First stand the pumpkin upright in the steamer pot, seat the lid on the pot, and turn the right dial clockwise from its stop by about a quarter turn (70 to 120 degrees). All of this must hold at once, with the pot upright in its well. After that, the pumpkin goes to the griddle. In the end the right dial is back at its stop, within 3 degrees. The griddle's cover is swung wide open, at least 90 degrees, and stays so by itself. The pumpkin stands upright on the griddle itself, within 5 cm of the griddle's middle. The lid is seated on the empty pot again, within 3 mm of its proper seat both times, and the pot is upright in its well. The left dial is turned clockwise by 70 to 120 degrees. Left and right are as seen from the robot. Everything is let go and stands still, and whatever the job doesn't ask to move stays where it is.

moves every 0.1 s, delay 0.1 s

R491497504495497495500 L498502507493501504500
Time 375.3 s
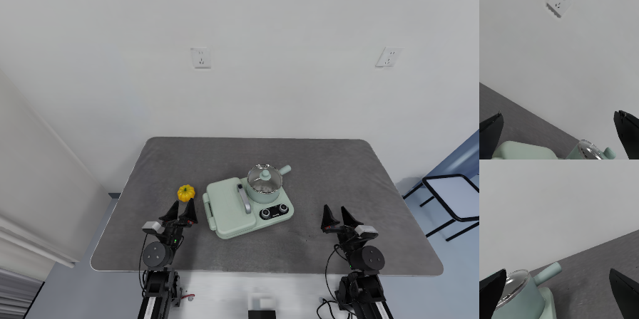C548 R584667339490488599588545514088 L452659344519474595571436469087

R483494508490494491500 L496504514486502509500
R478490510488492488500 L495503516483503512500
R478491510488492487500 L496504516483504513500
R478493510488492486500 L495505517483503513500
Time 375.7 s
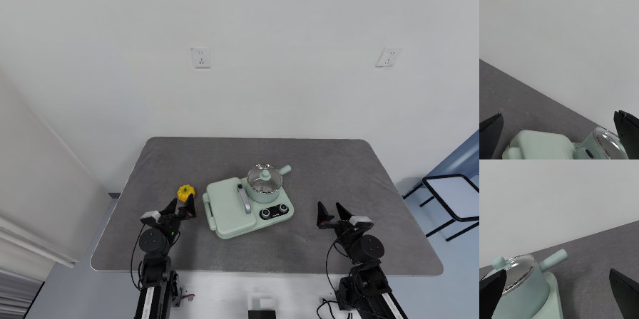C548 R577664342480504598591537517088 L450661350523496597577440480087

R478493509488492486500 L495506517483503513500
R478493509487492486500 L494506516482503513500
R479493509487492486500 L494506516482503513500
R479494510487492486500 L493506516482503513500
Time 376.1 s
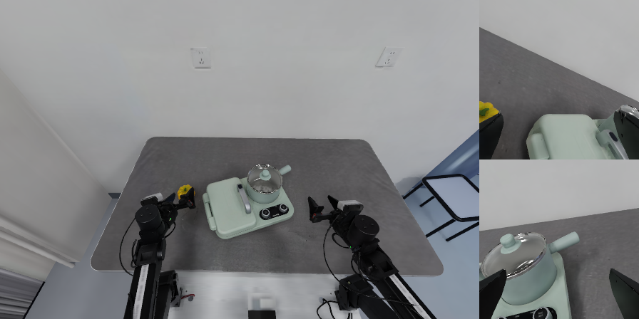C548 R569660346472524593594525522088 L449664356525523594585449490087

R478494509487491487500 L493506516482503513500
R478494509487491487500 L492506515482502514500
R478494509487491487500 L492506515482502514500
R479495509487492486500 L491507515482502513500
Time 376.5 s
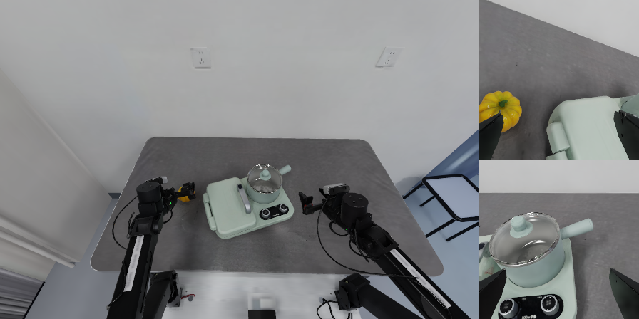C548 R562658350468542585595516528088 L447665361524544586591459496087

R479495508487492486500 L491507515482503513500
R479495508487492486500 L492507515481503513500
R479495508487491487500 L492506515481502513500
R488498504491494491500 L494505508488501509500
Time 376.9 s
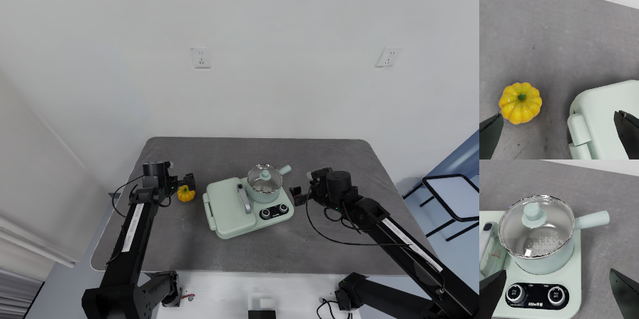C548 R553654354468563571593505537088 L444667368517568571597476500087

R489498502492495492500 L494505506489501508500
R487496503492495492500 L494503508489502508500
R486496505492494492500 L494503510489502508500
R493500502494496494500 L495504504493501506500
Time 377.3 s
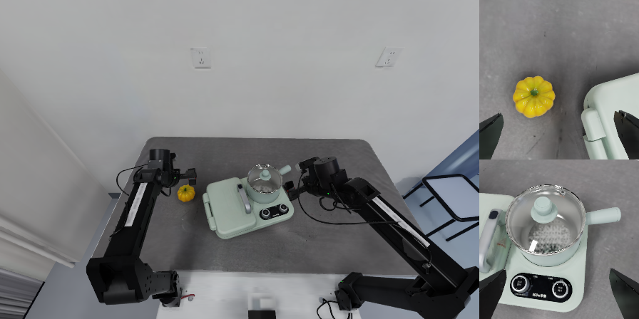C548 R549652356469571563591502542088 L442668371512577562599484501087

R494500502496497495500 L496503503494501505500
R493498502496497496500 L497502505494501504500
R491498504496497496500 L497502506494501504500
R492499503495497496500 L496503504494500504500
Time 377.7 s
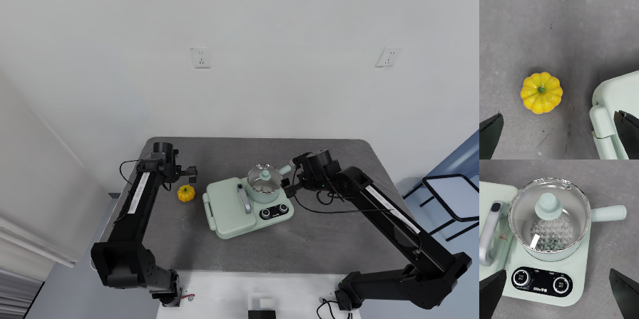C548 R547652357471577557589499545088 L441669373508583556599489501087

R492499502495496495500 L496502504494500505500
R493499502496496495500 L496502505494501505500
R495500501497497497500 L497502504495501504500
R497501501 L498502501497500502500
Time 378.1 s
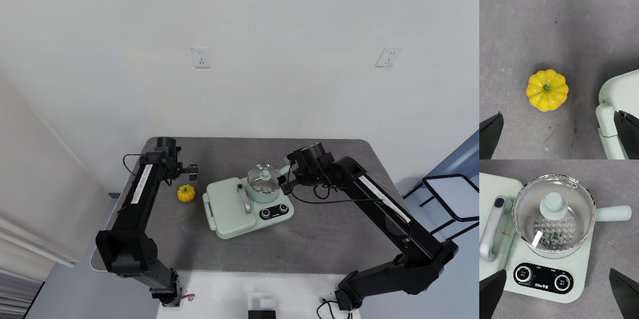C548 R544651358473581552587497549088 L440670374504587550600495500087

R498501500
R498500501
R498500501 L498500501
R498500501
R498501501
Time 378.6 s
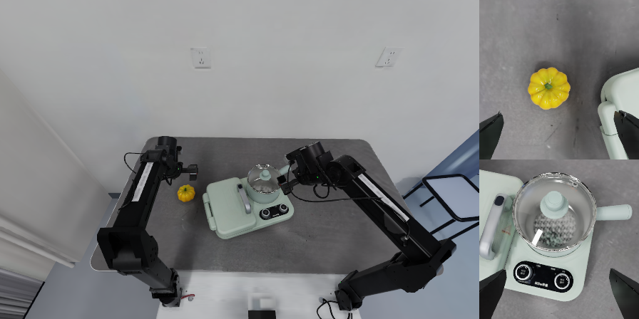C548 R544651358474581552587497549088 L440670374504587549600495500087

R498501501
R498501501
R498501501
R498500501
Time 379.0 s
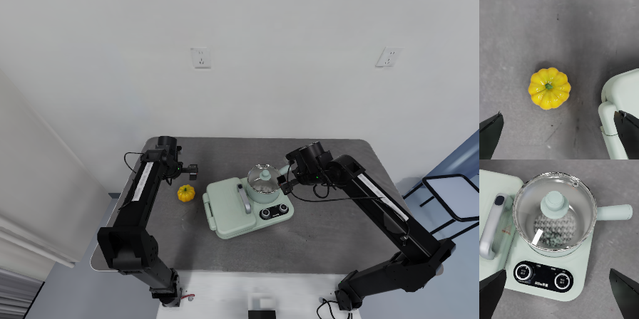C548 R544651358474582551587497549088 L440670374504587549600496501087

hold
hold
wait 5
R492508510500500500470 L501503501500496500460
R485515521500500500470 L501505502500491500460
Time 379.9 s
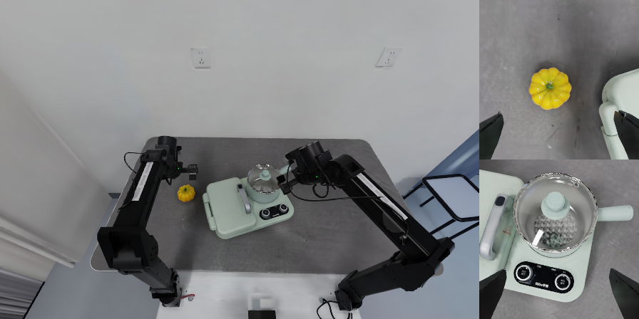C548 R544651359473582551587497550082 L440670374503587549600496501081

R483517526501500500483 L501506503500489500462
R482515528 L501506503500489499481
R481514529 L501507503500488499492
R482515528 L501507503500488499500
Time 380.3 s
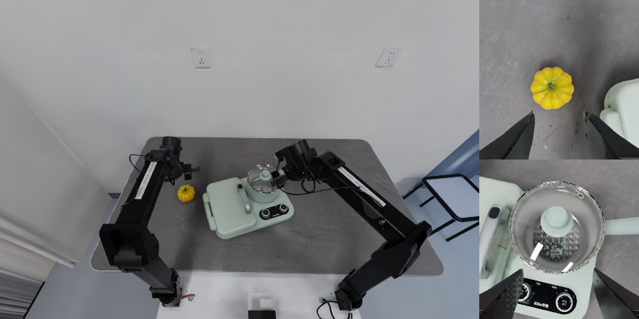C548 R538658368474582550587497550059 L440672375497588548599496513036

R483515528502500501500 L501507503500488500500
R482515529 L501506503501487500500
R483515528 L501506503501488500500
R491509517 L501507503501486499500
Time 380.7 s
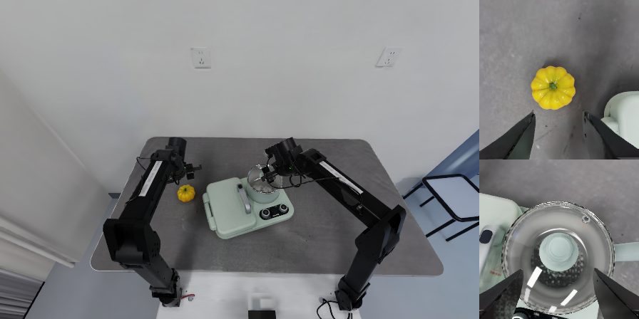C548 R530666379473582551586497550059 L440674376489588546596496528036

R497502507 L501508503500484499500
R500498503 L501509503500483500500
R500499502 L500508503500482500500
R501499502 L500508502500482500500
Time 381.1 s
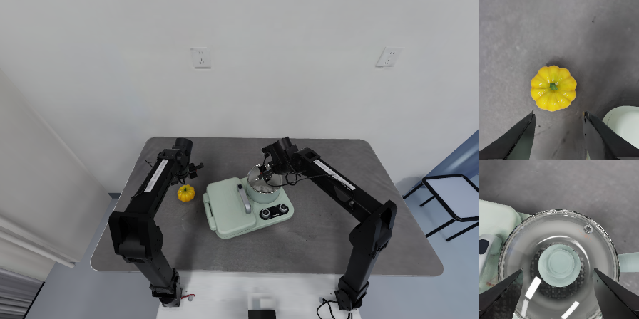C548 R529666380473582551586497550059 L441677377482588544590496544036

R501499502 L500508502500482500500
R500499502 L500508501500482500500
R500499502 L500508501500482500500
R501499502 L500510501500480500500
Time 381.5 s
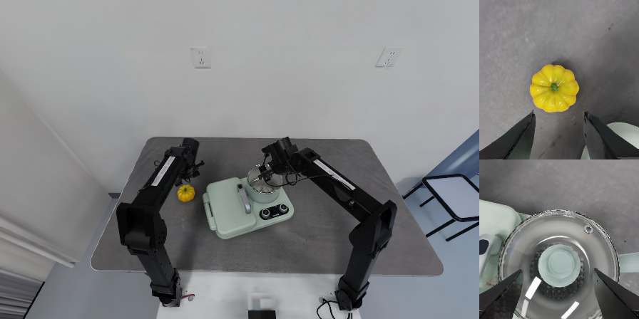C548 R529666380473581551586497550059 L442680378474588539579496562036

L500511502499479500500
L499512502499478500500
L499513501499477501500
L498514500499479501500
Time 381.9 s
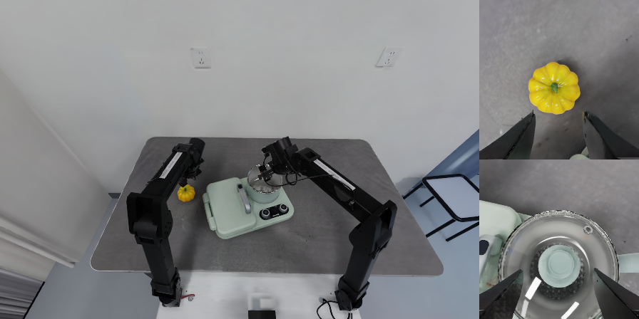C548 R529666380473581551586497550059 L442684380466589530561496579036

L498514500499481501500
L496513500500485501500
L495512500500489501500
L496509499499493501500
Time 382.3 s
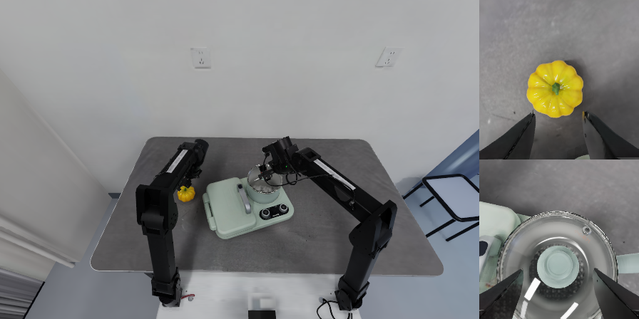C548 R530666381473581552587497550059 L442690381461589522542496591036

L495508499499496502500
L495507500500497502500
L494508500
L494509500
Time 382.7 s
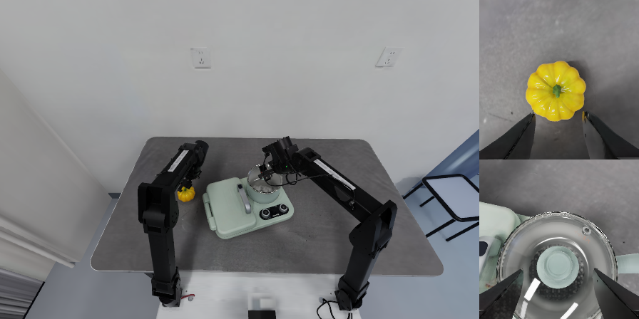C548 R530666381473581552587497550059 L441692382460589521539496592036

L495509499
L496506499
L497503499
L497502498
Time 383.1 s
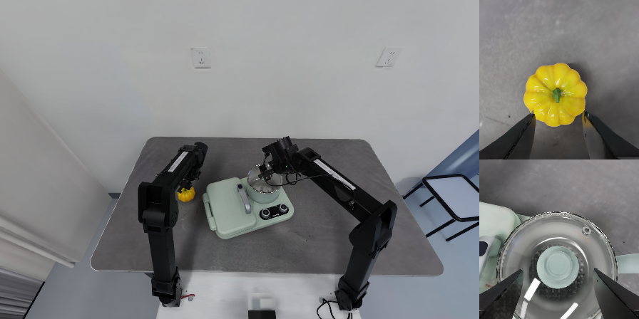C548 R530666381473581552587497550059 L440694382460589521538496592036

L497502498
L497501498
L497501498
L497501498
L498501498
L498501498
L497501498
L497501498
L498501498
L498501498
L498501498
L498501498
L498501498
L498501498
L499501498
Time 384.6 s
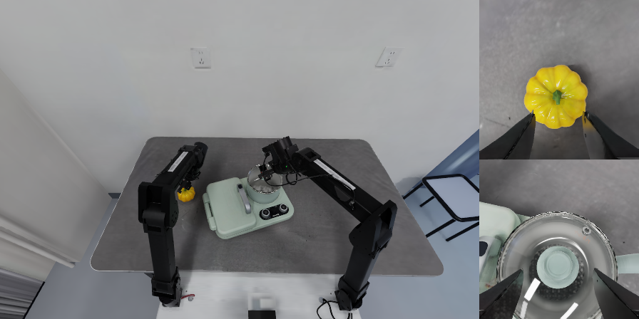C548 R530666381473581552587497550059 L440694382459589521538496592036

hold
hold
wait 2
R498510504 L497513502
R496519507 L494525503
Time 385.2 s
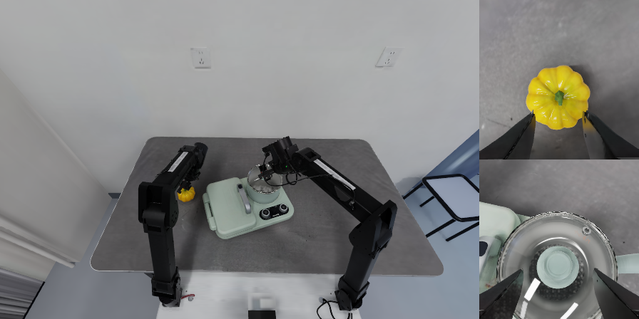C548 R529666381473581552587497550059 L440695381458589520538497592036

R495522508 L493527505
R496518507 L494521506
R496513506 L497516506
R497512505 L497514505
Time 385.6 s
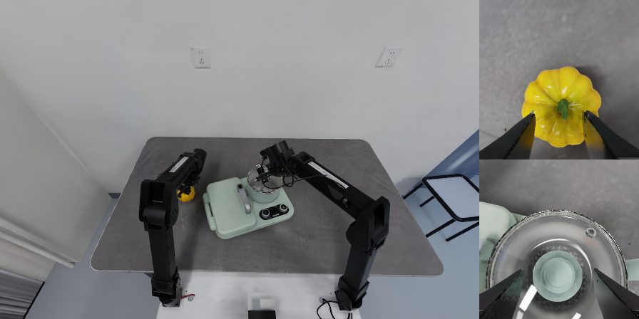C548 R528674384473581552587497550059 L437705382458589519538498593036

R497509503500500501460 L498508504501500499464
R499504501500500500460 L499503503501500499464
R499501501500500500460 L501503502500500499478
R500501500500500500472 L502503500499500498495
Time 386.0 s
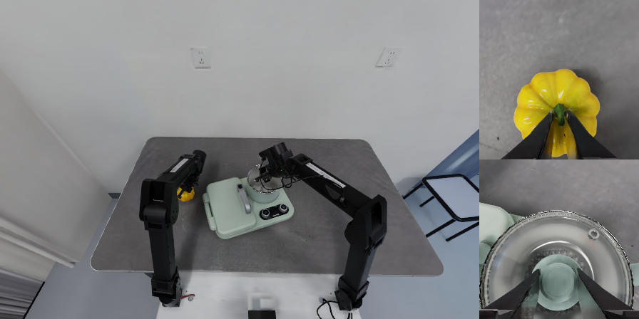C548 R528676384473581552587497550030 L436706383457588520537497593005

R500501500500500500472 L501503500
R500501500500500500472 L502503500
L502503500
R500486500 L503485500501500502497
R501470501 L504466500502500506497
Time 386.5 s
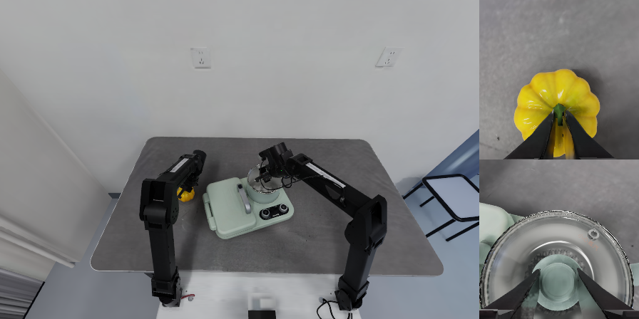C548 R528676384473581552587497550030 L437706383457588520537498593003

R512469503500503500490 L503456500503500508497
R522476506502505501490 L501454499504500509497
R524487504501506500490 L499465497503499507497
R527490505501507501490 L500469497503500506497
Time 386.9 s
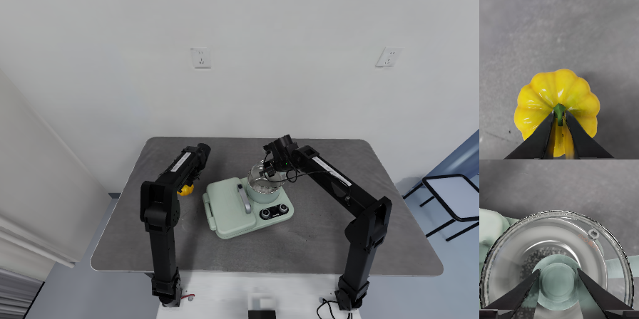C548 R533668385476582552589497546030 L438692383449583523538498592003

R531492506501508501490 L500469499503499506497
R538494508501509501490 L501466500503500507497
R527494507502507501490 L500475499502500505497
R526494506502507501490 L499477498501500505497
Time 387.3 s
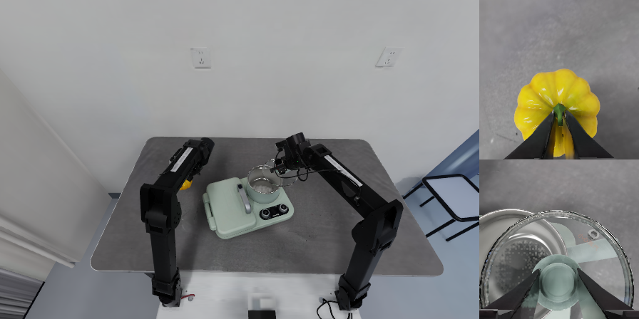C548 R545667387481583553593497538030 L438682383443578526539498592003

R529493507503508502490 L500473498502499505497
R537492509503510501490 L501468499503499506497
R527492509503507501490 L500479498502499505497
R525492508503507501490 L499491498500500503497
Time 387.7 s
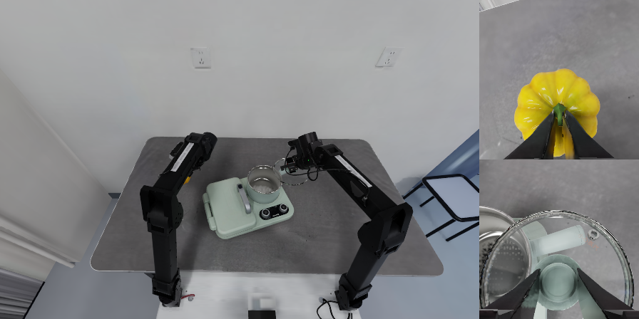C548 R557667388487583555596496528030 L439672383439574528539497592003

R529493508502507502490 L499497499
R535493509503509501490 L499498501
R526493507503507501490
R520493506503506501490
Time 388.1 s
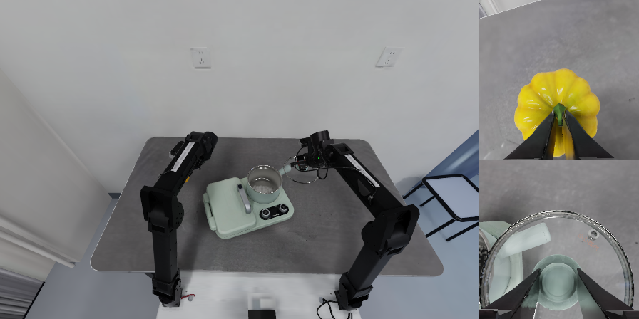C548 R570667390493583556598496517030 L438671383438573528539498592003

R518493506503505501490
R519493506503505501490
R515492506503504501490
R511492505503503501490
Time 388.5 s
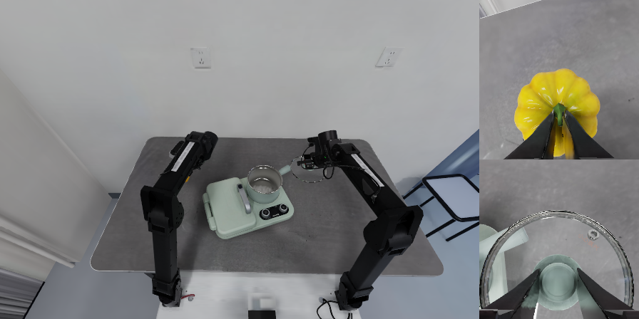C548 R577667391496583556599497512030 L438671383438573528539498592003

R508492504503502501490
R507492505503502501490
R507492505503502501490
R507492505503502501490
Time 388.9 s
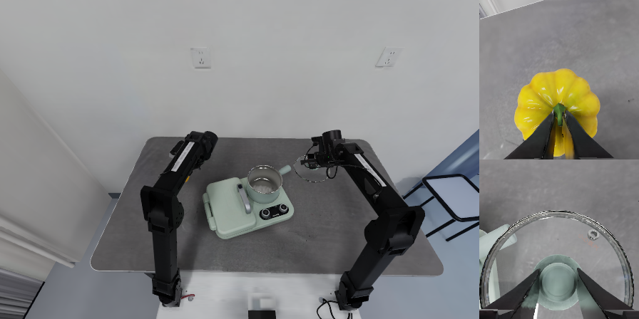C548 R580667392498583556600497509030 L438671383437573528538498592003

R507492505503502501490
R504492504503501500490
R501492504
R500492504
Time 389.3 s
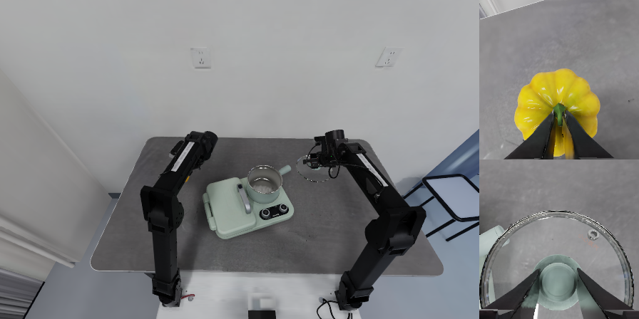C548 R582667392498582557600497507030 L438671383437573528539498592003

R500493504
R500493503
R499493503
R499493503
R500493503
R500493503
R500493503
R499493503
R500493503
R500494503
R499494503
R500494503
R500494503
R499494503
R500494503
R500494503
R499494503
R500494503
R500494503
R500494503
R499494503
R500494503
R500496502
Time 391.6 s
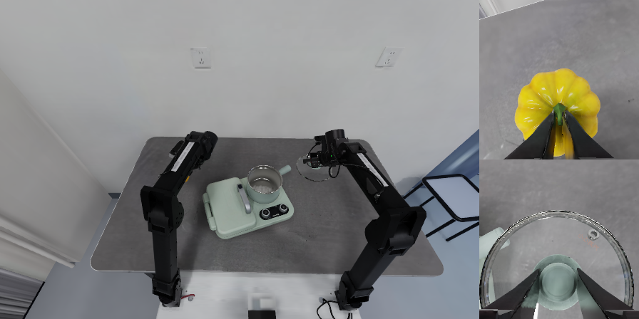C548 R582666392498582557600497507030 L438671383437573528539498592003

R499496502
R500496502
R500497502 L514499500500508500497
R499496502 L528498501499516500497
R499496502 L537496503500521499497
R499497501 L538496504500522498497
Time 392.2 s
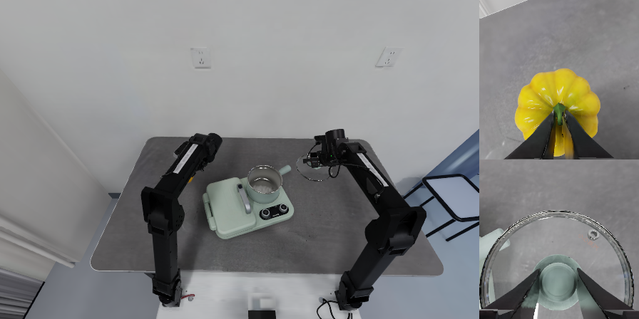C548 R582666392498582558600497507030 L444671382440573534550500587003

R500497501 L538497504499522498497
R500497501 L540497503499522498497
R499497501 L540497503499522498497
R500497501 L539496503499522497497
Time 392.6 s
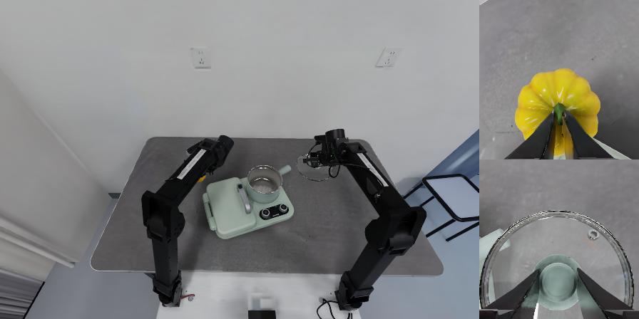C548 R582666393498582558600497507030 L458670383452574547571501570003

R500497501 L539496503499523497497
R499497501 L540497503499523497497
R500497501 L541497503500523498498
R500497501 L541496502500523498498
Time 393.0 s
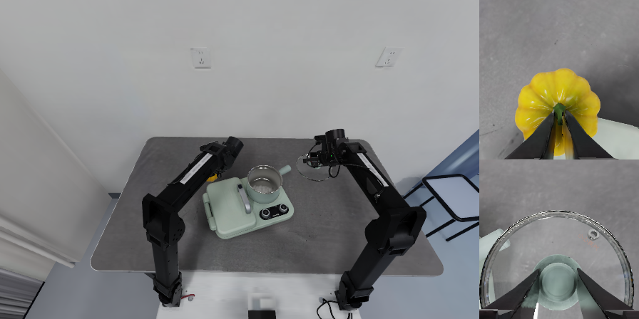C548 R582666393498582558600497507030 L473669383469576558589502545003

R499497501 L541495502499523497498
R499497501 L541495503499523497498
R500497501 L542495503499523497498
R500497501 L543496503500523497498
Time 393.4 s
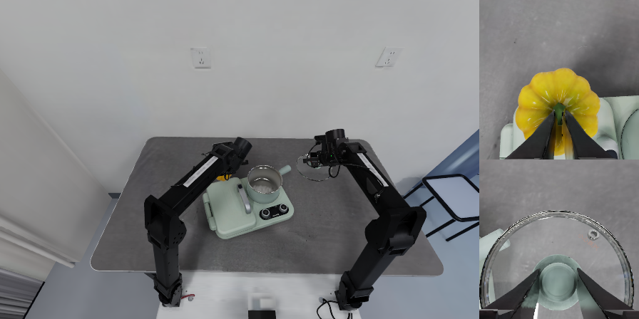C548 R582666393498582558600497507030 L485668383485577562598502522003

R499497501 L543497503499523497498
R499497501 L544496503499523497498
R500497501 L544496503499523497498
R500497501 L544496502499523497498
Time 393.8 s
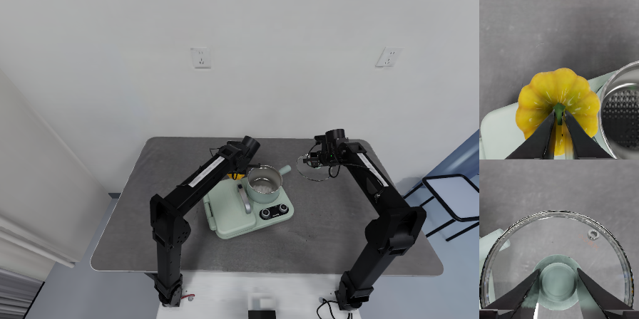C548 R582666393498582558600497507030 L498667383502579562600501495002

R499497501 L543496502499524497498
R500497501 L543496501499524497498
R500497501 L543497501499523497498
R499497501 L542499500498523497498
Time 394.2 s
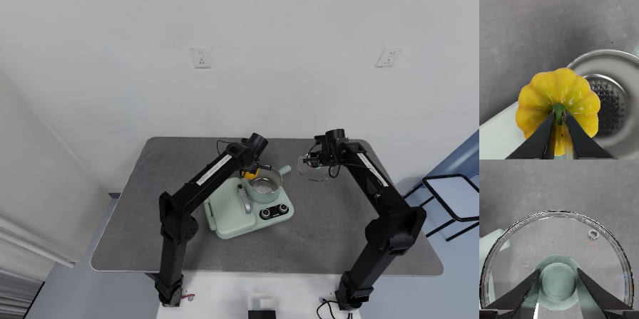C548 R582666393498582558600497507030 L514666384522580556594499465002

R500497501 L537506499497520498498
R500497501 L532512498496517499498
R499497501 L525520498495513500498
R499497501 L520524499495510500498
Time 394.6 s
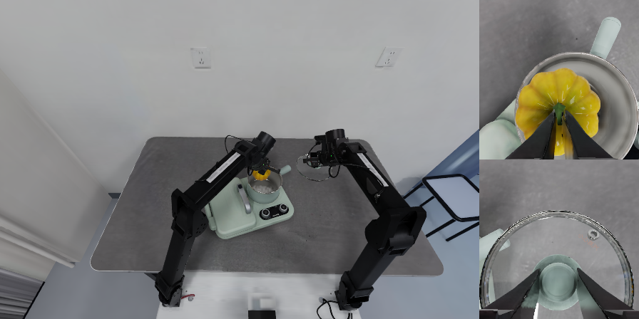C548 R582666393498582558600497507030 L523669384531582548586498449002

R500497501 L513530500494506501498
R499497501 L510534501494504501498
R499497501 L508522501496502499498
R500497501 L508524502496501499498
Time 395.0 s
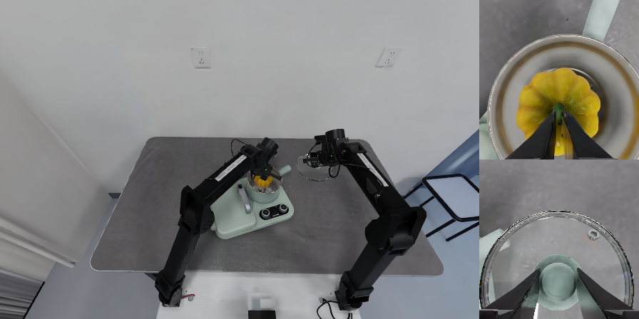C548 R582666393498582558600497507030 L526681383529587540583499444002

R499497501 L508529502495501499498
R499497501 L507524501496501499498
R500497501 L506515500498501498498
R499497501 L508507502500501497498
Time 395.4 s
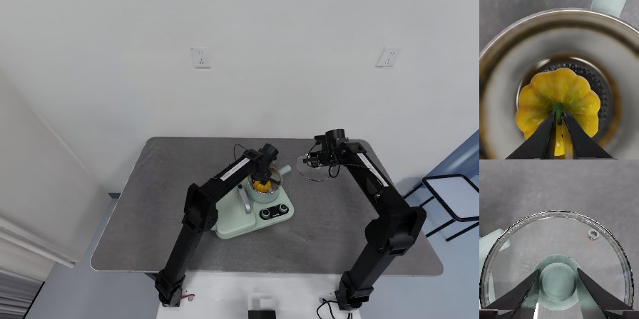C548 R582666393498582558600497507030 L526691383526590535583499444002

R499497501 L508507501500501497498
R500497501 L507508501500501497498
R499497501 L507506500500501497534
R499497501 L507501500500501496534
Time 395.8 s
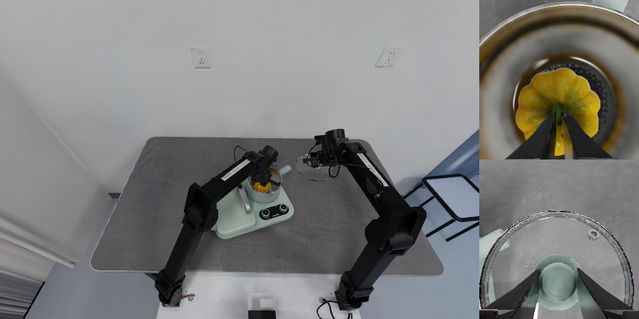C548 R582666393498582558600497507030 L527693384527589536583498444011

R500497501 L505502498499501497524
R499497501 L505501499499501498506
R499497501 L504500499
R500497501 L504500499
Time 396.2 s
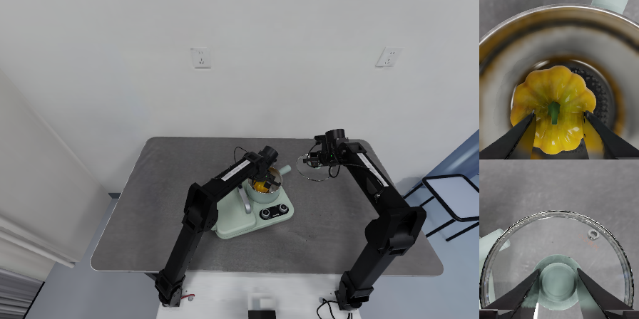C548 R582666393498582558600497507030 L527694384526590536583498444035

R499497501 L505500499
R499497501 L504485497500501497500
R500497501 L502470496502501496500
R499497501 L502464495502501495500
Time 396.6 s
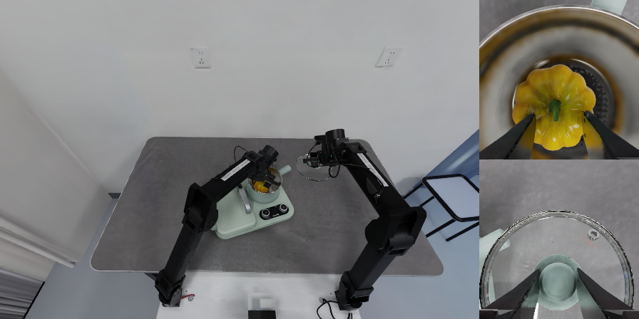C548 R582666393498582558600497507030 L526691384526590536583498444035

R484496499501497500490 L502464493503501495500
R470495496500493500490 L501467491502501496500
R459495494499491501490 L500468490502501496500
R474497496499494501490 L501479493502500497500
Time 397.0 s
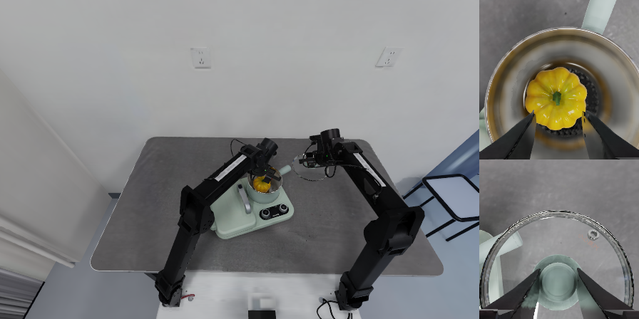C548 R576665392496582558599496513030 L525679382529587539582498443035

R475499495499495500490 L497488488502499496516
R471498494499494500490 L493494481502499496516
R460496493499491500490 L491491479503498495509
R473497495499494501490 L498489489503499495500
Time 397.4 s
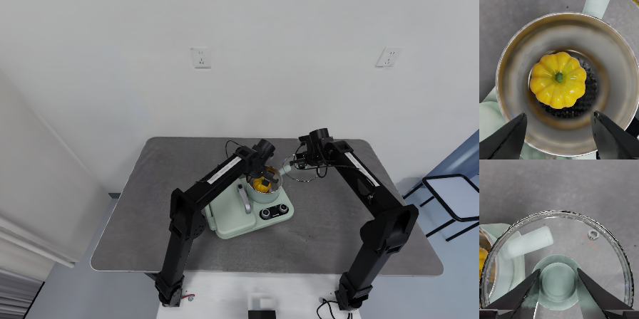C548 R565664390491582556597496522030 L520676376529587540583499444050

R475498495499495500490 L496495486503499495500
R471498495499494500490 L490502479503498496500
R461498493499491500490 L487500473504497495500
R474499494499494501490 L496496485504498495500
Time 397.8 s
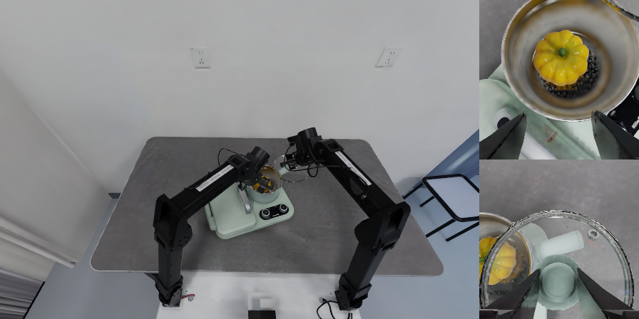C548 R553663389486583554595496531030 L515676369528586543584499446050

R475498495499495500490 L495497486503498495500
R471497495499494499490 L490500480503498495500
R461497493499491500490 L486500473503498495500
R474499493498494500490 L495497484503498495500
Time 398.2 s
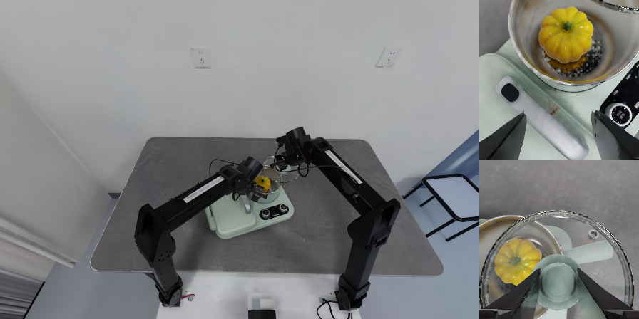C548 R542663387481583552592496540030 L509678361528584546586499449050

R480501495498496500490 L495498485503498495500
R482501496499496499490 L492500482503498495500
R479502496499495500490 L491499480503498495500
R481502496499496500490 L494498485503498495500
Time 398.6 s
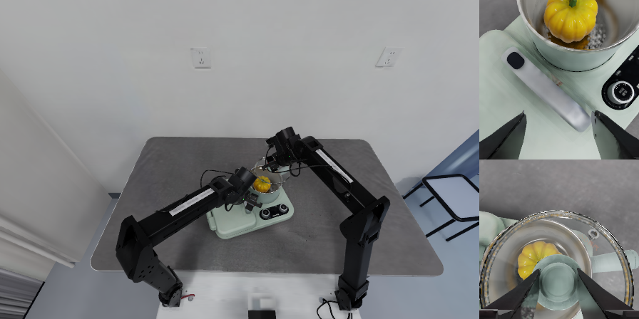C548 R534663386478584549589497546030 L503679354528582549587499451050

R488501497 L498498490502499496500
R492505498499498499490 L502496496502500496500
R495508499 L505496500501500496500
R496509500 L506496500501500496500
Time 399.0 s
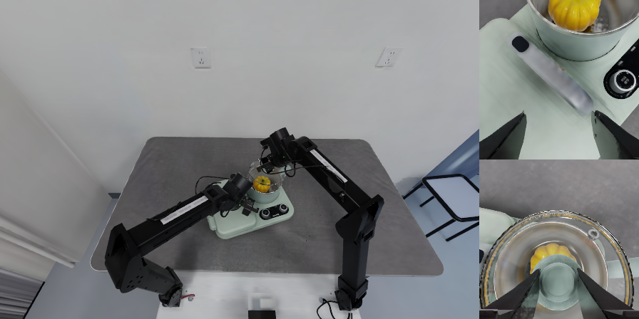C548 R529664385476585547587497549030 L501679351528581551588499453050

R495508500499499500490 L505496500501501497500
R494508501 L505496500501501497500
R495508501499499499490 L505496500501501497500
R494508500 L505496500501501497500
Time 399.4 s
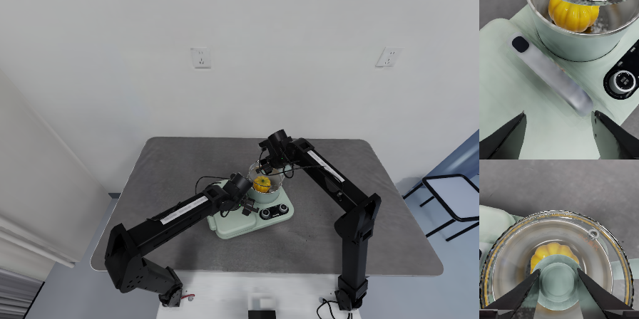C548 R528667385477586546587497550030 L501679351529581551588499453050

R496506499 L505496500501501497500
R497502500 L505496500501501497500
L505496500501501497500
L505496500501501497500
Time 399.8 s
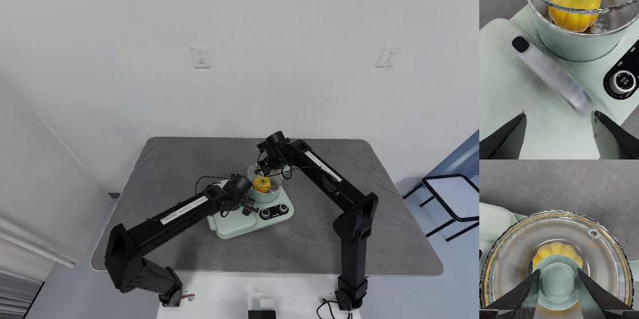C548 R527668385477586545586497550030 L501679351529581551588499453050

L505497500500501497500
L504499499
L502499499
hold
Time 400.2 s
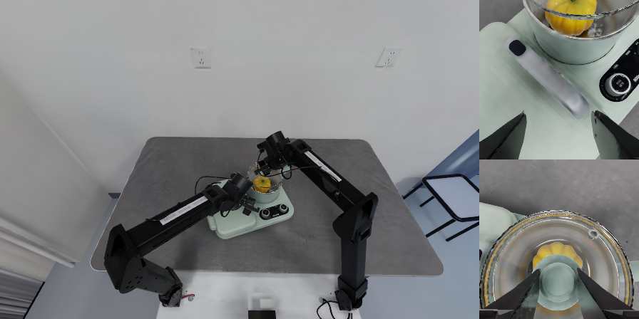C548 R527669385477586545586497550030 L502678351531580551588497452050

hold
hold
hold
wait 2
R500505500
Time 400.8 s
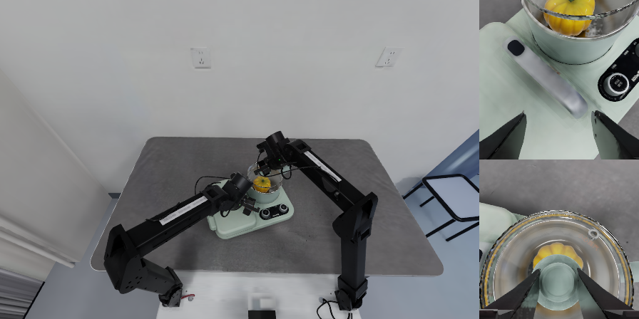C548 R527669385477586545586497550030 L502678350531580551588496452050

R500509500499500500490
R501512499
R501512499499500500490
R500508501
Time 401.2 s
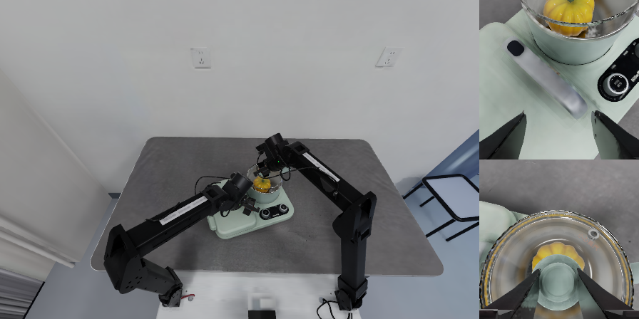C548 R527672385477587545586497550030 L502678350531580551588496452050

R499502503
R499500504
R498500505
R499502504503500502490
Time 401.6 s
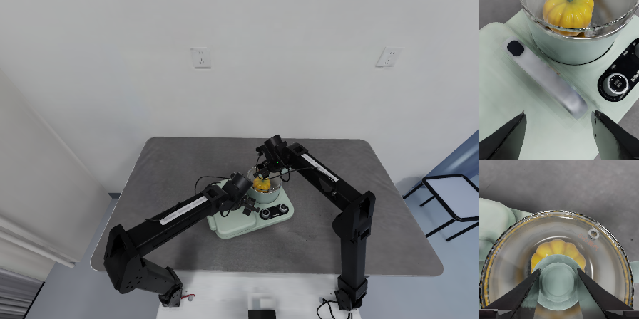C548 R527674385478587544586497551030 L502678350531580551588496452050

R499504504506500504490
R499505503507500505490
R499505502508500505490
R499503503505500504529
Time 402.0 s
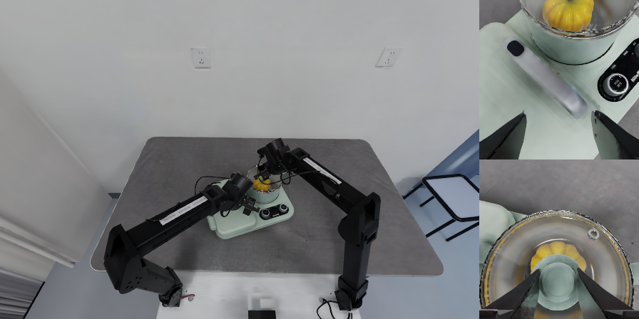C548 R527675385475584549586497550030 L502678350531580551588496452050

R499501504503500502529
R499501503501500501524
R502505498498500499506
R503506497
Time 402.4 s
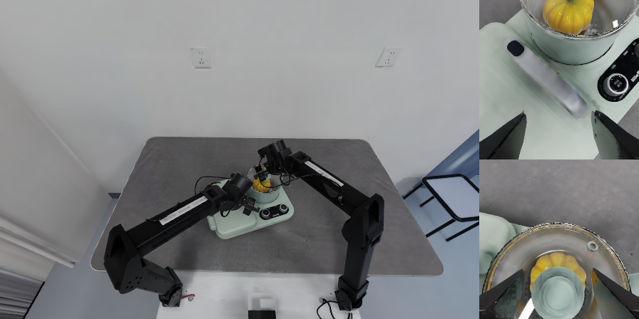C548 R526674387472580554587497550058 L502678350531580551588496452050

R503507496
R503507496
R510500485497497498500 L502501502504493500500
R517493473497494498500 L503502503508487500500
R514494477497495498500 L501502502507489500500
R513502479497489497500 L500503503507487500500
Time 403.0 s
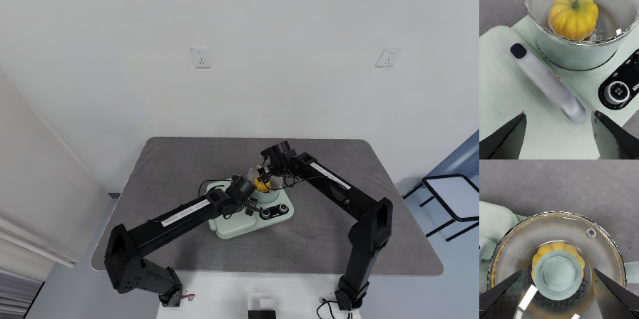C548 R529669382470579553585496553058 L503678351527576559592498460050

R516512474495482495500 L501504504509485500500
R522515470494478495500 L502504504511482500500
R523515469495478496500 L502504505511481500500
R525520469495478496500 L501503504511482500500
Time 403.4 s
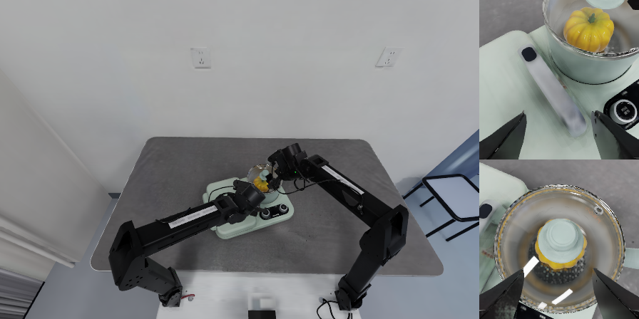C548 R535672375464582544573495568058 L505679352517570570597501475050

R527522470495478496500 L500503504510483500500
R520517477496483497500 L499501504508487500500
R520518476496484497500 L500501503508487500500
R521518475496483498500 L500501503508486500500
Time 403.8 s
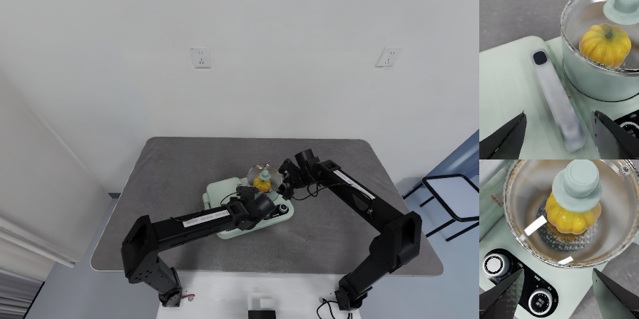C548 R544678366458585532554495584058 L506680353503560580600501495050

R521517476496485498500 L499502502507487501500
R516514478496487498500 L497502501506489502500
R513512480496489499500 L497501500506491502500
R512511482496490499500 L497501500505493502500
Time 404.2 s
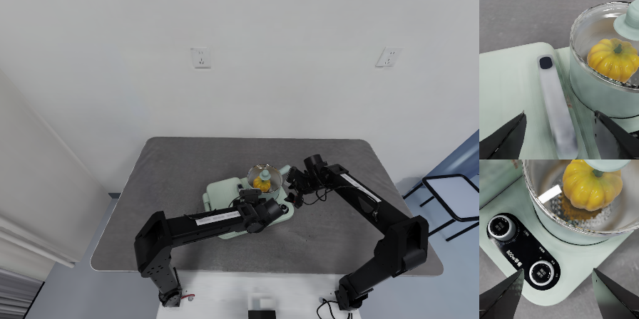C548 R551683361457587525541494591058 L507680354493554584600500509050

R509509483496492500500 L497501500504494502500
R507508484496493500500 L498501500503495502500
R506507485496494500500 L497502500503496502500
R506507486495495500500 L497501500503496503500
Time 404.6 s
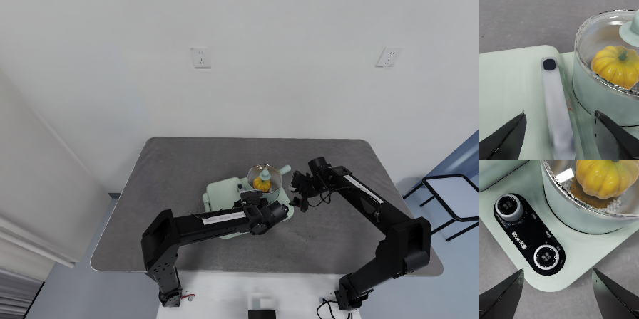C548 R554684359456587521534494594058 L507680354489552585599499514050

R505506487495495500500 L497501500502496503500
R503505488496497501500 L498502500505491503500
R501505489496498501500 L499503501509486502500
R500504491496499501500 L498503500507489503500
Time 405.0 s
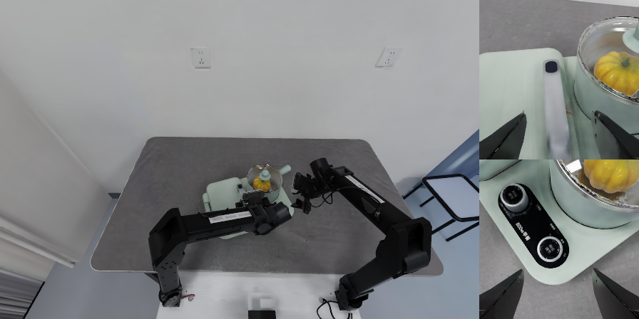C548 R556685357456588519531495595058 L508681355482548586598497522050

R499503492496499501500 L495501499504495503500
R500503492496499501500 L495498500502499502500
R500502492496499501500 L497499500501500503500
R500502492496499501500 L497499500501500503500
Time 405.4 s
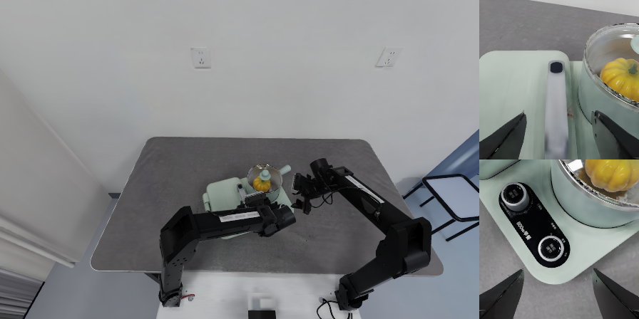C548 R556686357456588519531495595058 L508681355477545586596496528050

R499502492496499501500 L497499499501500503500
R500503492496499501500 L497500499501500503500
R500503491496499501500 L497499500501500503500
R500503491496499501500 L497499499501500503500
R500502491496499501500 L497499499501500503500
R500502492496499501500 L496500499501500503500
R499503492497499501500 L496500499501500503500
R499502492497500501500 L497499500501500503500
R500503492497500501500 L497499500501499503500
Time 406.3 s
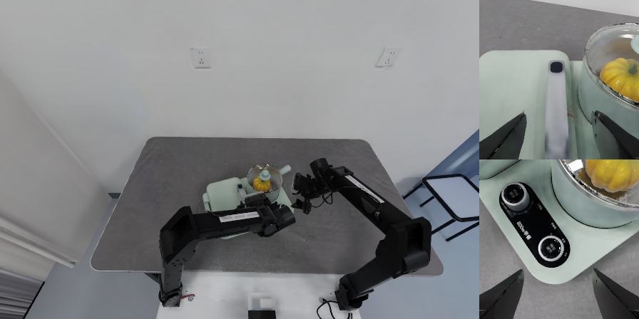C548 R556686357456588519530495595058 L508682355477545586596496528050

R500503491496499501500 L497499500501500503500
R500503492496499501500 L497499500501500504500
R500503492496500501500 L497500499500500504500
R500503492496500501500 L497500499500500504500
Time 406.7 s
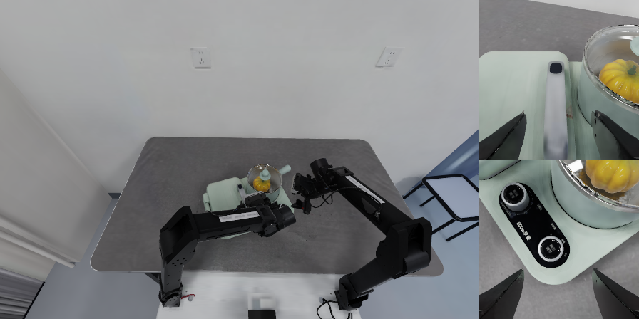C548 R556685357456588519530494595058 L508681355477544587596495528050

R500503492496500501500 L496500499500500504500
R500503492496499501500 L497501499501500503500
R500503492496499501500 L497501499501500503500
R500502493497500501500 L497501499501500503500
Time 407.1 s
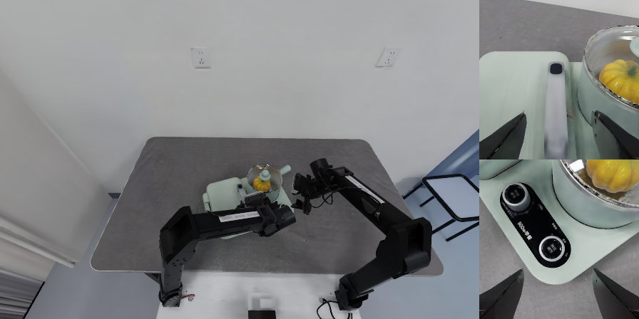C548 R556686357456588518530495595058 L508681355477544586596496528050

R500502494497500501500 L497500500501500503500
R500502494497500501500 L497500500501500503500
R500502494497499501500 L497500499501500504500
R500502494497499501500 L496500499500500504500
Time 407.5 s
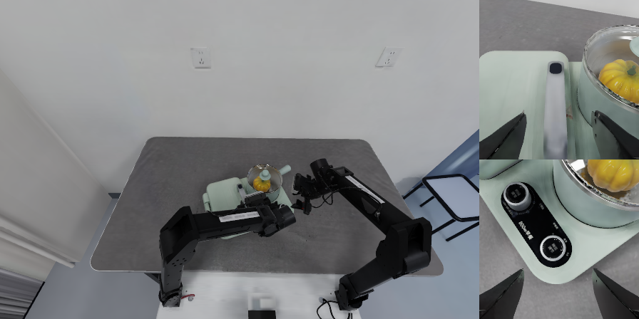C548 R556686357456588518530496595058 L508681355477544587596495528050

R500502494 L496500499500500504500
R499502494 L497500499500500503500
R499502494 L497500500501500503500
R500502496 L497500500500500503500
R500502496 L497500499500500503500
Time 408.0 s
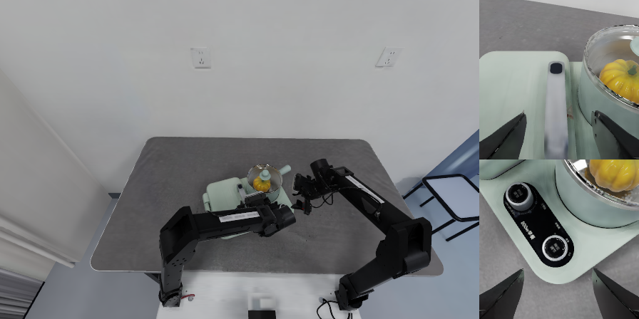C548 R556686356455588517530497595058 L508681355477544587596496528050

R494515498 L494511506500500504500
R488529500 L492521514500500503500
R488526501 L493519513500500503500
R489524503 L495519512
R488527504 L495522513500501503500
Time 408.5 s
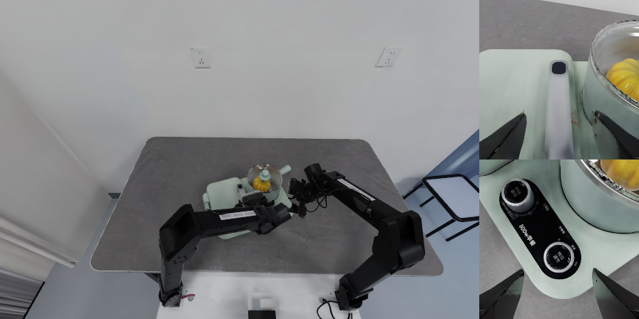C548 R552694357455588516529498596058 L506686359476544587596496529050

R489528502 L493522514500500503500
R491521502 L495517513
R495510502500501500460 L497509507499501503460
R499505500500501500460 L498506502499501503460
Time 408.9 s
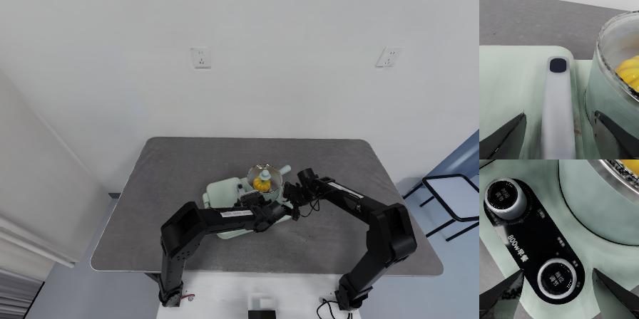C548 R548702358454588516529498596051 L504692364476543587596496529044

R501503498499501499460 L498504499499501503462
R502502499500501499469 L499504499499500502477
R502502499500501499469 L499504499499500502477
R502502499500501499469 L499504499499500502477
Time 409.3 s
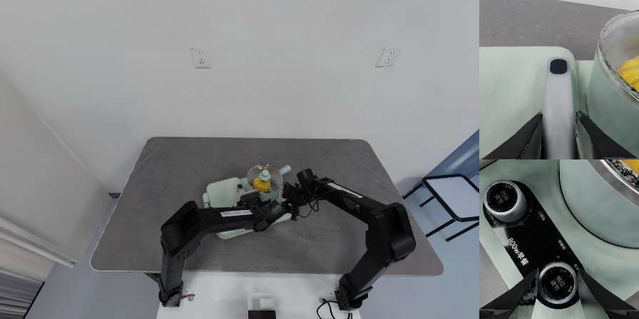C548 R548702358454587516529498596033 L504692365476543587596497529023

R502503500500509499490 L495492497501501494490
R502502500499517499490 L491480496504501487490
R502502500499523499490 L486472494506500483490
R502503500499524498490 L483472493507499483490
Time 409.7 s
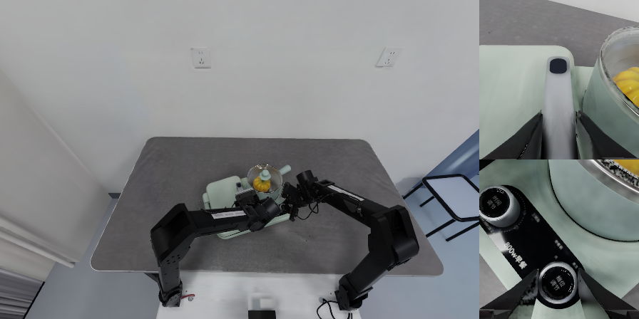C548 R548702358457587523544498590033 L502686364483543589594480527023

R502503500499525499490 L480473492507499484490
R503502500499525499490 L478473492507499484490
R503502500499525499490 L476475491507499485490
R503503500499525499490 L474477490507499485490
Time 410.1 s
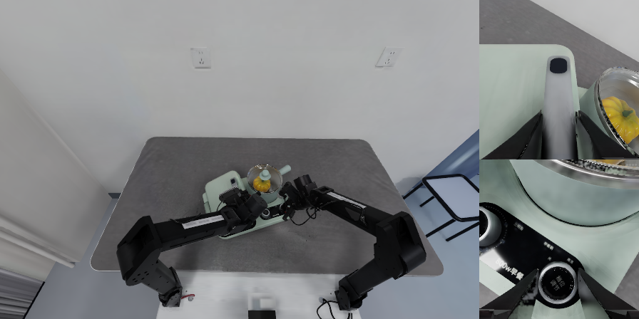C548 R548702358465588533566498575033 L497677363493540592586456525023

R503503500500525499490 L471479489507499485490
R503503500500525499490 L470481489507498486490
R503502500500524499490 L469484488507498486490
R503502500499524499490 L468486488507498486490
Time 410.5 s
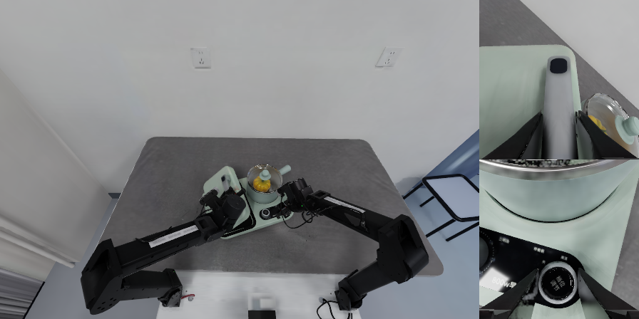C548 R548702358478588543587498549033 L487668359503531595570431520023

R503503500499524499490 L467490487506499486490
R503503500500525499490 L467493488506499485490
R503502500500525499490 L467496487506499485490
R503502500500525499490 L468498488505499485490
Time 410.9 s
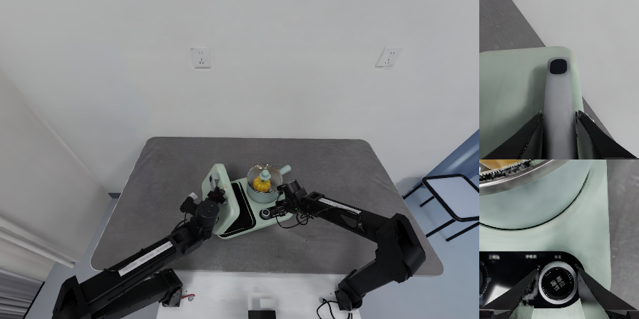C548 R548702358492588547598497522033 L476663356509520597550414513023

R503503499500524499490 L468502488505499485490
R503503499500524499490 L468504488505500484490
R503502499500524499490 L468507488505500484490
R504502499500524499490 L469509488505500484490
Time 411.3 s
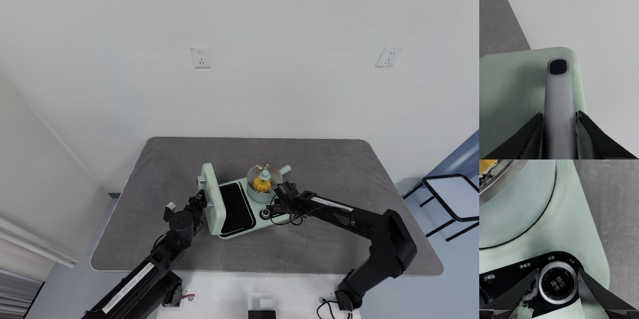C548 R548702358505588547600497496033 L465661352512511599530405507023

R503502499500516499490 L470512488505500484490
R503502499500507499490 L471514489505500483490
R502502500500502499527 L484511494502500490529
R502502500500501499527 L496506498500501497529
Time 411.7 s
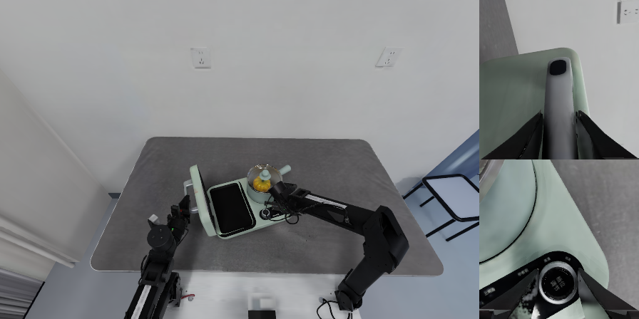C548 R548702358512588546598497480034 L454664349513501599507400500025

R502502499500501499522 L500504499499501500523
R503501500 L500503499499500500505
R503501500 L501503500
R503501499 L501504500
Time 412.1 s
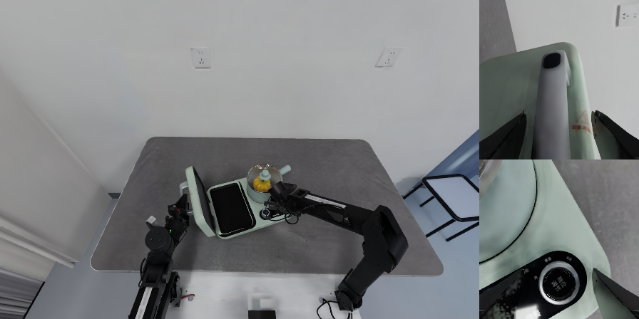C548 R548703358512588545598497480058 L453664348513500599506400499050

R503501499 L500503500
R503501499 L494502491499504506500
R503501499 L490501484499507510500
R503501499 L494502481498509512500
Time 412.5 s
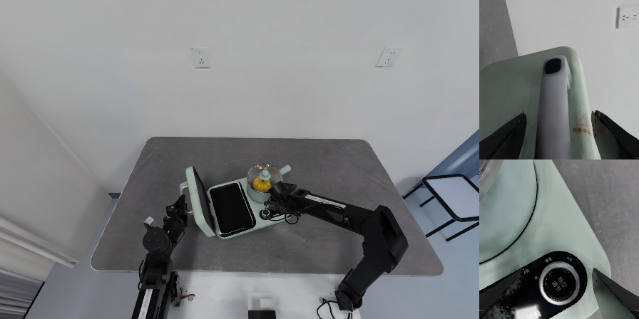C548 R548703358512588545598497480058 L450664346514500599510401499050

R504501499 L501504488497508508500
R503501499 L501504490498507506500
R503500500 L498502490499506506500
R503499500 L499500490499506507500
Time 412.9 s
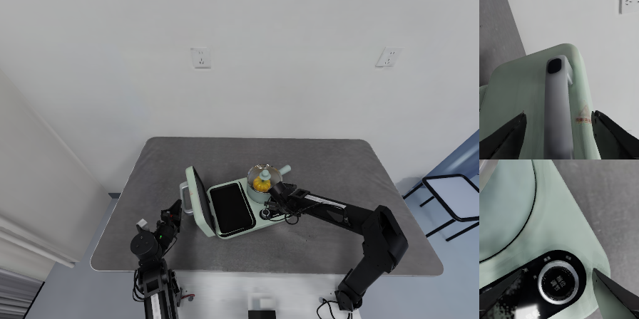C548 R548703358512588545598497480058 L448665342520504598518402500050

R503500500 L500500491499506506500
R503500500 L500501492499505505500
R502499500 L499501493499505505500
R502499501 L500500493500505505500
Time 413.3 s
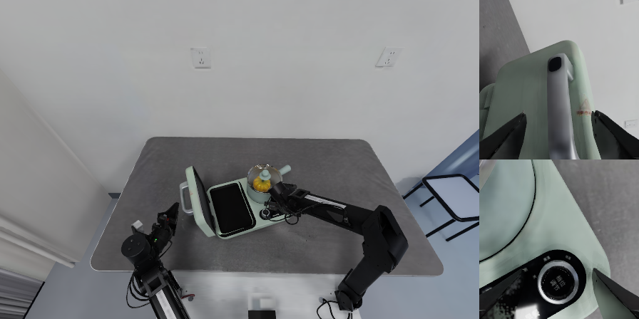C548 R548703357512588545598497480058 L446664339524506597524403500050

R503499501 L500500494500504505500
R503499501 L502501496500503503500
R503499501 L502501498
R502499501
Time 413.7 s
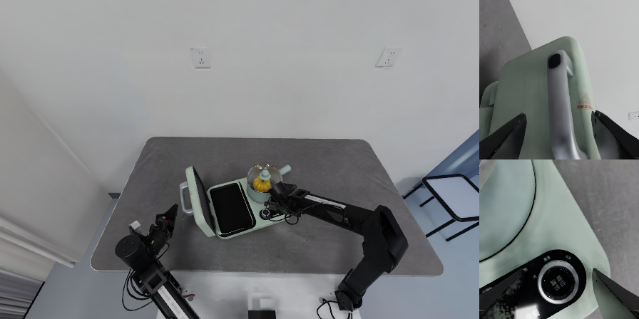C548 R548703357512588545598497480058 L446664337527507596527404499050

R502499501
R502500500
hold
hold
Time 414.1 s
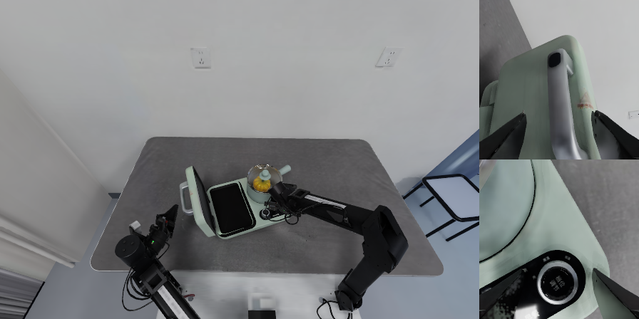C548 R548703358512588545598497479058 L446664337527507596527404499050

R502499500
R502499500
hold
hold
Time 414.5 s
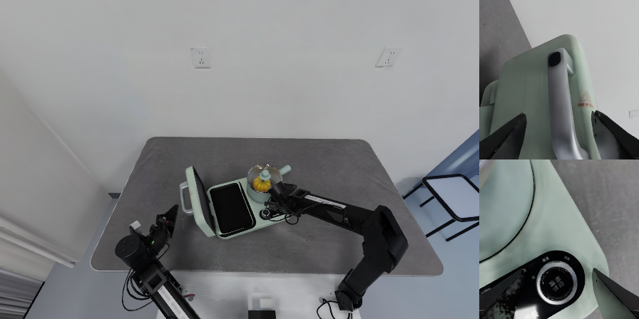C548 R548703358513588545598497479058 L446664337528507596527404499050

R501500500500500499460
R501500500500500499460
R500500500500500500460
R502500500500501499468
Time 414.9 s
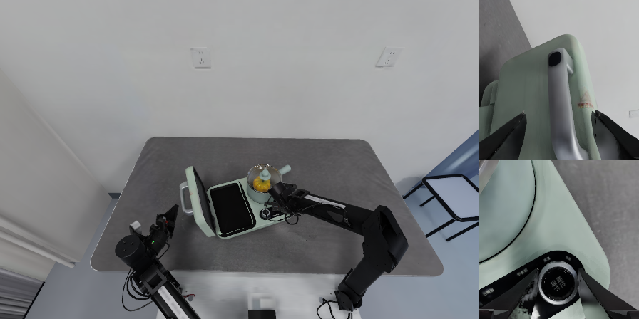C548 R548703358512588546598497479033 L446664337528507596527404499050

R502500500500501499468
R502500500500501499468
R502500500500492499490 L498488505499505507500
R502500500500484499490 L497477510499509513500
R501500500500479499490 L496471513499512518500
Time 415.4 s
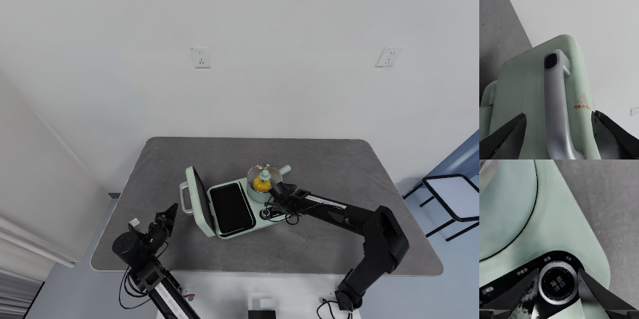C548 R548703358510588546599497485033 L446662338530509595531405499050

R501500500500478499490 L497472513499513519500
R501500500500478499490 L500476511499513519500
R500500500500478499490 L503480510499513518500
R500500499500477499490 L508486508498513518485
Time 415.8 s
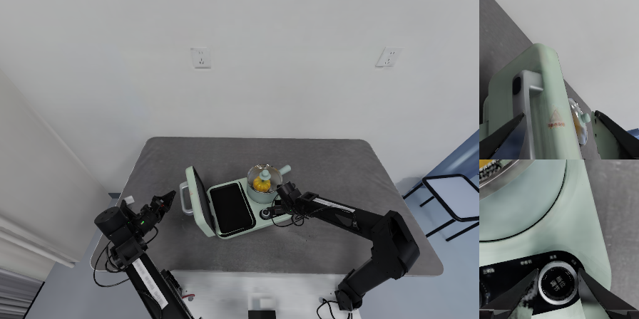C548 R548703358497588547599497512033 L445650343542518589551414493050

R500500499500477499490 L511490508497512518485
R500500499500477500490 L516495505497512519491
R500500499500477500490 L519499504498511519500
R499500499500477500490 L524504503497511518500
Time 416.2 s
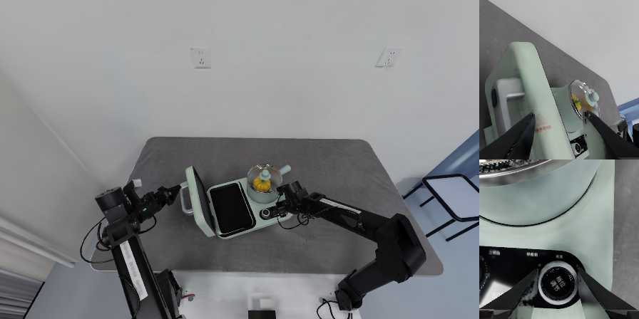C548 R548703358484588545592497538033 L450646345551530581567428484036

R499500498500477500490 L526507503497511518500
R499500498500477500490 L527509503497511518500
R499500498500476500490 L527509503497510518500
R499500498499476500490 L527509503498510518500
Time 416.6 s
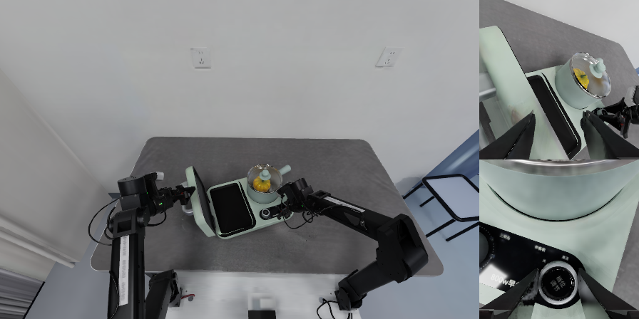C548 R548703358472588539578497562033 L461648345556544570578445472036

R499500498499476500490 L527509503498509518500
R499500498500477500490 L527509503498509519500
R499500498500477500490 L527509503498510519500
R499500498500477500490 L527509503497510518500
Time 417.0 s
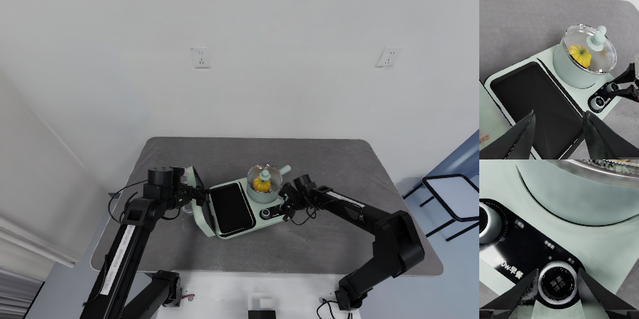C548 R548703358463588529558497581033 L473650345555557561584463460036

R499500497500476500490 L527509502497510518500
R500500498500476501490 L527509502498510519500
R500500498499476501490 L527509502498510519500
R499500498499485501526 L527509503498510519500
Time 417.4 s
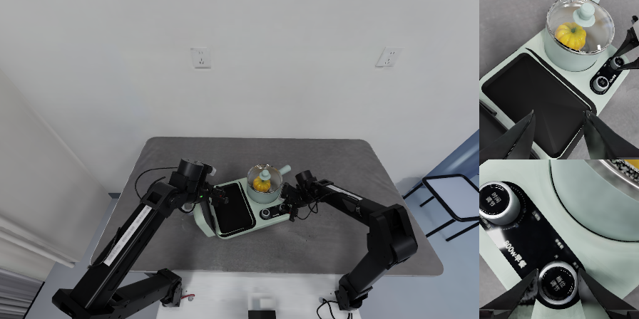C548 R548703358455588516529498596033 L486653345548572550582484445036

R500500498500493501526 L527509502498510518500
R500499499500497501522 L515507501499506512500
R498499499500498501505 L504505501499501506500
R498499499 L498502501
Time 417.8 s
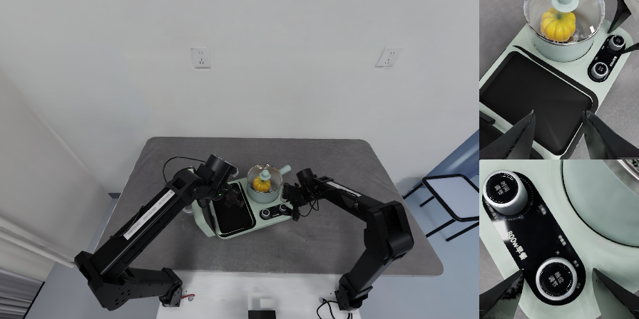C548 R549703358455589514525498597058 L492655345541579545578496437036

R497499499 L500502501
R499484498 L500502501
R502469498 L500502501
R503463497 L500502501
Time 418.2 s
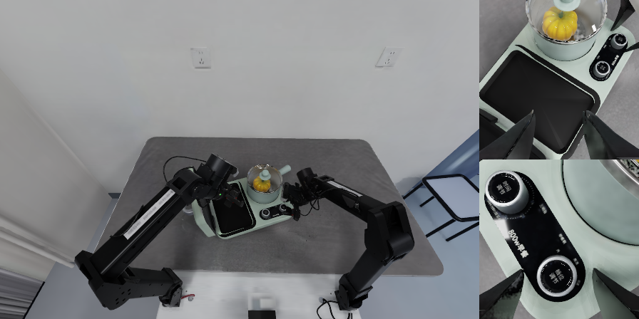C548 R550698358456589514525497597058 L492655345541579545578496437036

R501466498499502503500 L500502501
R498469498499505503500 L500503501
R493469503500513504500 L500503501
R488471507500518505500 L500503501
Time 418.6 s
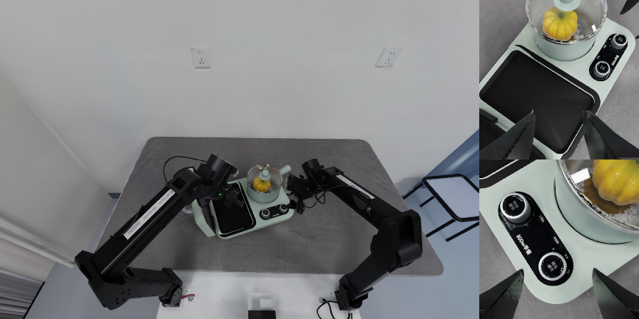C548 R550688359456588518530496595058 L492655345541579545578496437036

R486474509501520505500 L500503501
R486477511501521505500 L500503501
R486477512502521505500 L500502501
R486478513502521505500
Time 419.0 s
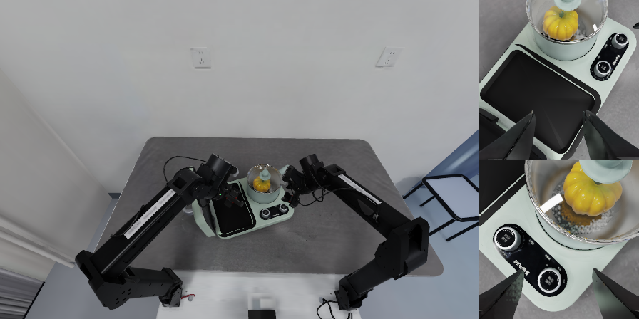C548 R546678362460586531555495583058 L492655345540580545578496437036

R485476513502521506500
R485475514502522506500
R483477517503522505500
R482480519502521505500
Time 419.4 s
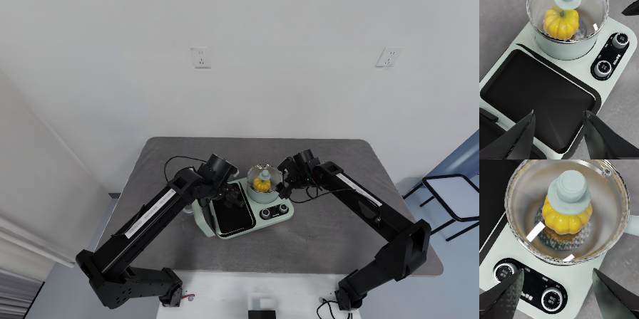C548 R541671366466583543573495568058 L492655345540580545578496438036

R482486521501517504500
R484490521501513504500
R488495515500508503500
R490498512500504502500
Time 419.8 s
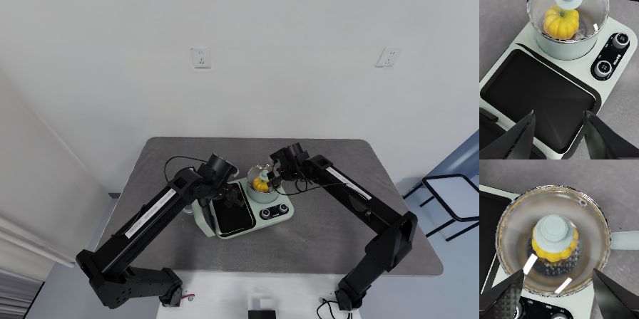C548 R536666374473581551585496552058 L492655345540580545578496438036

R490500512
R491501511
R492501509
R492500508
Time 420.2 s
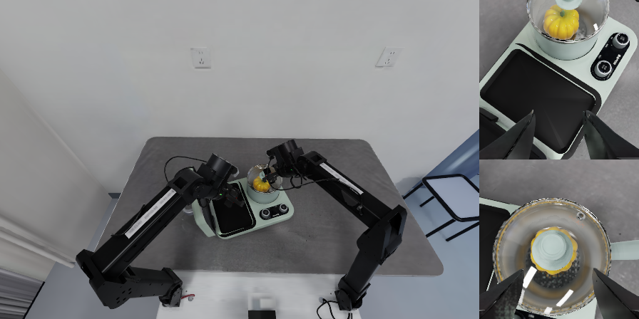C548 R533666378474581552587496550058 L492655345540580545578496438036

R493500507
R493500507
R493500507
R494500506
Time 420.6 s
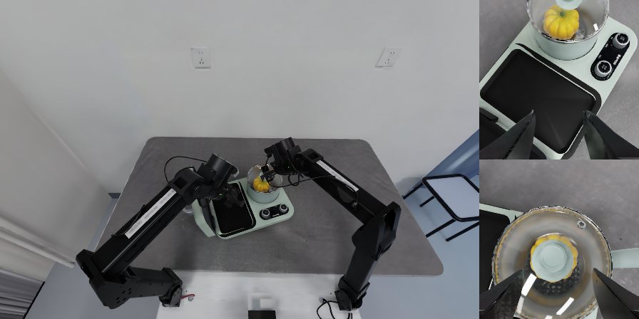C548 R531666380474581552587496550058 L492655345540580545578496438036

R496500503
R497500501
R497500501
R497500501
R497500501
R497500501
R497500501
R498499501
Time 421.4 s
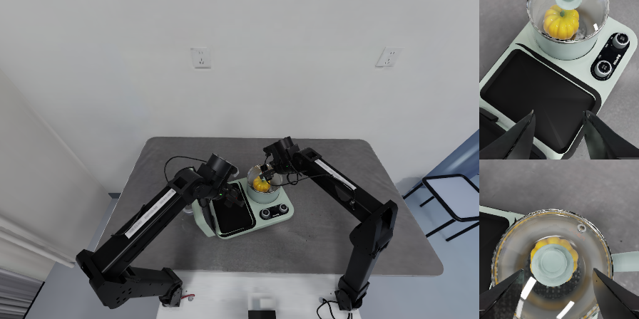C548 R531667381474581552587496550058 L492655345540580545578496438036

R498499501
R498499501
R498499501
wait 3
R495509503
R492518505
R492521505
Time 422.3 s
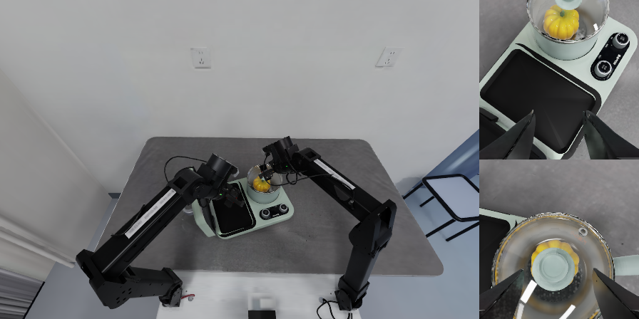C548 R529669383473581552587497550058 L492655345540580545578496438036

R493518505
R495513505
R496513504
R498509502500501500460
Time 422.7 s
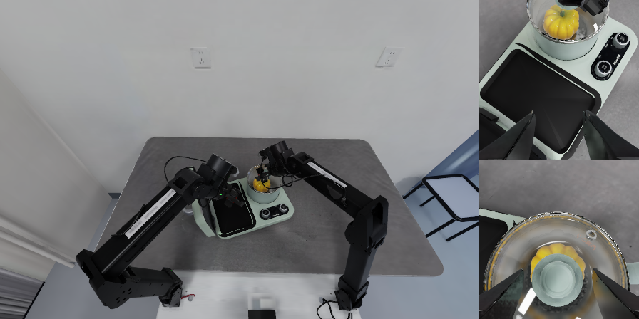C548 R528674384473581552587497550058 L492655345540580545578496438036

R499504501500501500460
R500501500500500500460
R500502499500500500472
R500502499500500500472
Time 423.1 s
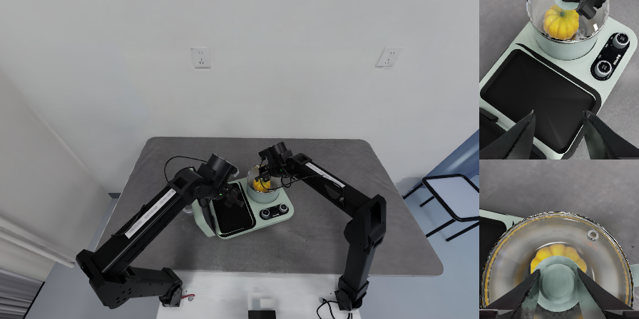C548 R527675385473581552587497549030 L492655345540580545578496438036

R500501499500500500472
R500488500
R501475500
R506473501500501500490 L510505510499498500500
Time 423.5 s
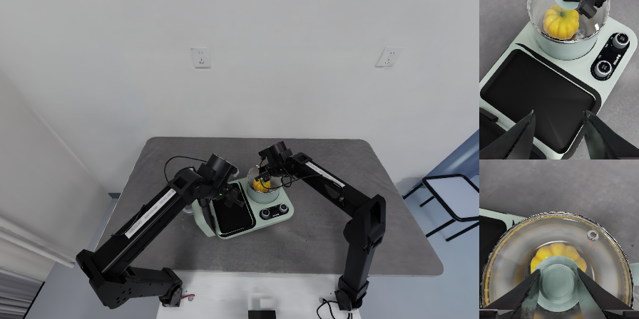C548 R528673384474582551587497550030 L492655345540580545578496438036

R511477503502503501490 L520509521498496501500
R516484503501504500490 L525512527498495501500
R511487502 L516506518499496500500
R518488504502504501490 L516505518499496500500
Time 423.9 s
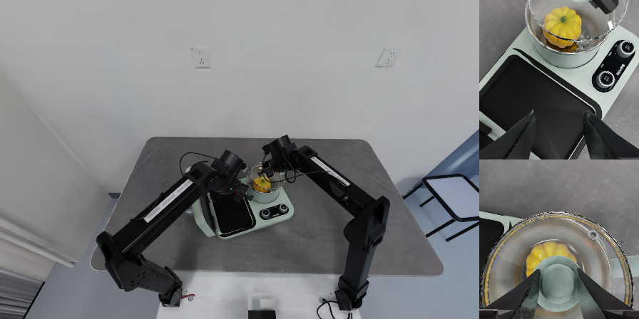C548 R531668385476582551588497547030 L499659352536582544581496441036

R527491506502506501490 L521507523498495501500
R535493508502508501490 L525513527497494502500
R523494506502506500490 L515509516498496501500
R521494506503506501490 L514507516498496501500
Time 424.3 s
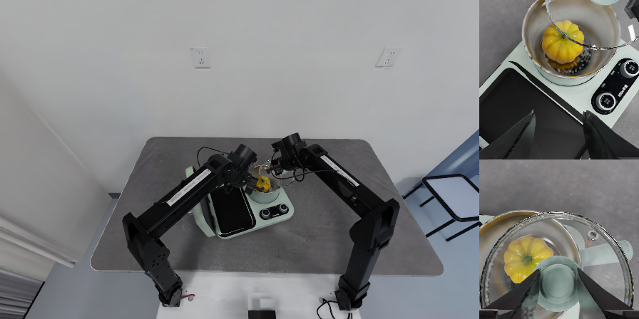C548 R542667386481583553592497539030 L507663360532584544584496446036

R526494506503506501490 L519508522498495501500
R536493508503508501490 L524514526497494502500
R524492508503506501490 L514511515498496502500
R522493507503506501490 L513510515498496502500
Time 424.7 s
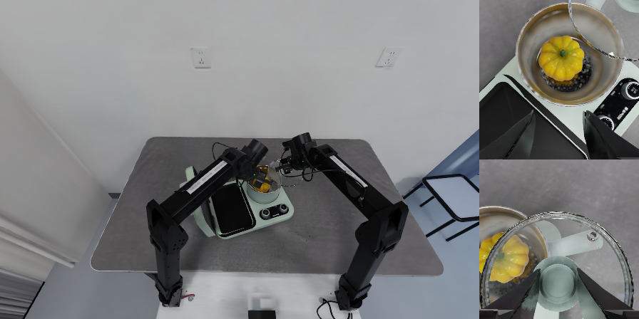C548 R551667387484582554595497532030 L514665367529585544587496450036

R526494506502506501490 L518511521498495502500
R535493508502508501490 L522517525497495502500
R539493509503509500490 L517525522496496502500
R537494507502508500490 L513528519497497502500
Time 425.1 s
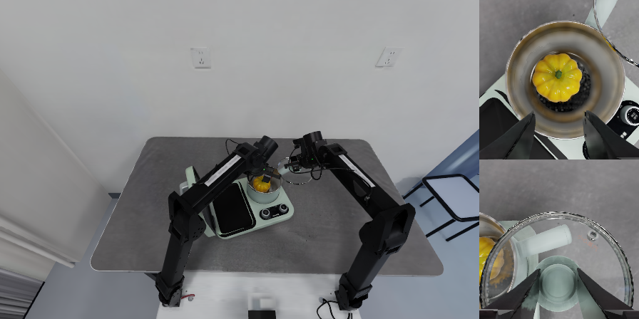C548 R562667389489582556597497523030 L522669375526586543589496455036

R533494507502507500490 L510529518498497501500
R521494505503504500490 L506520513
R516494503503503500490 L502508508
R515494504503503500490 L500501504
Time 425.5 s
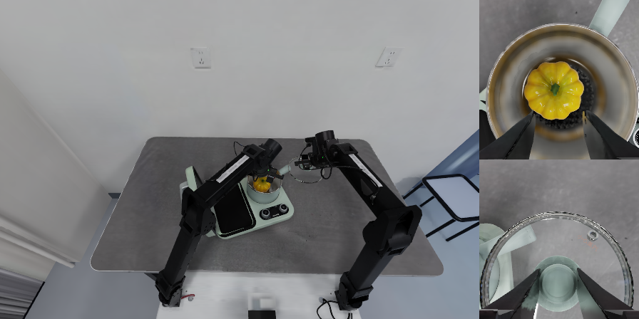C548 R573667391494583556599497514030 L525678380524588542590496457036

R517493506503504500490 L500501502
R514493505503503500490 L500502502
R511493504503502500490 L500502502
R510493504503502500490 L500502502
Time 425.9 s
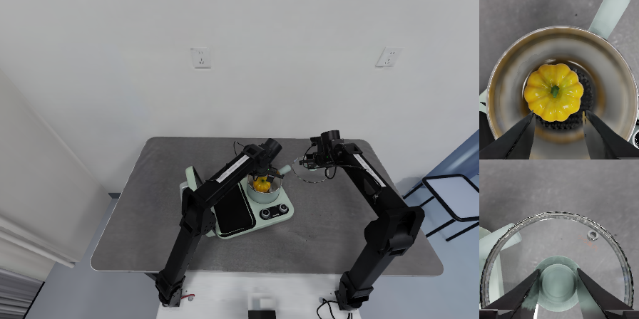C548 R579667391497583556600497510030 L525678380524588542590496457036

R509493504503501500490 L500502502
R508494504503501500490 L500502502
R508493504503501500490 L499502501
R506493504 L499502501
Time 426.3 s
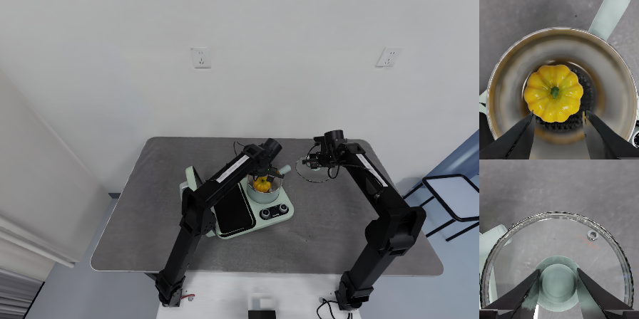C548 R582667392498582557600497507030 L526678381524587542590496458036

R503493504
R501493503
R500493503
R500494503
R500494503
R500493503
R500493503
R500493503
R500494503
R500493503
R500494503
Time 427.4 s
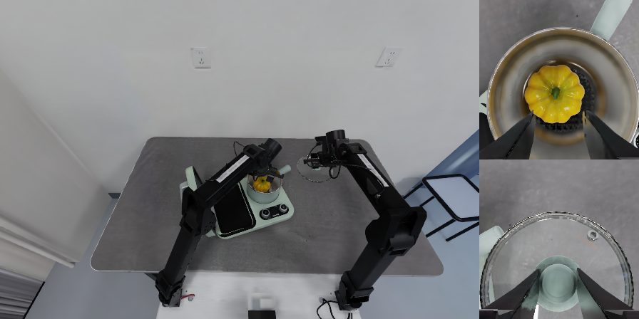C548 R583667392499582557600497506030 L525678381524587542591496458036

R501494502
R500494502
R500495502
R500495502
R500494502
R500494502
R500495502
R500495502
R500495502
R500495502
R500495502
R500494502
R500494502
R500495502
R500495502
R500495502 L501511504499500501500
R500496501 L501522507
R500496501 L502528510498500501500
R500496501 L503526511
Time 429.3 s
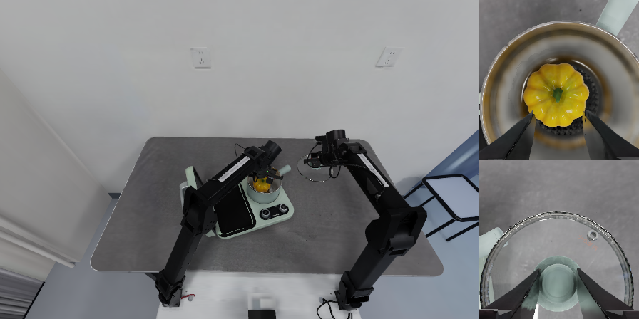C548 R583667392499582557600497507030 L525685382521589541591497459036

R500496501 L504521509
R500496501 L505516506500501499500
R500497501 L505512504
R500496501 L504512503
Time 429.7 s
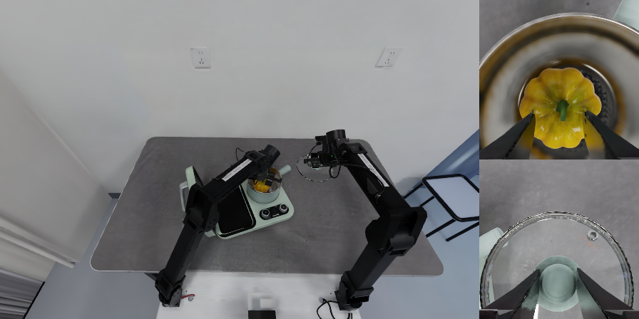C548 R583666392499582558600497507030 L526693385521589540591497459036

R500497501 L503507502500502499464
L503502501500502499464
L502503498498501500478
L500503498499501501494
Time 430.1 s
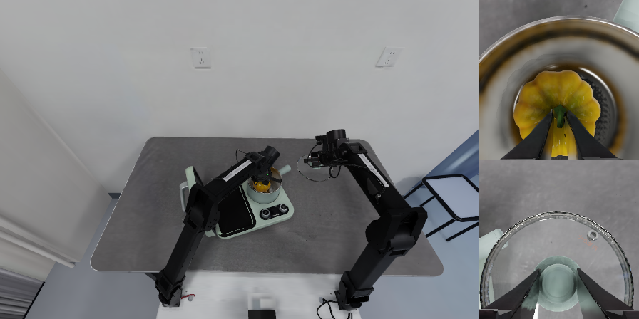C548 R583666392498581558600497507030 L526693386522589541591496459005

L500503498
L500503498
L500503498
L499484497502501499496
L499464496505501498496
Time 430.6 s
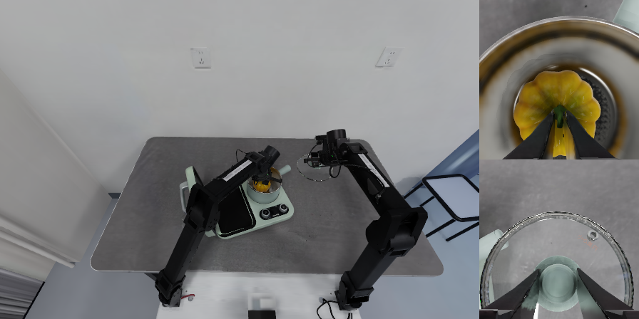C548 R583666392498581558600497507030 L526693386522589541591496459004

L499449496508501497496
L501441498510501496496
L500443497509501496496
L499446496508500497496
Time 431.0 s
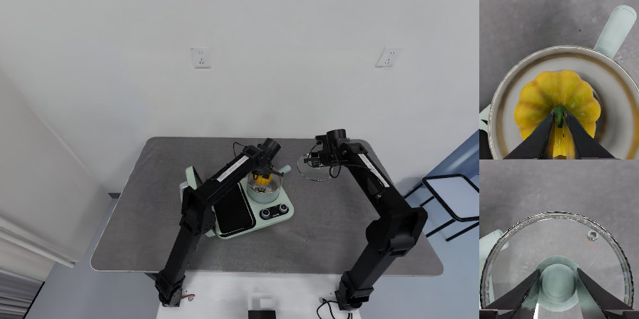C548 R583666392498581558600497507030 L526677386526584548591496458004

L499465496505500498496
L499484496
L499497497
L500497499
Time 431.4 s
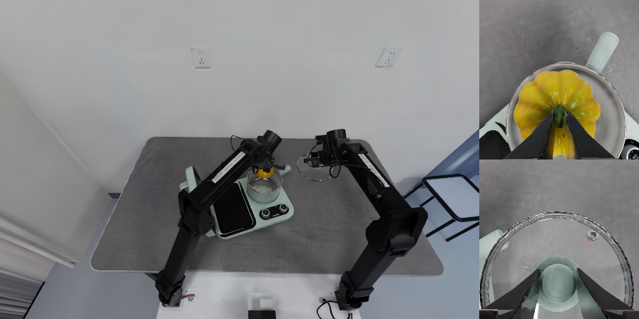C548 R583666392498581558600497507030 L526667385527581552591497458004

L501495499
L501495499
L501496499
L501496499
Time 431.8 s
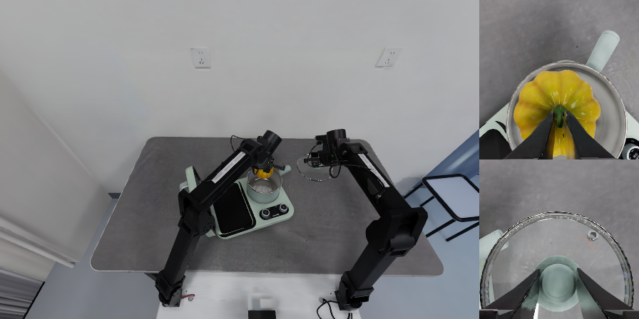C548 R583666393498581558600497507030 L526667385527581552591496458004

L501496499
L501496499
L501496500
L500497500
L500497500
L500498500
L500498500
L500498500
L501497500
L501497501
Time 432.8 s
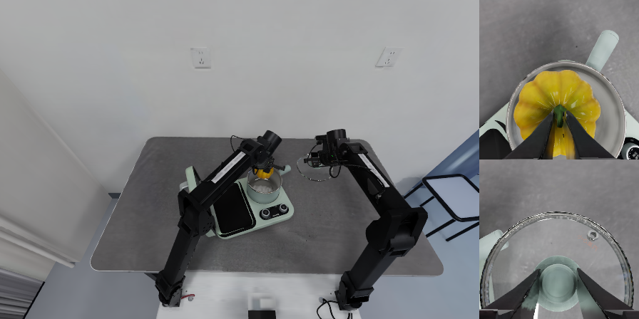C548 R583666392498581558600497507030 L526666385527581552591496458004

L501497500
L500499500
hold
hold
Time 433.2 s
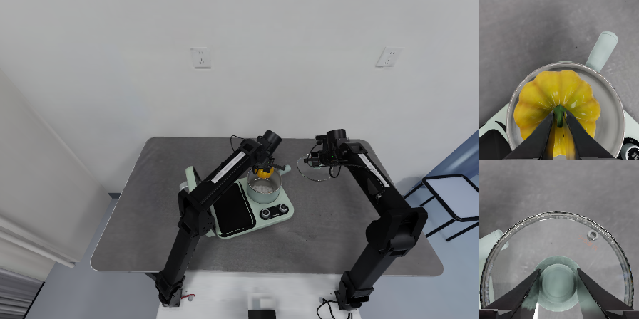C548 R583666392498581558600497507030 L526666385528581552591496458004

L501498501
L501498501
L489498493500492500496
L477498484499484500496
L471497480498479499496
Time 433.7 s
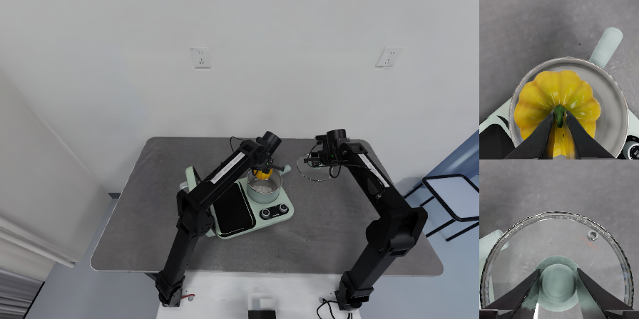C548 R583666393498581558600497507030 L523667383524581553593497463004

L471497481498478499496
L469500480497477500496
L468501478497477500496
L468500478498477500496
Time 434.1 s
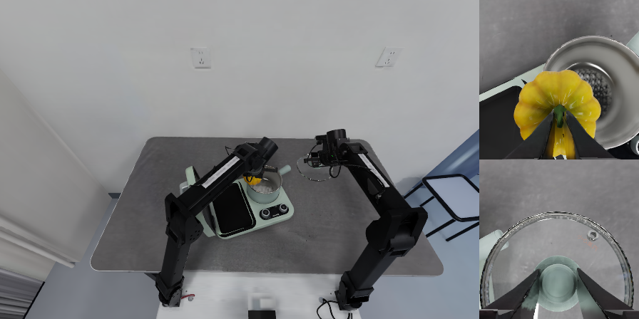C548 R583666393498581558600497507030 L511666374508583555600496492004

L468500478498477500496
L469502478497477500496
L468503479497477500496
L472508481497480501496
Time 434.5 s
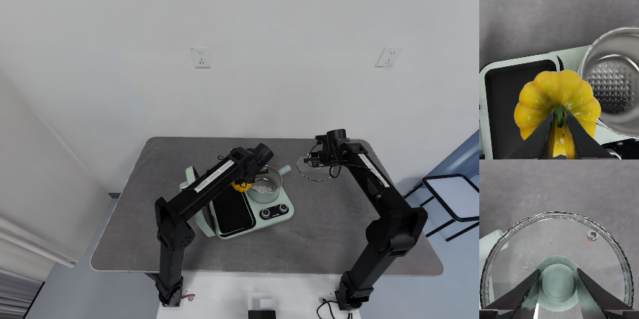C548 R583666393498581558600497507030 L501666368495584553599496516004

L475513484497483501496
L481521489497487500496
L485525493498490500496
L492530498498495499496
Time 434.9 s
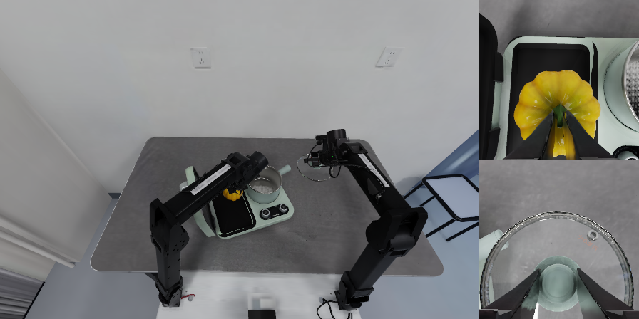C548 R583666393498581558600497507030 L493674362484587547593498536004

L497534501498498499496
L499522502
L500523501499499498496
L499531501498500498496
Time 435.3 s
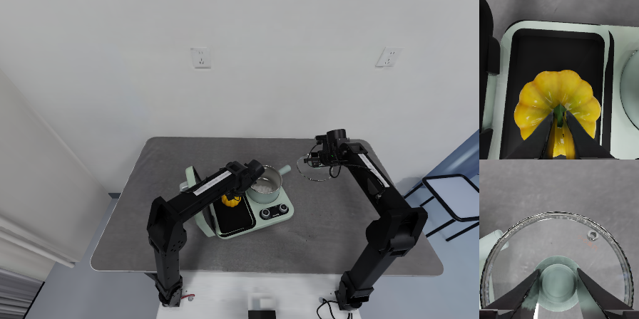C548 R583666393498581558600497507030 L492683362484588545592498538004

L499525500
L501514502
L501511502
L499512500
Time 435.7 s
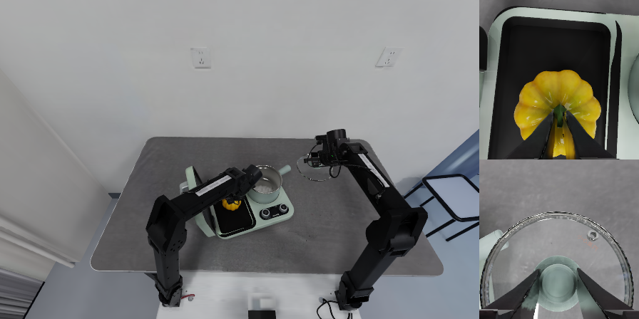C548 R583666393498581559600497507030 L492691362485589544592496539004

L498511499
L499507500499500501533
L499504500499500501532
L499502500499500501523
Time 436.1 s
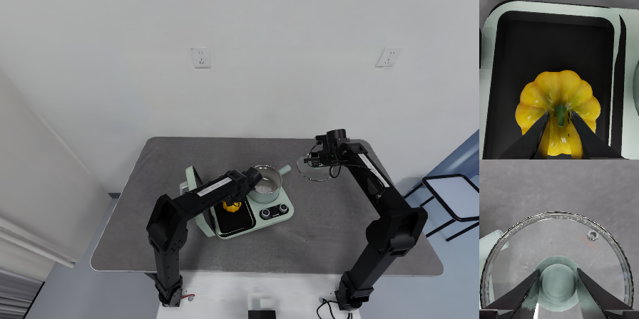C548 R583666393498581559600497507030 L492694362485589544592496538021

L498501500499500501505
hold
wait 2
R486499498499497500490 L501489496
R470498495499494500490 L503476492
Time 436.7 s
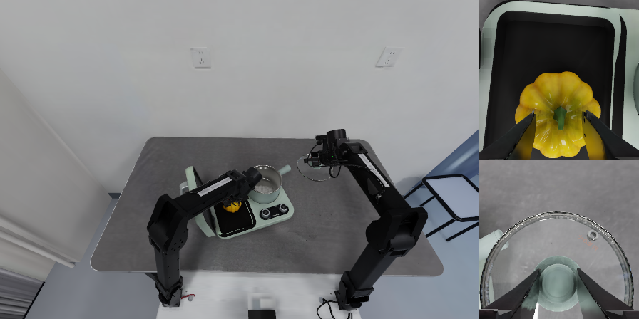C548 R583666392498581559600497507030 L492694362485589544592497539035

R459498493498491500490 L505469489
R473502494498494499490 L502479491
R477502495498495499490 L508490490502501501523
R472502494498494499490 L517496487503503502522
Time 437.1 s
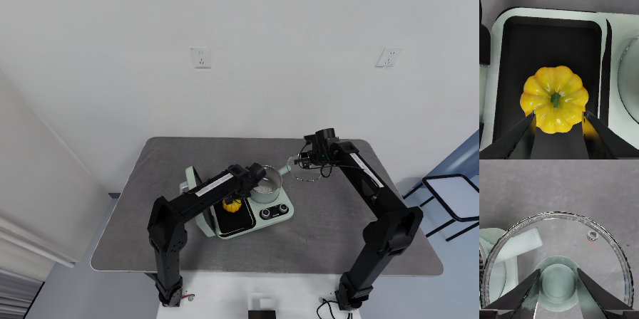C548 R571664391492581558598497517030 L495685359485589544593497538039

R462501493497492499490 L524496486505504502512
R474502494497495500490 L514497491504502502500
R476503494497495499490 L516502491504502502500
R472502493497494499490 L523505489505504503500
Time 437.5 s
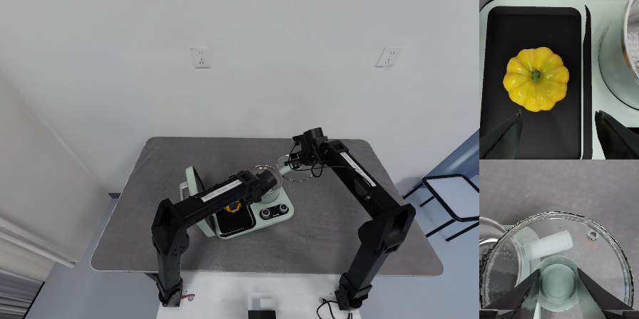C548 R559663390487582556596497526030 L502684355487587548594496533056

R461501492498492499490 L531507486506505503500
R473502494498494500490 L520504492504503501500
R475503494498495499490 L519503493505502501500
R472502494497494498490 L524504491506503502500
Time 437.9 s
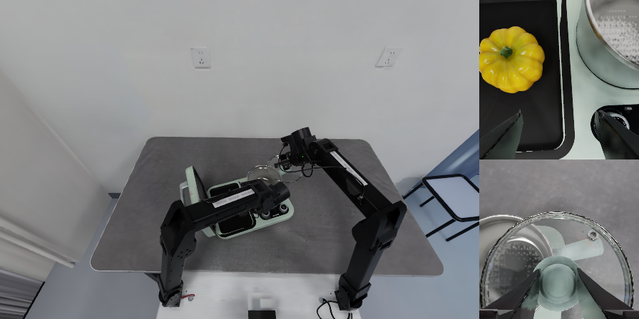C548 R547662388483582554593497535030 L511687350488584554596497527056

R462502492497492499490 L532506486507505502500
R474504493497494500490 L520504491505503501500
R480505494497496499490 L518503493505503501500
R482505496498497498490 L521503492505503502500
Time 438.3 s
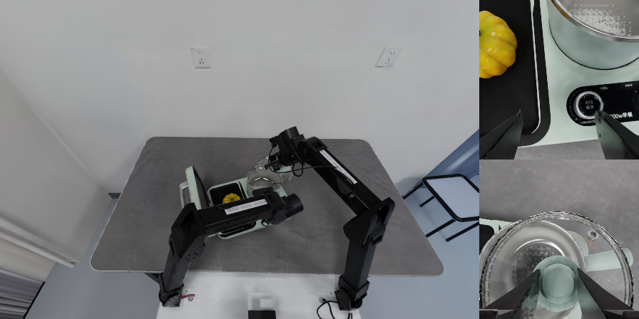C548 R537662387478583551590497543030 L520689345490580559598497520056

R479505495498496498490 L524505490505504502500
R482506495497496499490 L519504491504503502500
R490506497498498499490 L511502496504501502500
R494510498497499498490 L504501498503500501500
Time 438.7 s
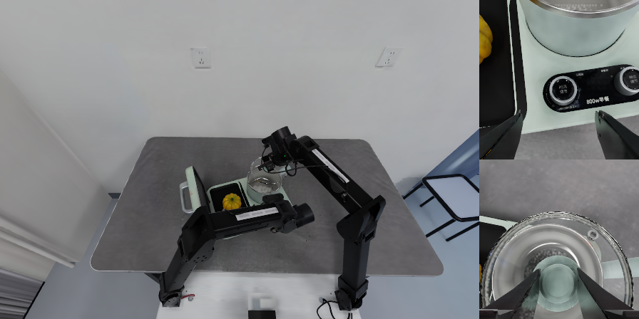C548 R530662386476584549588497548030 L529691342493577563599497515056

R495513498497499498490
R496514498497499498490 L498500501
R496513499497499498490 L498499501
R496513499 L498499501
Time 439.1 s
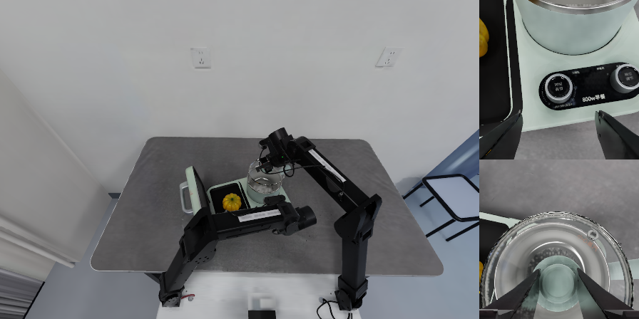C548 R528665386477585547587497549030 L529691341492577564599497515056

R496513499
R496512499
R496509499
R498506499
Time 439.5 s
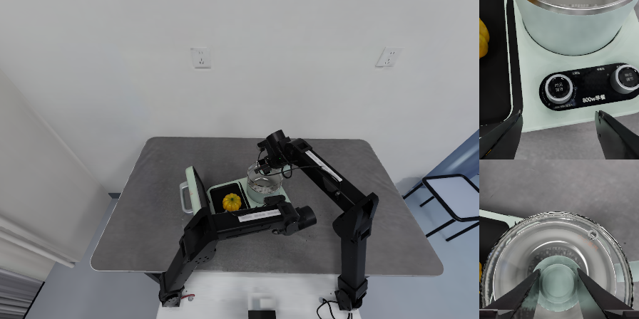C548 R527668386477586546587497550030 L529691342492576564599498515056

R499505499
R500505499
R500505499
R500505499
R500505499
R500505499
R500504499
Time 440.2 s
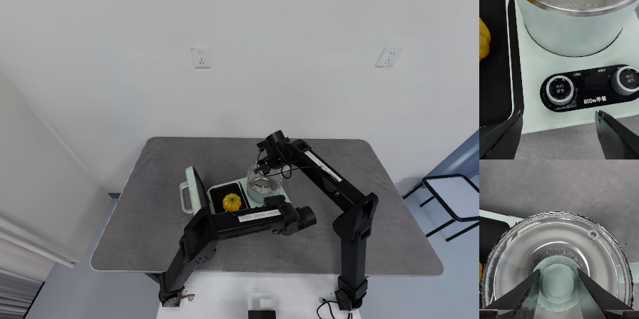C548 R527668386477585546587497550030 L529691342492576564599498515056

R500503499
R500503499
R500503499
R500503499
R499502499
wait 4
R500506500499500499490
R501510500
R501513500
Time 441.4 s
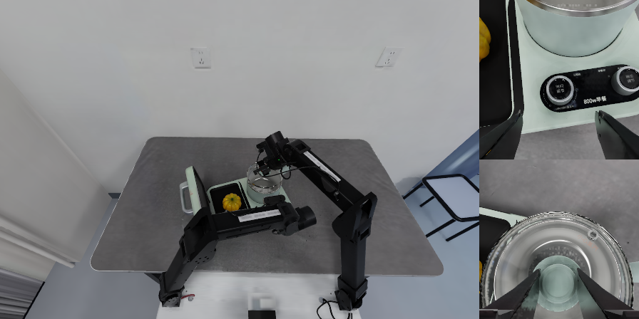C548 R527669385477586545587497550030 L529691342492576564599498515056

R501512501499500500490
R500505503
R500501504
R499502504
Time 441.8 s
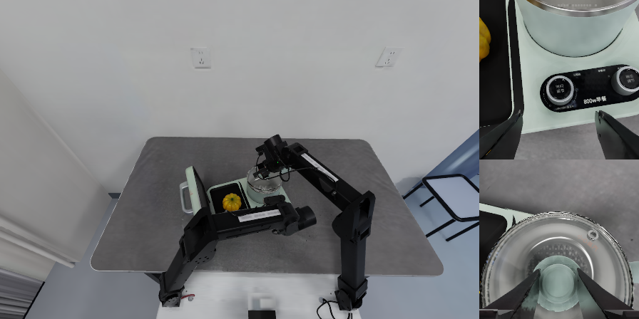C548 R527673386478587544587497550030 L529691342492576564599498515056

R498502504
R499503504503500502490
R499505504506500504490
R499506503507500504490
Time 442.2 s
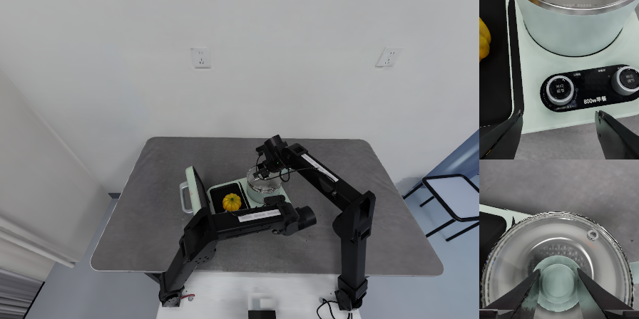C548 R527674386477586546587497550030 L529691342492576564599498515056

R499506502507500505490
R500504502505500503530
R499502503503500501530
R499502503501500500524
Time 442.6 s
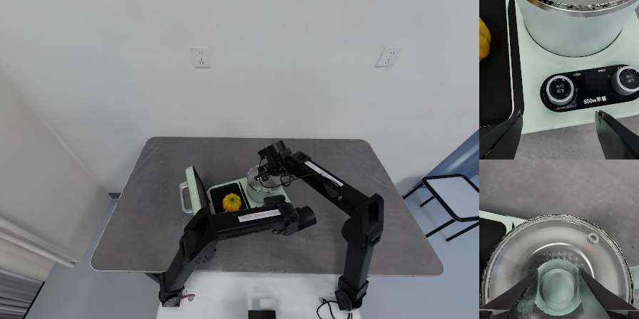C548 R526675386473580553587497549053 L529691342492576564599498515056

R501504499499500499505
R502505498
R502505498
R502505498
R510494491 L500507505500494500500
R519484485498502499500 L499514510500488500500
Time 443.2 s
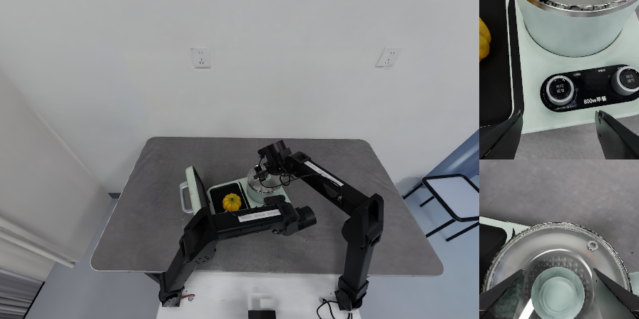C548 R526674386473580553587497549058 L529691342491576564599497516056

R520482485 L497516511500488501500
R526488495499505499500 L496517511499488501500
R534496502498507499500 L497516512500487500500
R536498505498508499500 L497517512500487500500
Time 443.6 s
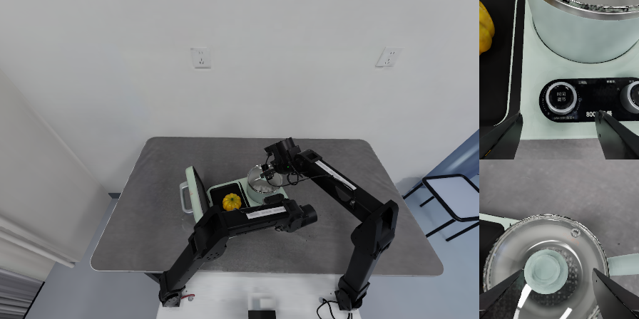C548 R534668384474580555589497546058 L529696346482576562595497530056

R536496505498508499500 L496516511500488501500
R536496505498508499500 L496515510500488501500
R536496505498508499500 L496515509500489501500
R536495506498508500500 L495513507499493501500
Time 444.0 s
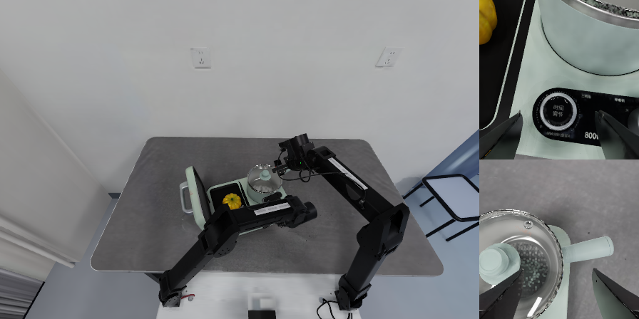C548 R547665387481580557593497536058 L528701350473576559590497544056

R537494507499509500500 L495511506
R535494506499508500500 L496510506
R534493506499508500500 L498509504499500500460
R536493506499508500500 L499506502499500500460
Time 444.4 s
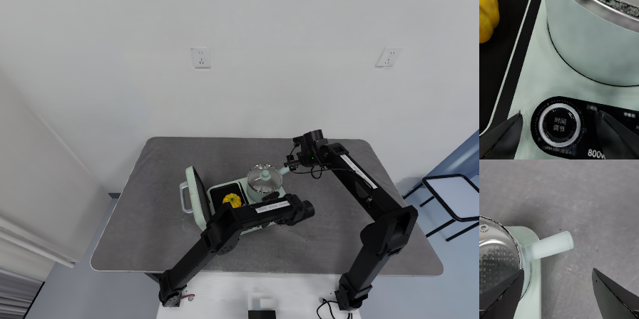C548 R562663390489580559597497523058 L527704352470576558587497549043

R535495505498508500500 L500504500499500500460
R520498502498504500500 L500503500499500500468
R506501499 L500503500499500500468
R499503497 L500503500499500500468
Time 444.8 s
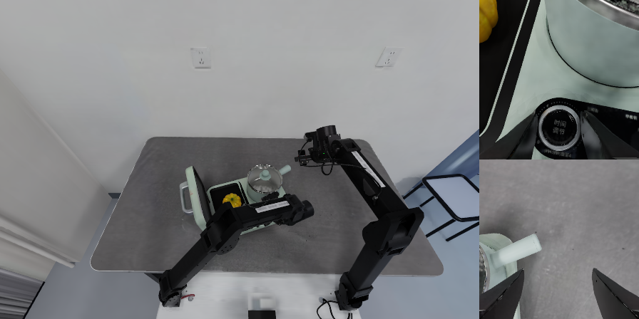C548 R571660392493580560599497516058 L527704352470576558587497549032

R499503497 L500503500
R500503497 L500503500499509500490
R500502498 L501503500499517500490
R500502498 L502503500499522501490
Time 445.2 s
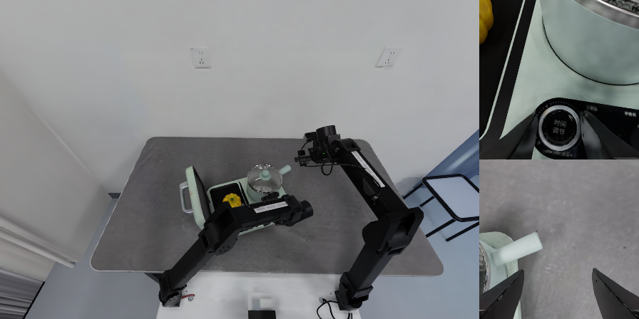C548 R571661392493580559599497516058 L527704352477576561592497539032

R500502498 L501503500499523501490
R500502499 L502503500499523501490
R500502498 L502503500498523501490
R500502498 L502503500498524501490
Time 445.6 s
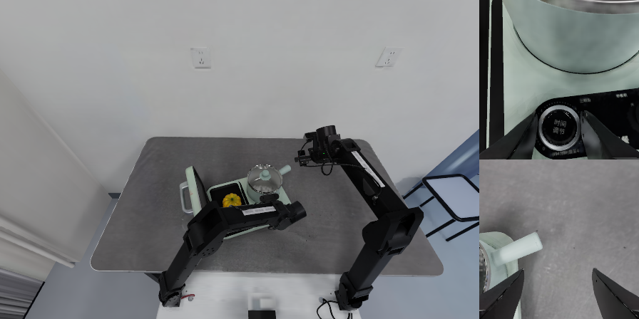C548 R571661392493580559599497516058 L527704352492575565599497515032

R500502498 L502503500498524501490
R500502498 L502503500498524501490
R500502498 L502502499498525501490
L502502499499525501490
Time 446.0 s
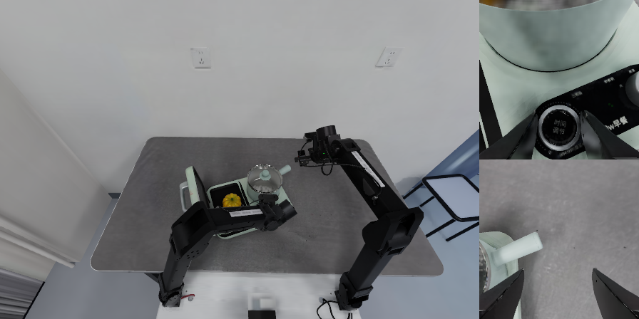C548 R571661392493580559599497516058 L528704352514576564598497483032

L502502499499525501490
L502502499499525501490
L501502499499525501490
L501502499499525501490
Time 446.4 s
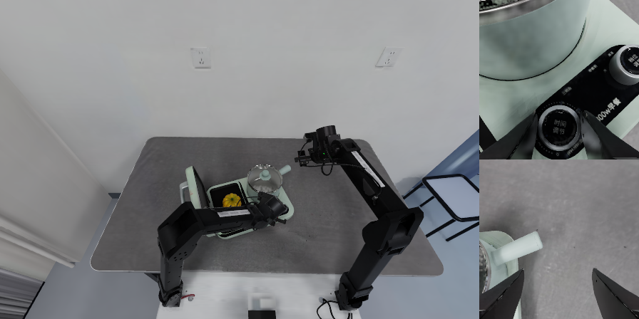C548 R571661391492581559599497517058 L528704352532576557589496455032

L501502499499525501490
L501502498499524501490
L501502498499524501490
L501502498500524500490
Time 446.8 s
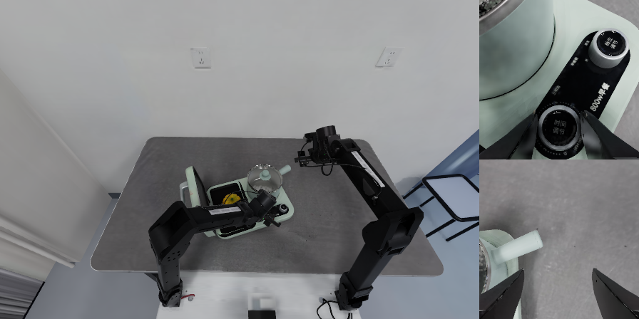C548 R571661391492581558599497517058 L529704352547576545572496431032

L501502498500525500490
L501502498500516500526
L500502499499508500526
L500502499499503500521
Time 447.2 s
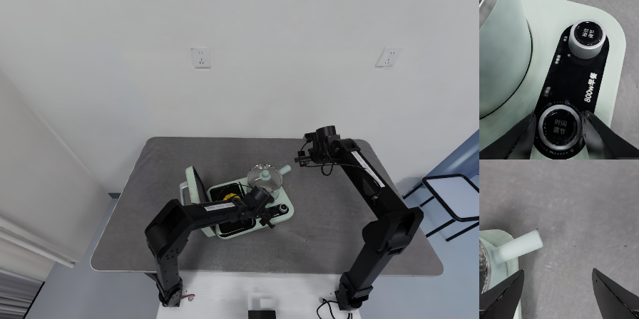C548 R571661391492581558599497517058 L528705352554577535557497418044

L503499499
L505498499
L505498499
L505498499
L499485495
L493472491
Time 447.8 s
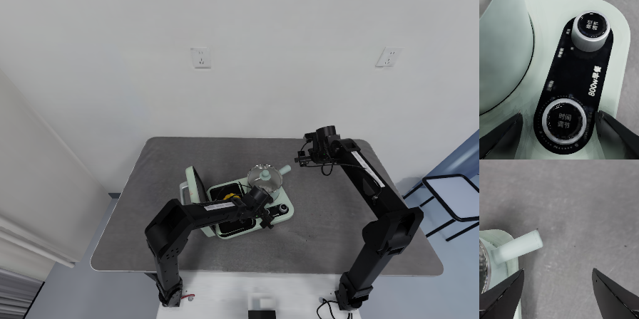C548 R571661391492581558599497517058 L527705352553578534557497418056

L490463488
L492461491
L495461493
L497463495
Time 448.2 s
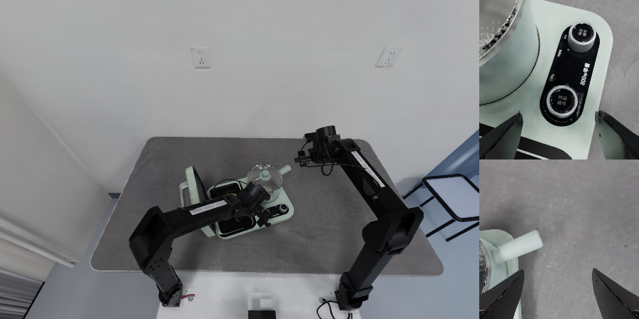C548 R571661391492581558599497517058 L523691348554577534557497418056

L499475496
L501479496
L502480497
L502477498
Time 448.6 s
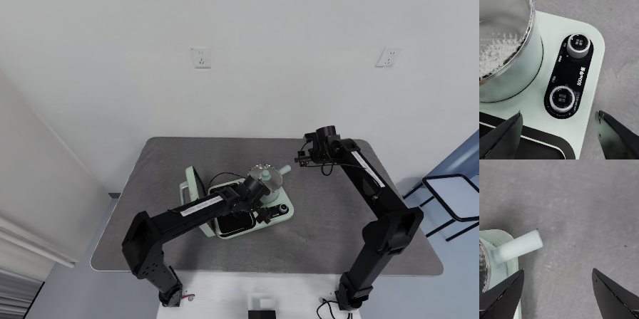C548 R571661391492581558599497517058 L521684348553578534557497418056

L503480498
L503484498
L503486498
L504487498
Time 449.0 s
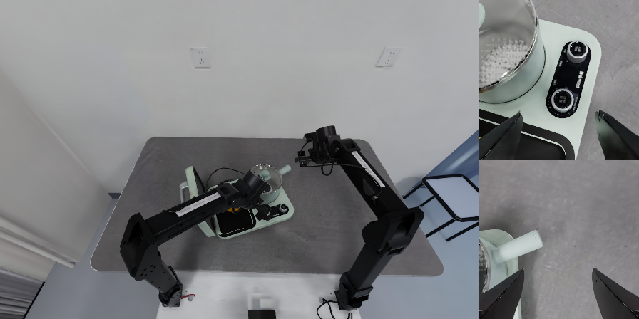C548 R571661391492581558599497517058 L521679348553578534557497418056

L504487499
L504487498
L504487498
L504489498
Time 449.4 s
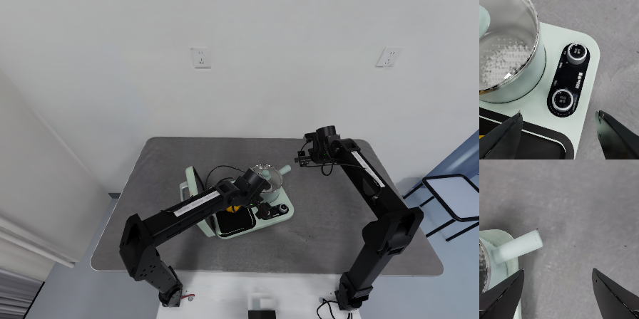C548 R571661391492581558599497517058 L521676347553578534557497418056

L505492499
L505494499
L505494499
L505495499
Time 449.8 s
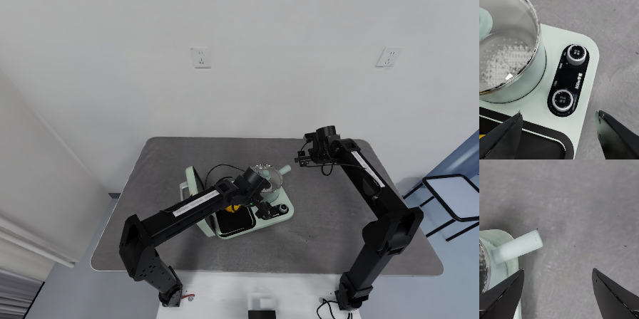C548 R571661391492581558599497517058 L521675347553578534557497418056

L505495499
L505495499
L505495499
L505495499
L504495500
L503495500
L502497500
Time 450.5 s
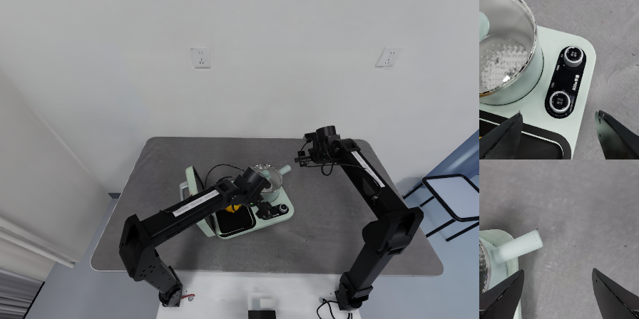C548 R571661391492581558599497517058 L521674347554577533556496417056

L502498500
L502498500
L501498500
L501498501
L501498501
L501498501
L501498501
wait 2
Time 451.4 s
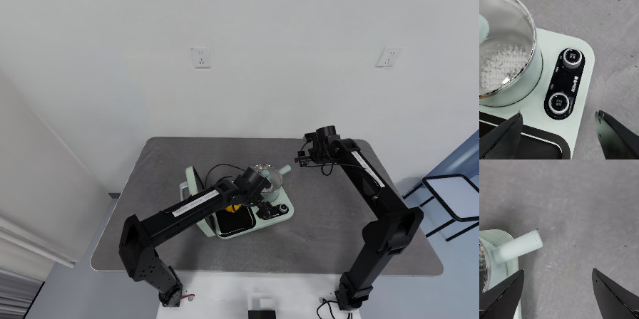C548 R571661391492581558599497517058 L522674347555577533555496417056

hold
hold
hold
hold
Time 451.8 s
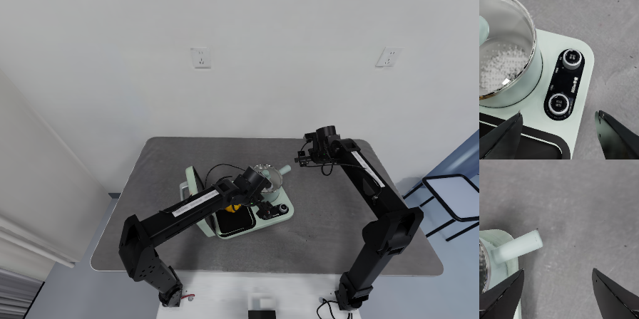C548 R571661391492581558599497517058 L522674347555577533555496417056

hold
hold
hold
hold
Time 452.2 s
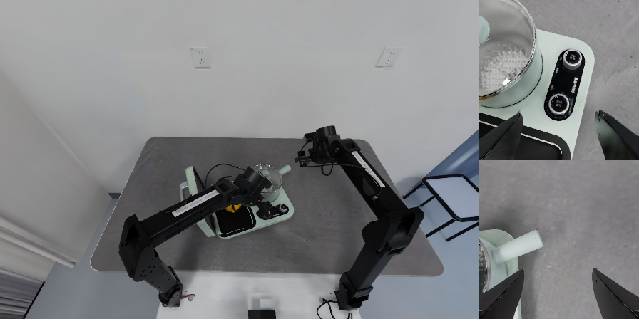C548 R571661391492581558599497517058 L522674347555577533555496417056

hold
hold
hold
hold
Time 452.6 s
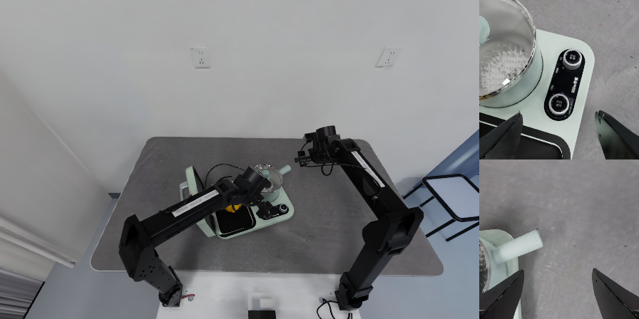C548 R571661391492581558599497517058 L522674347555577533555496417056

done
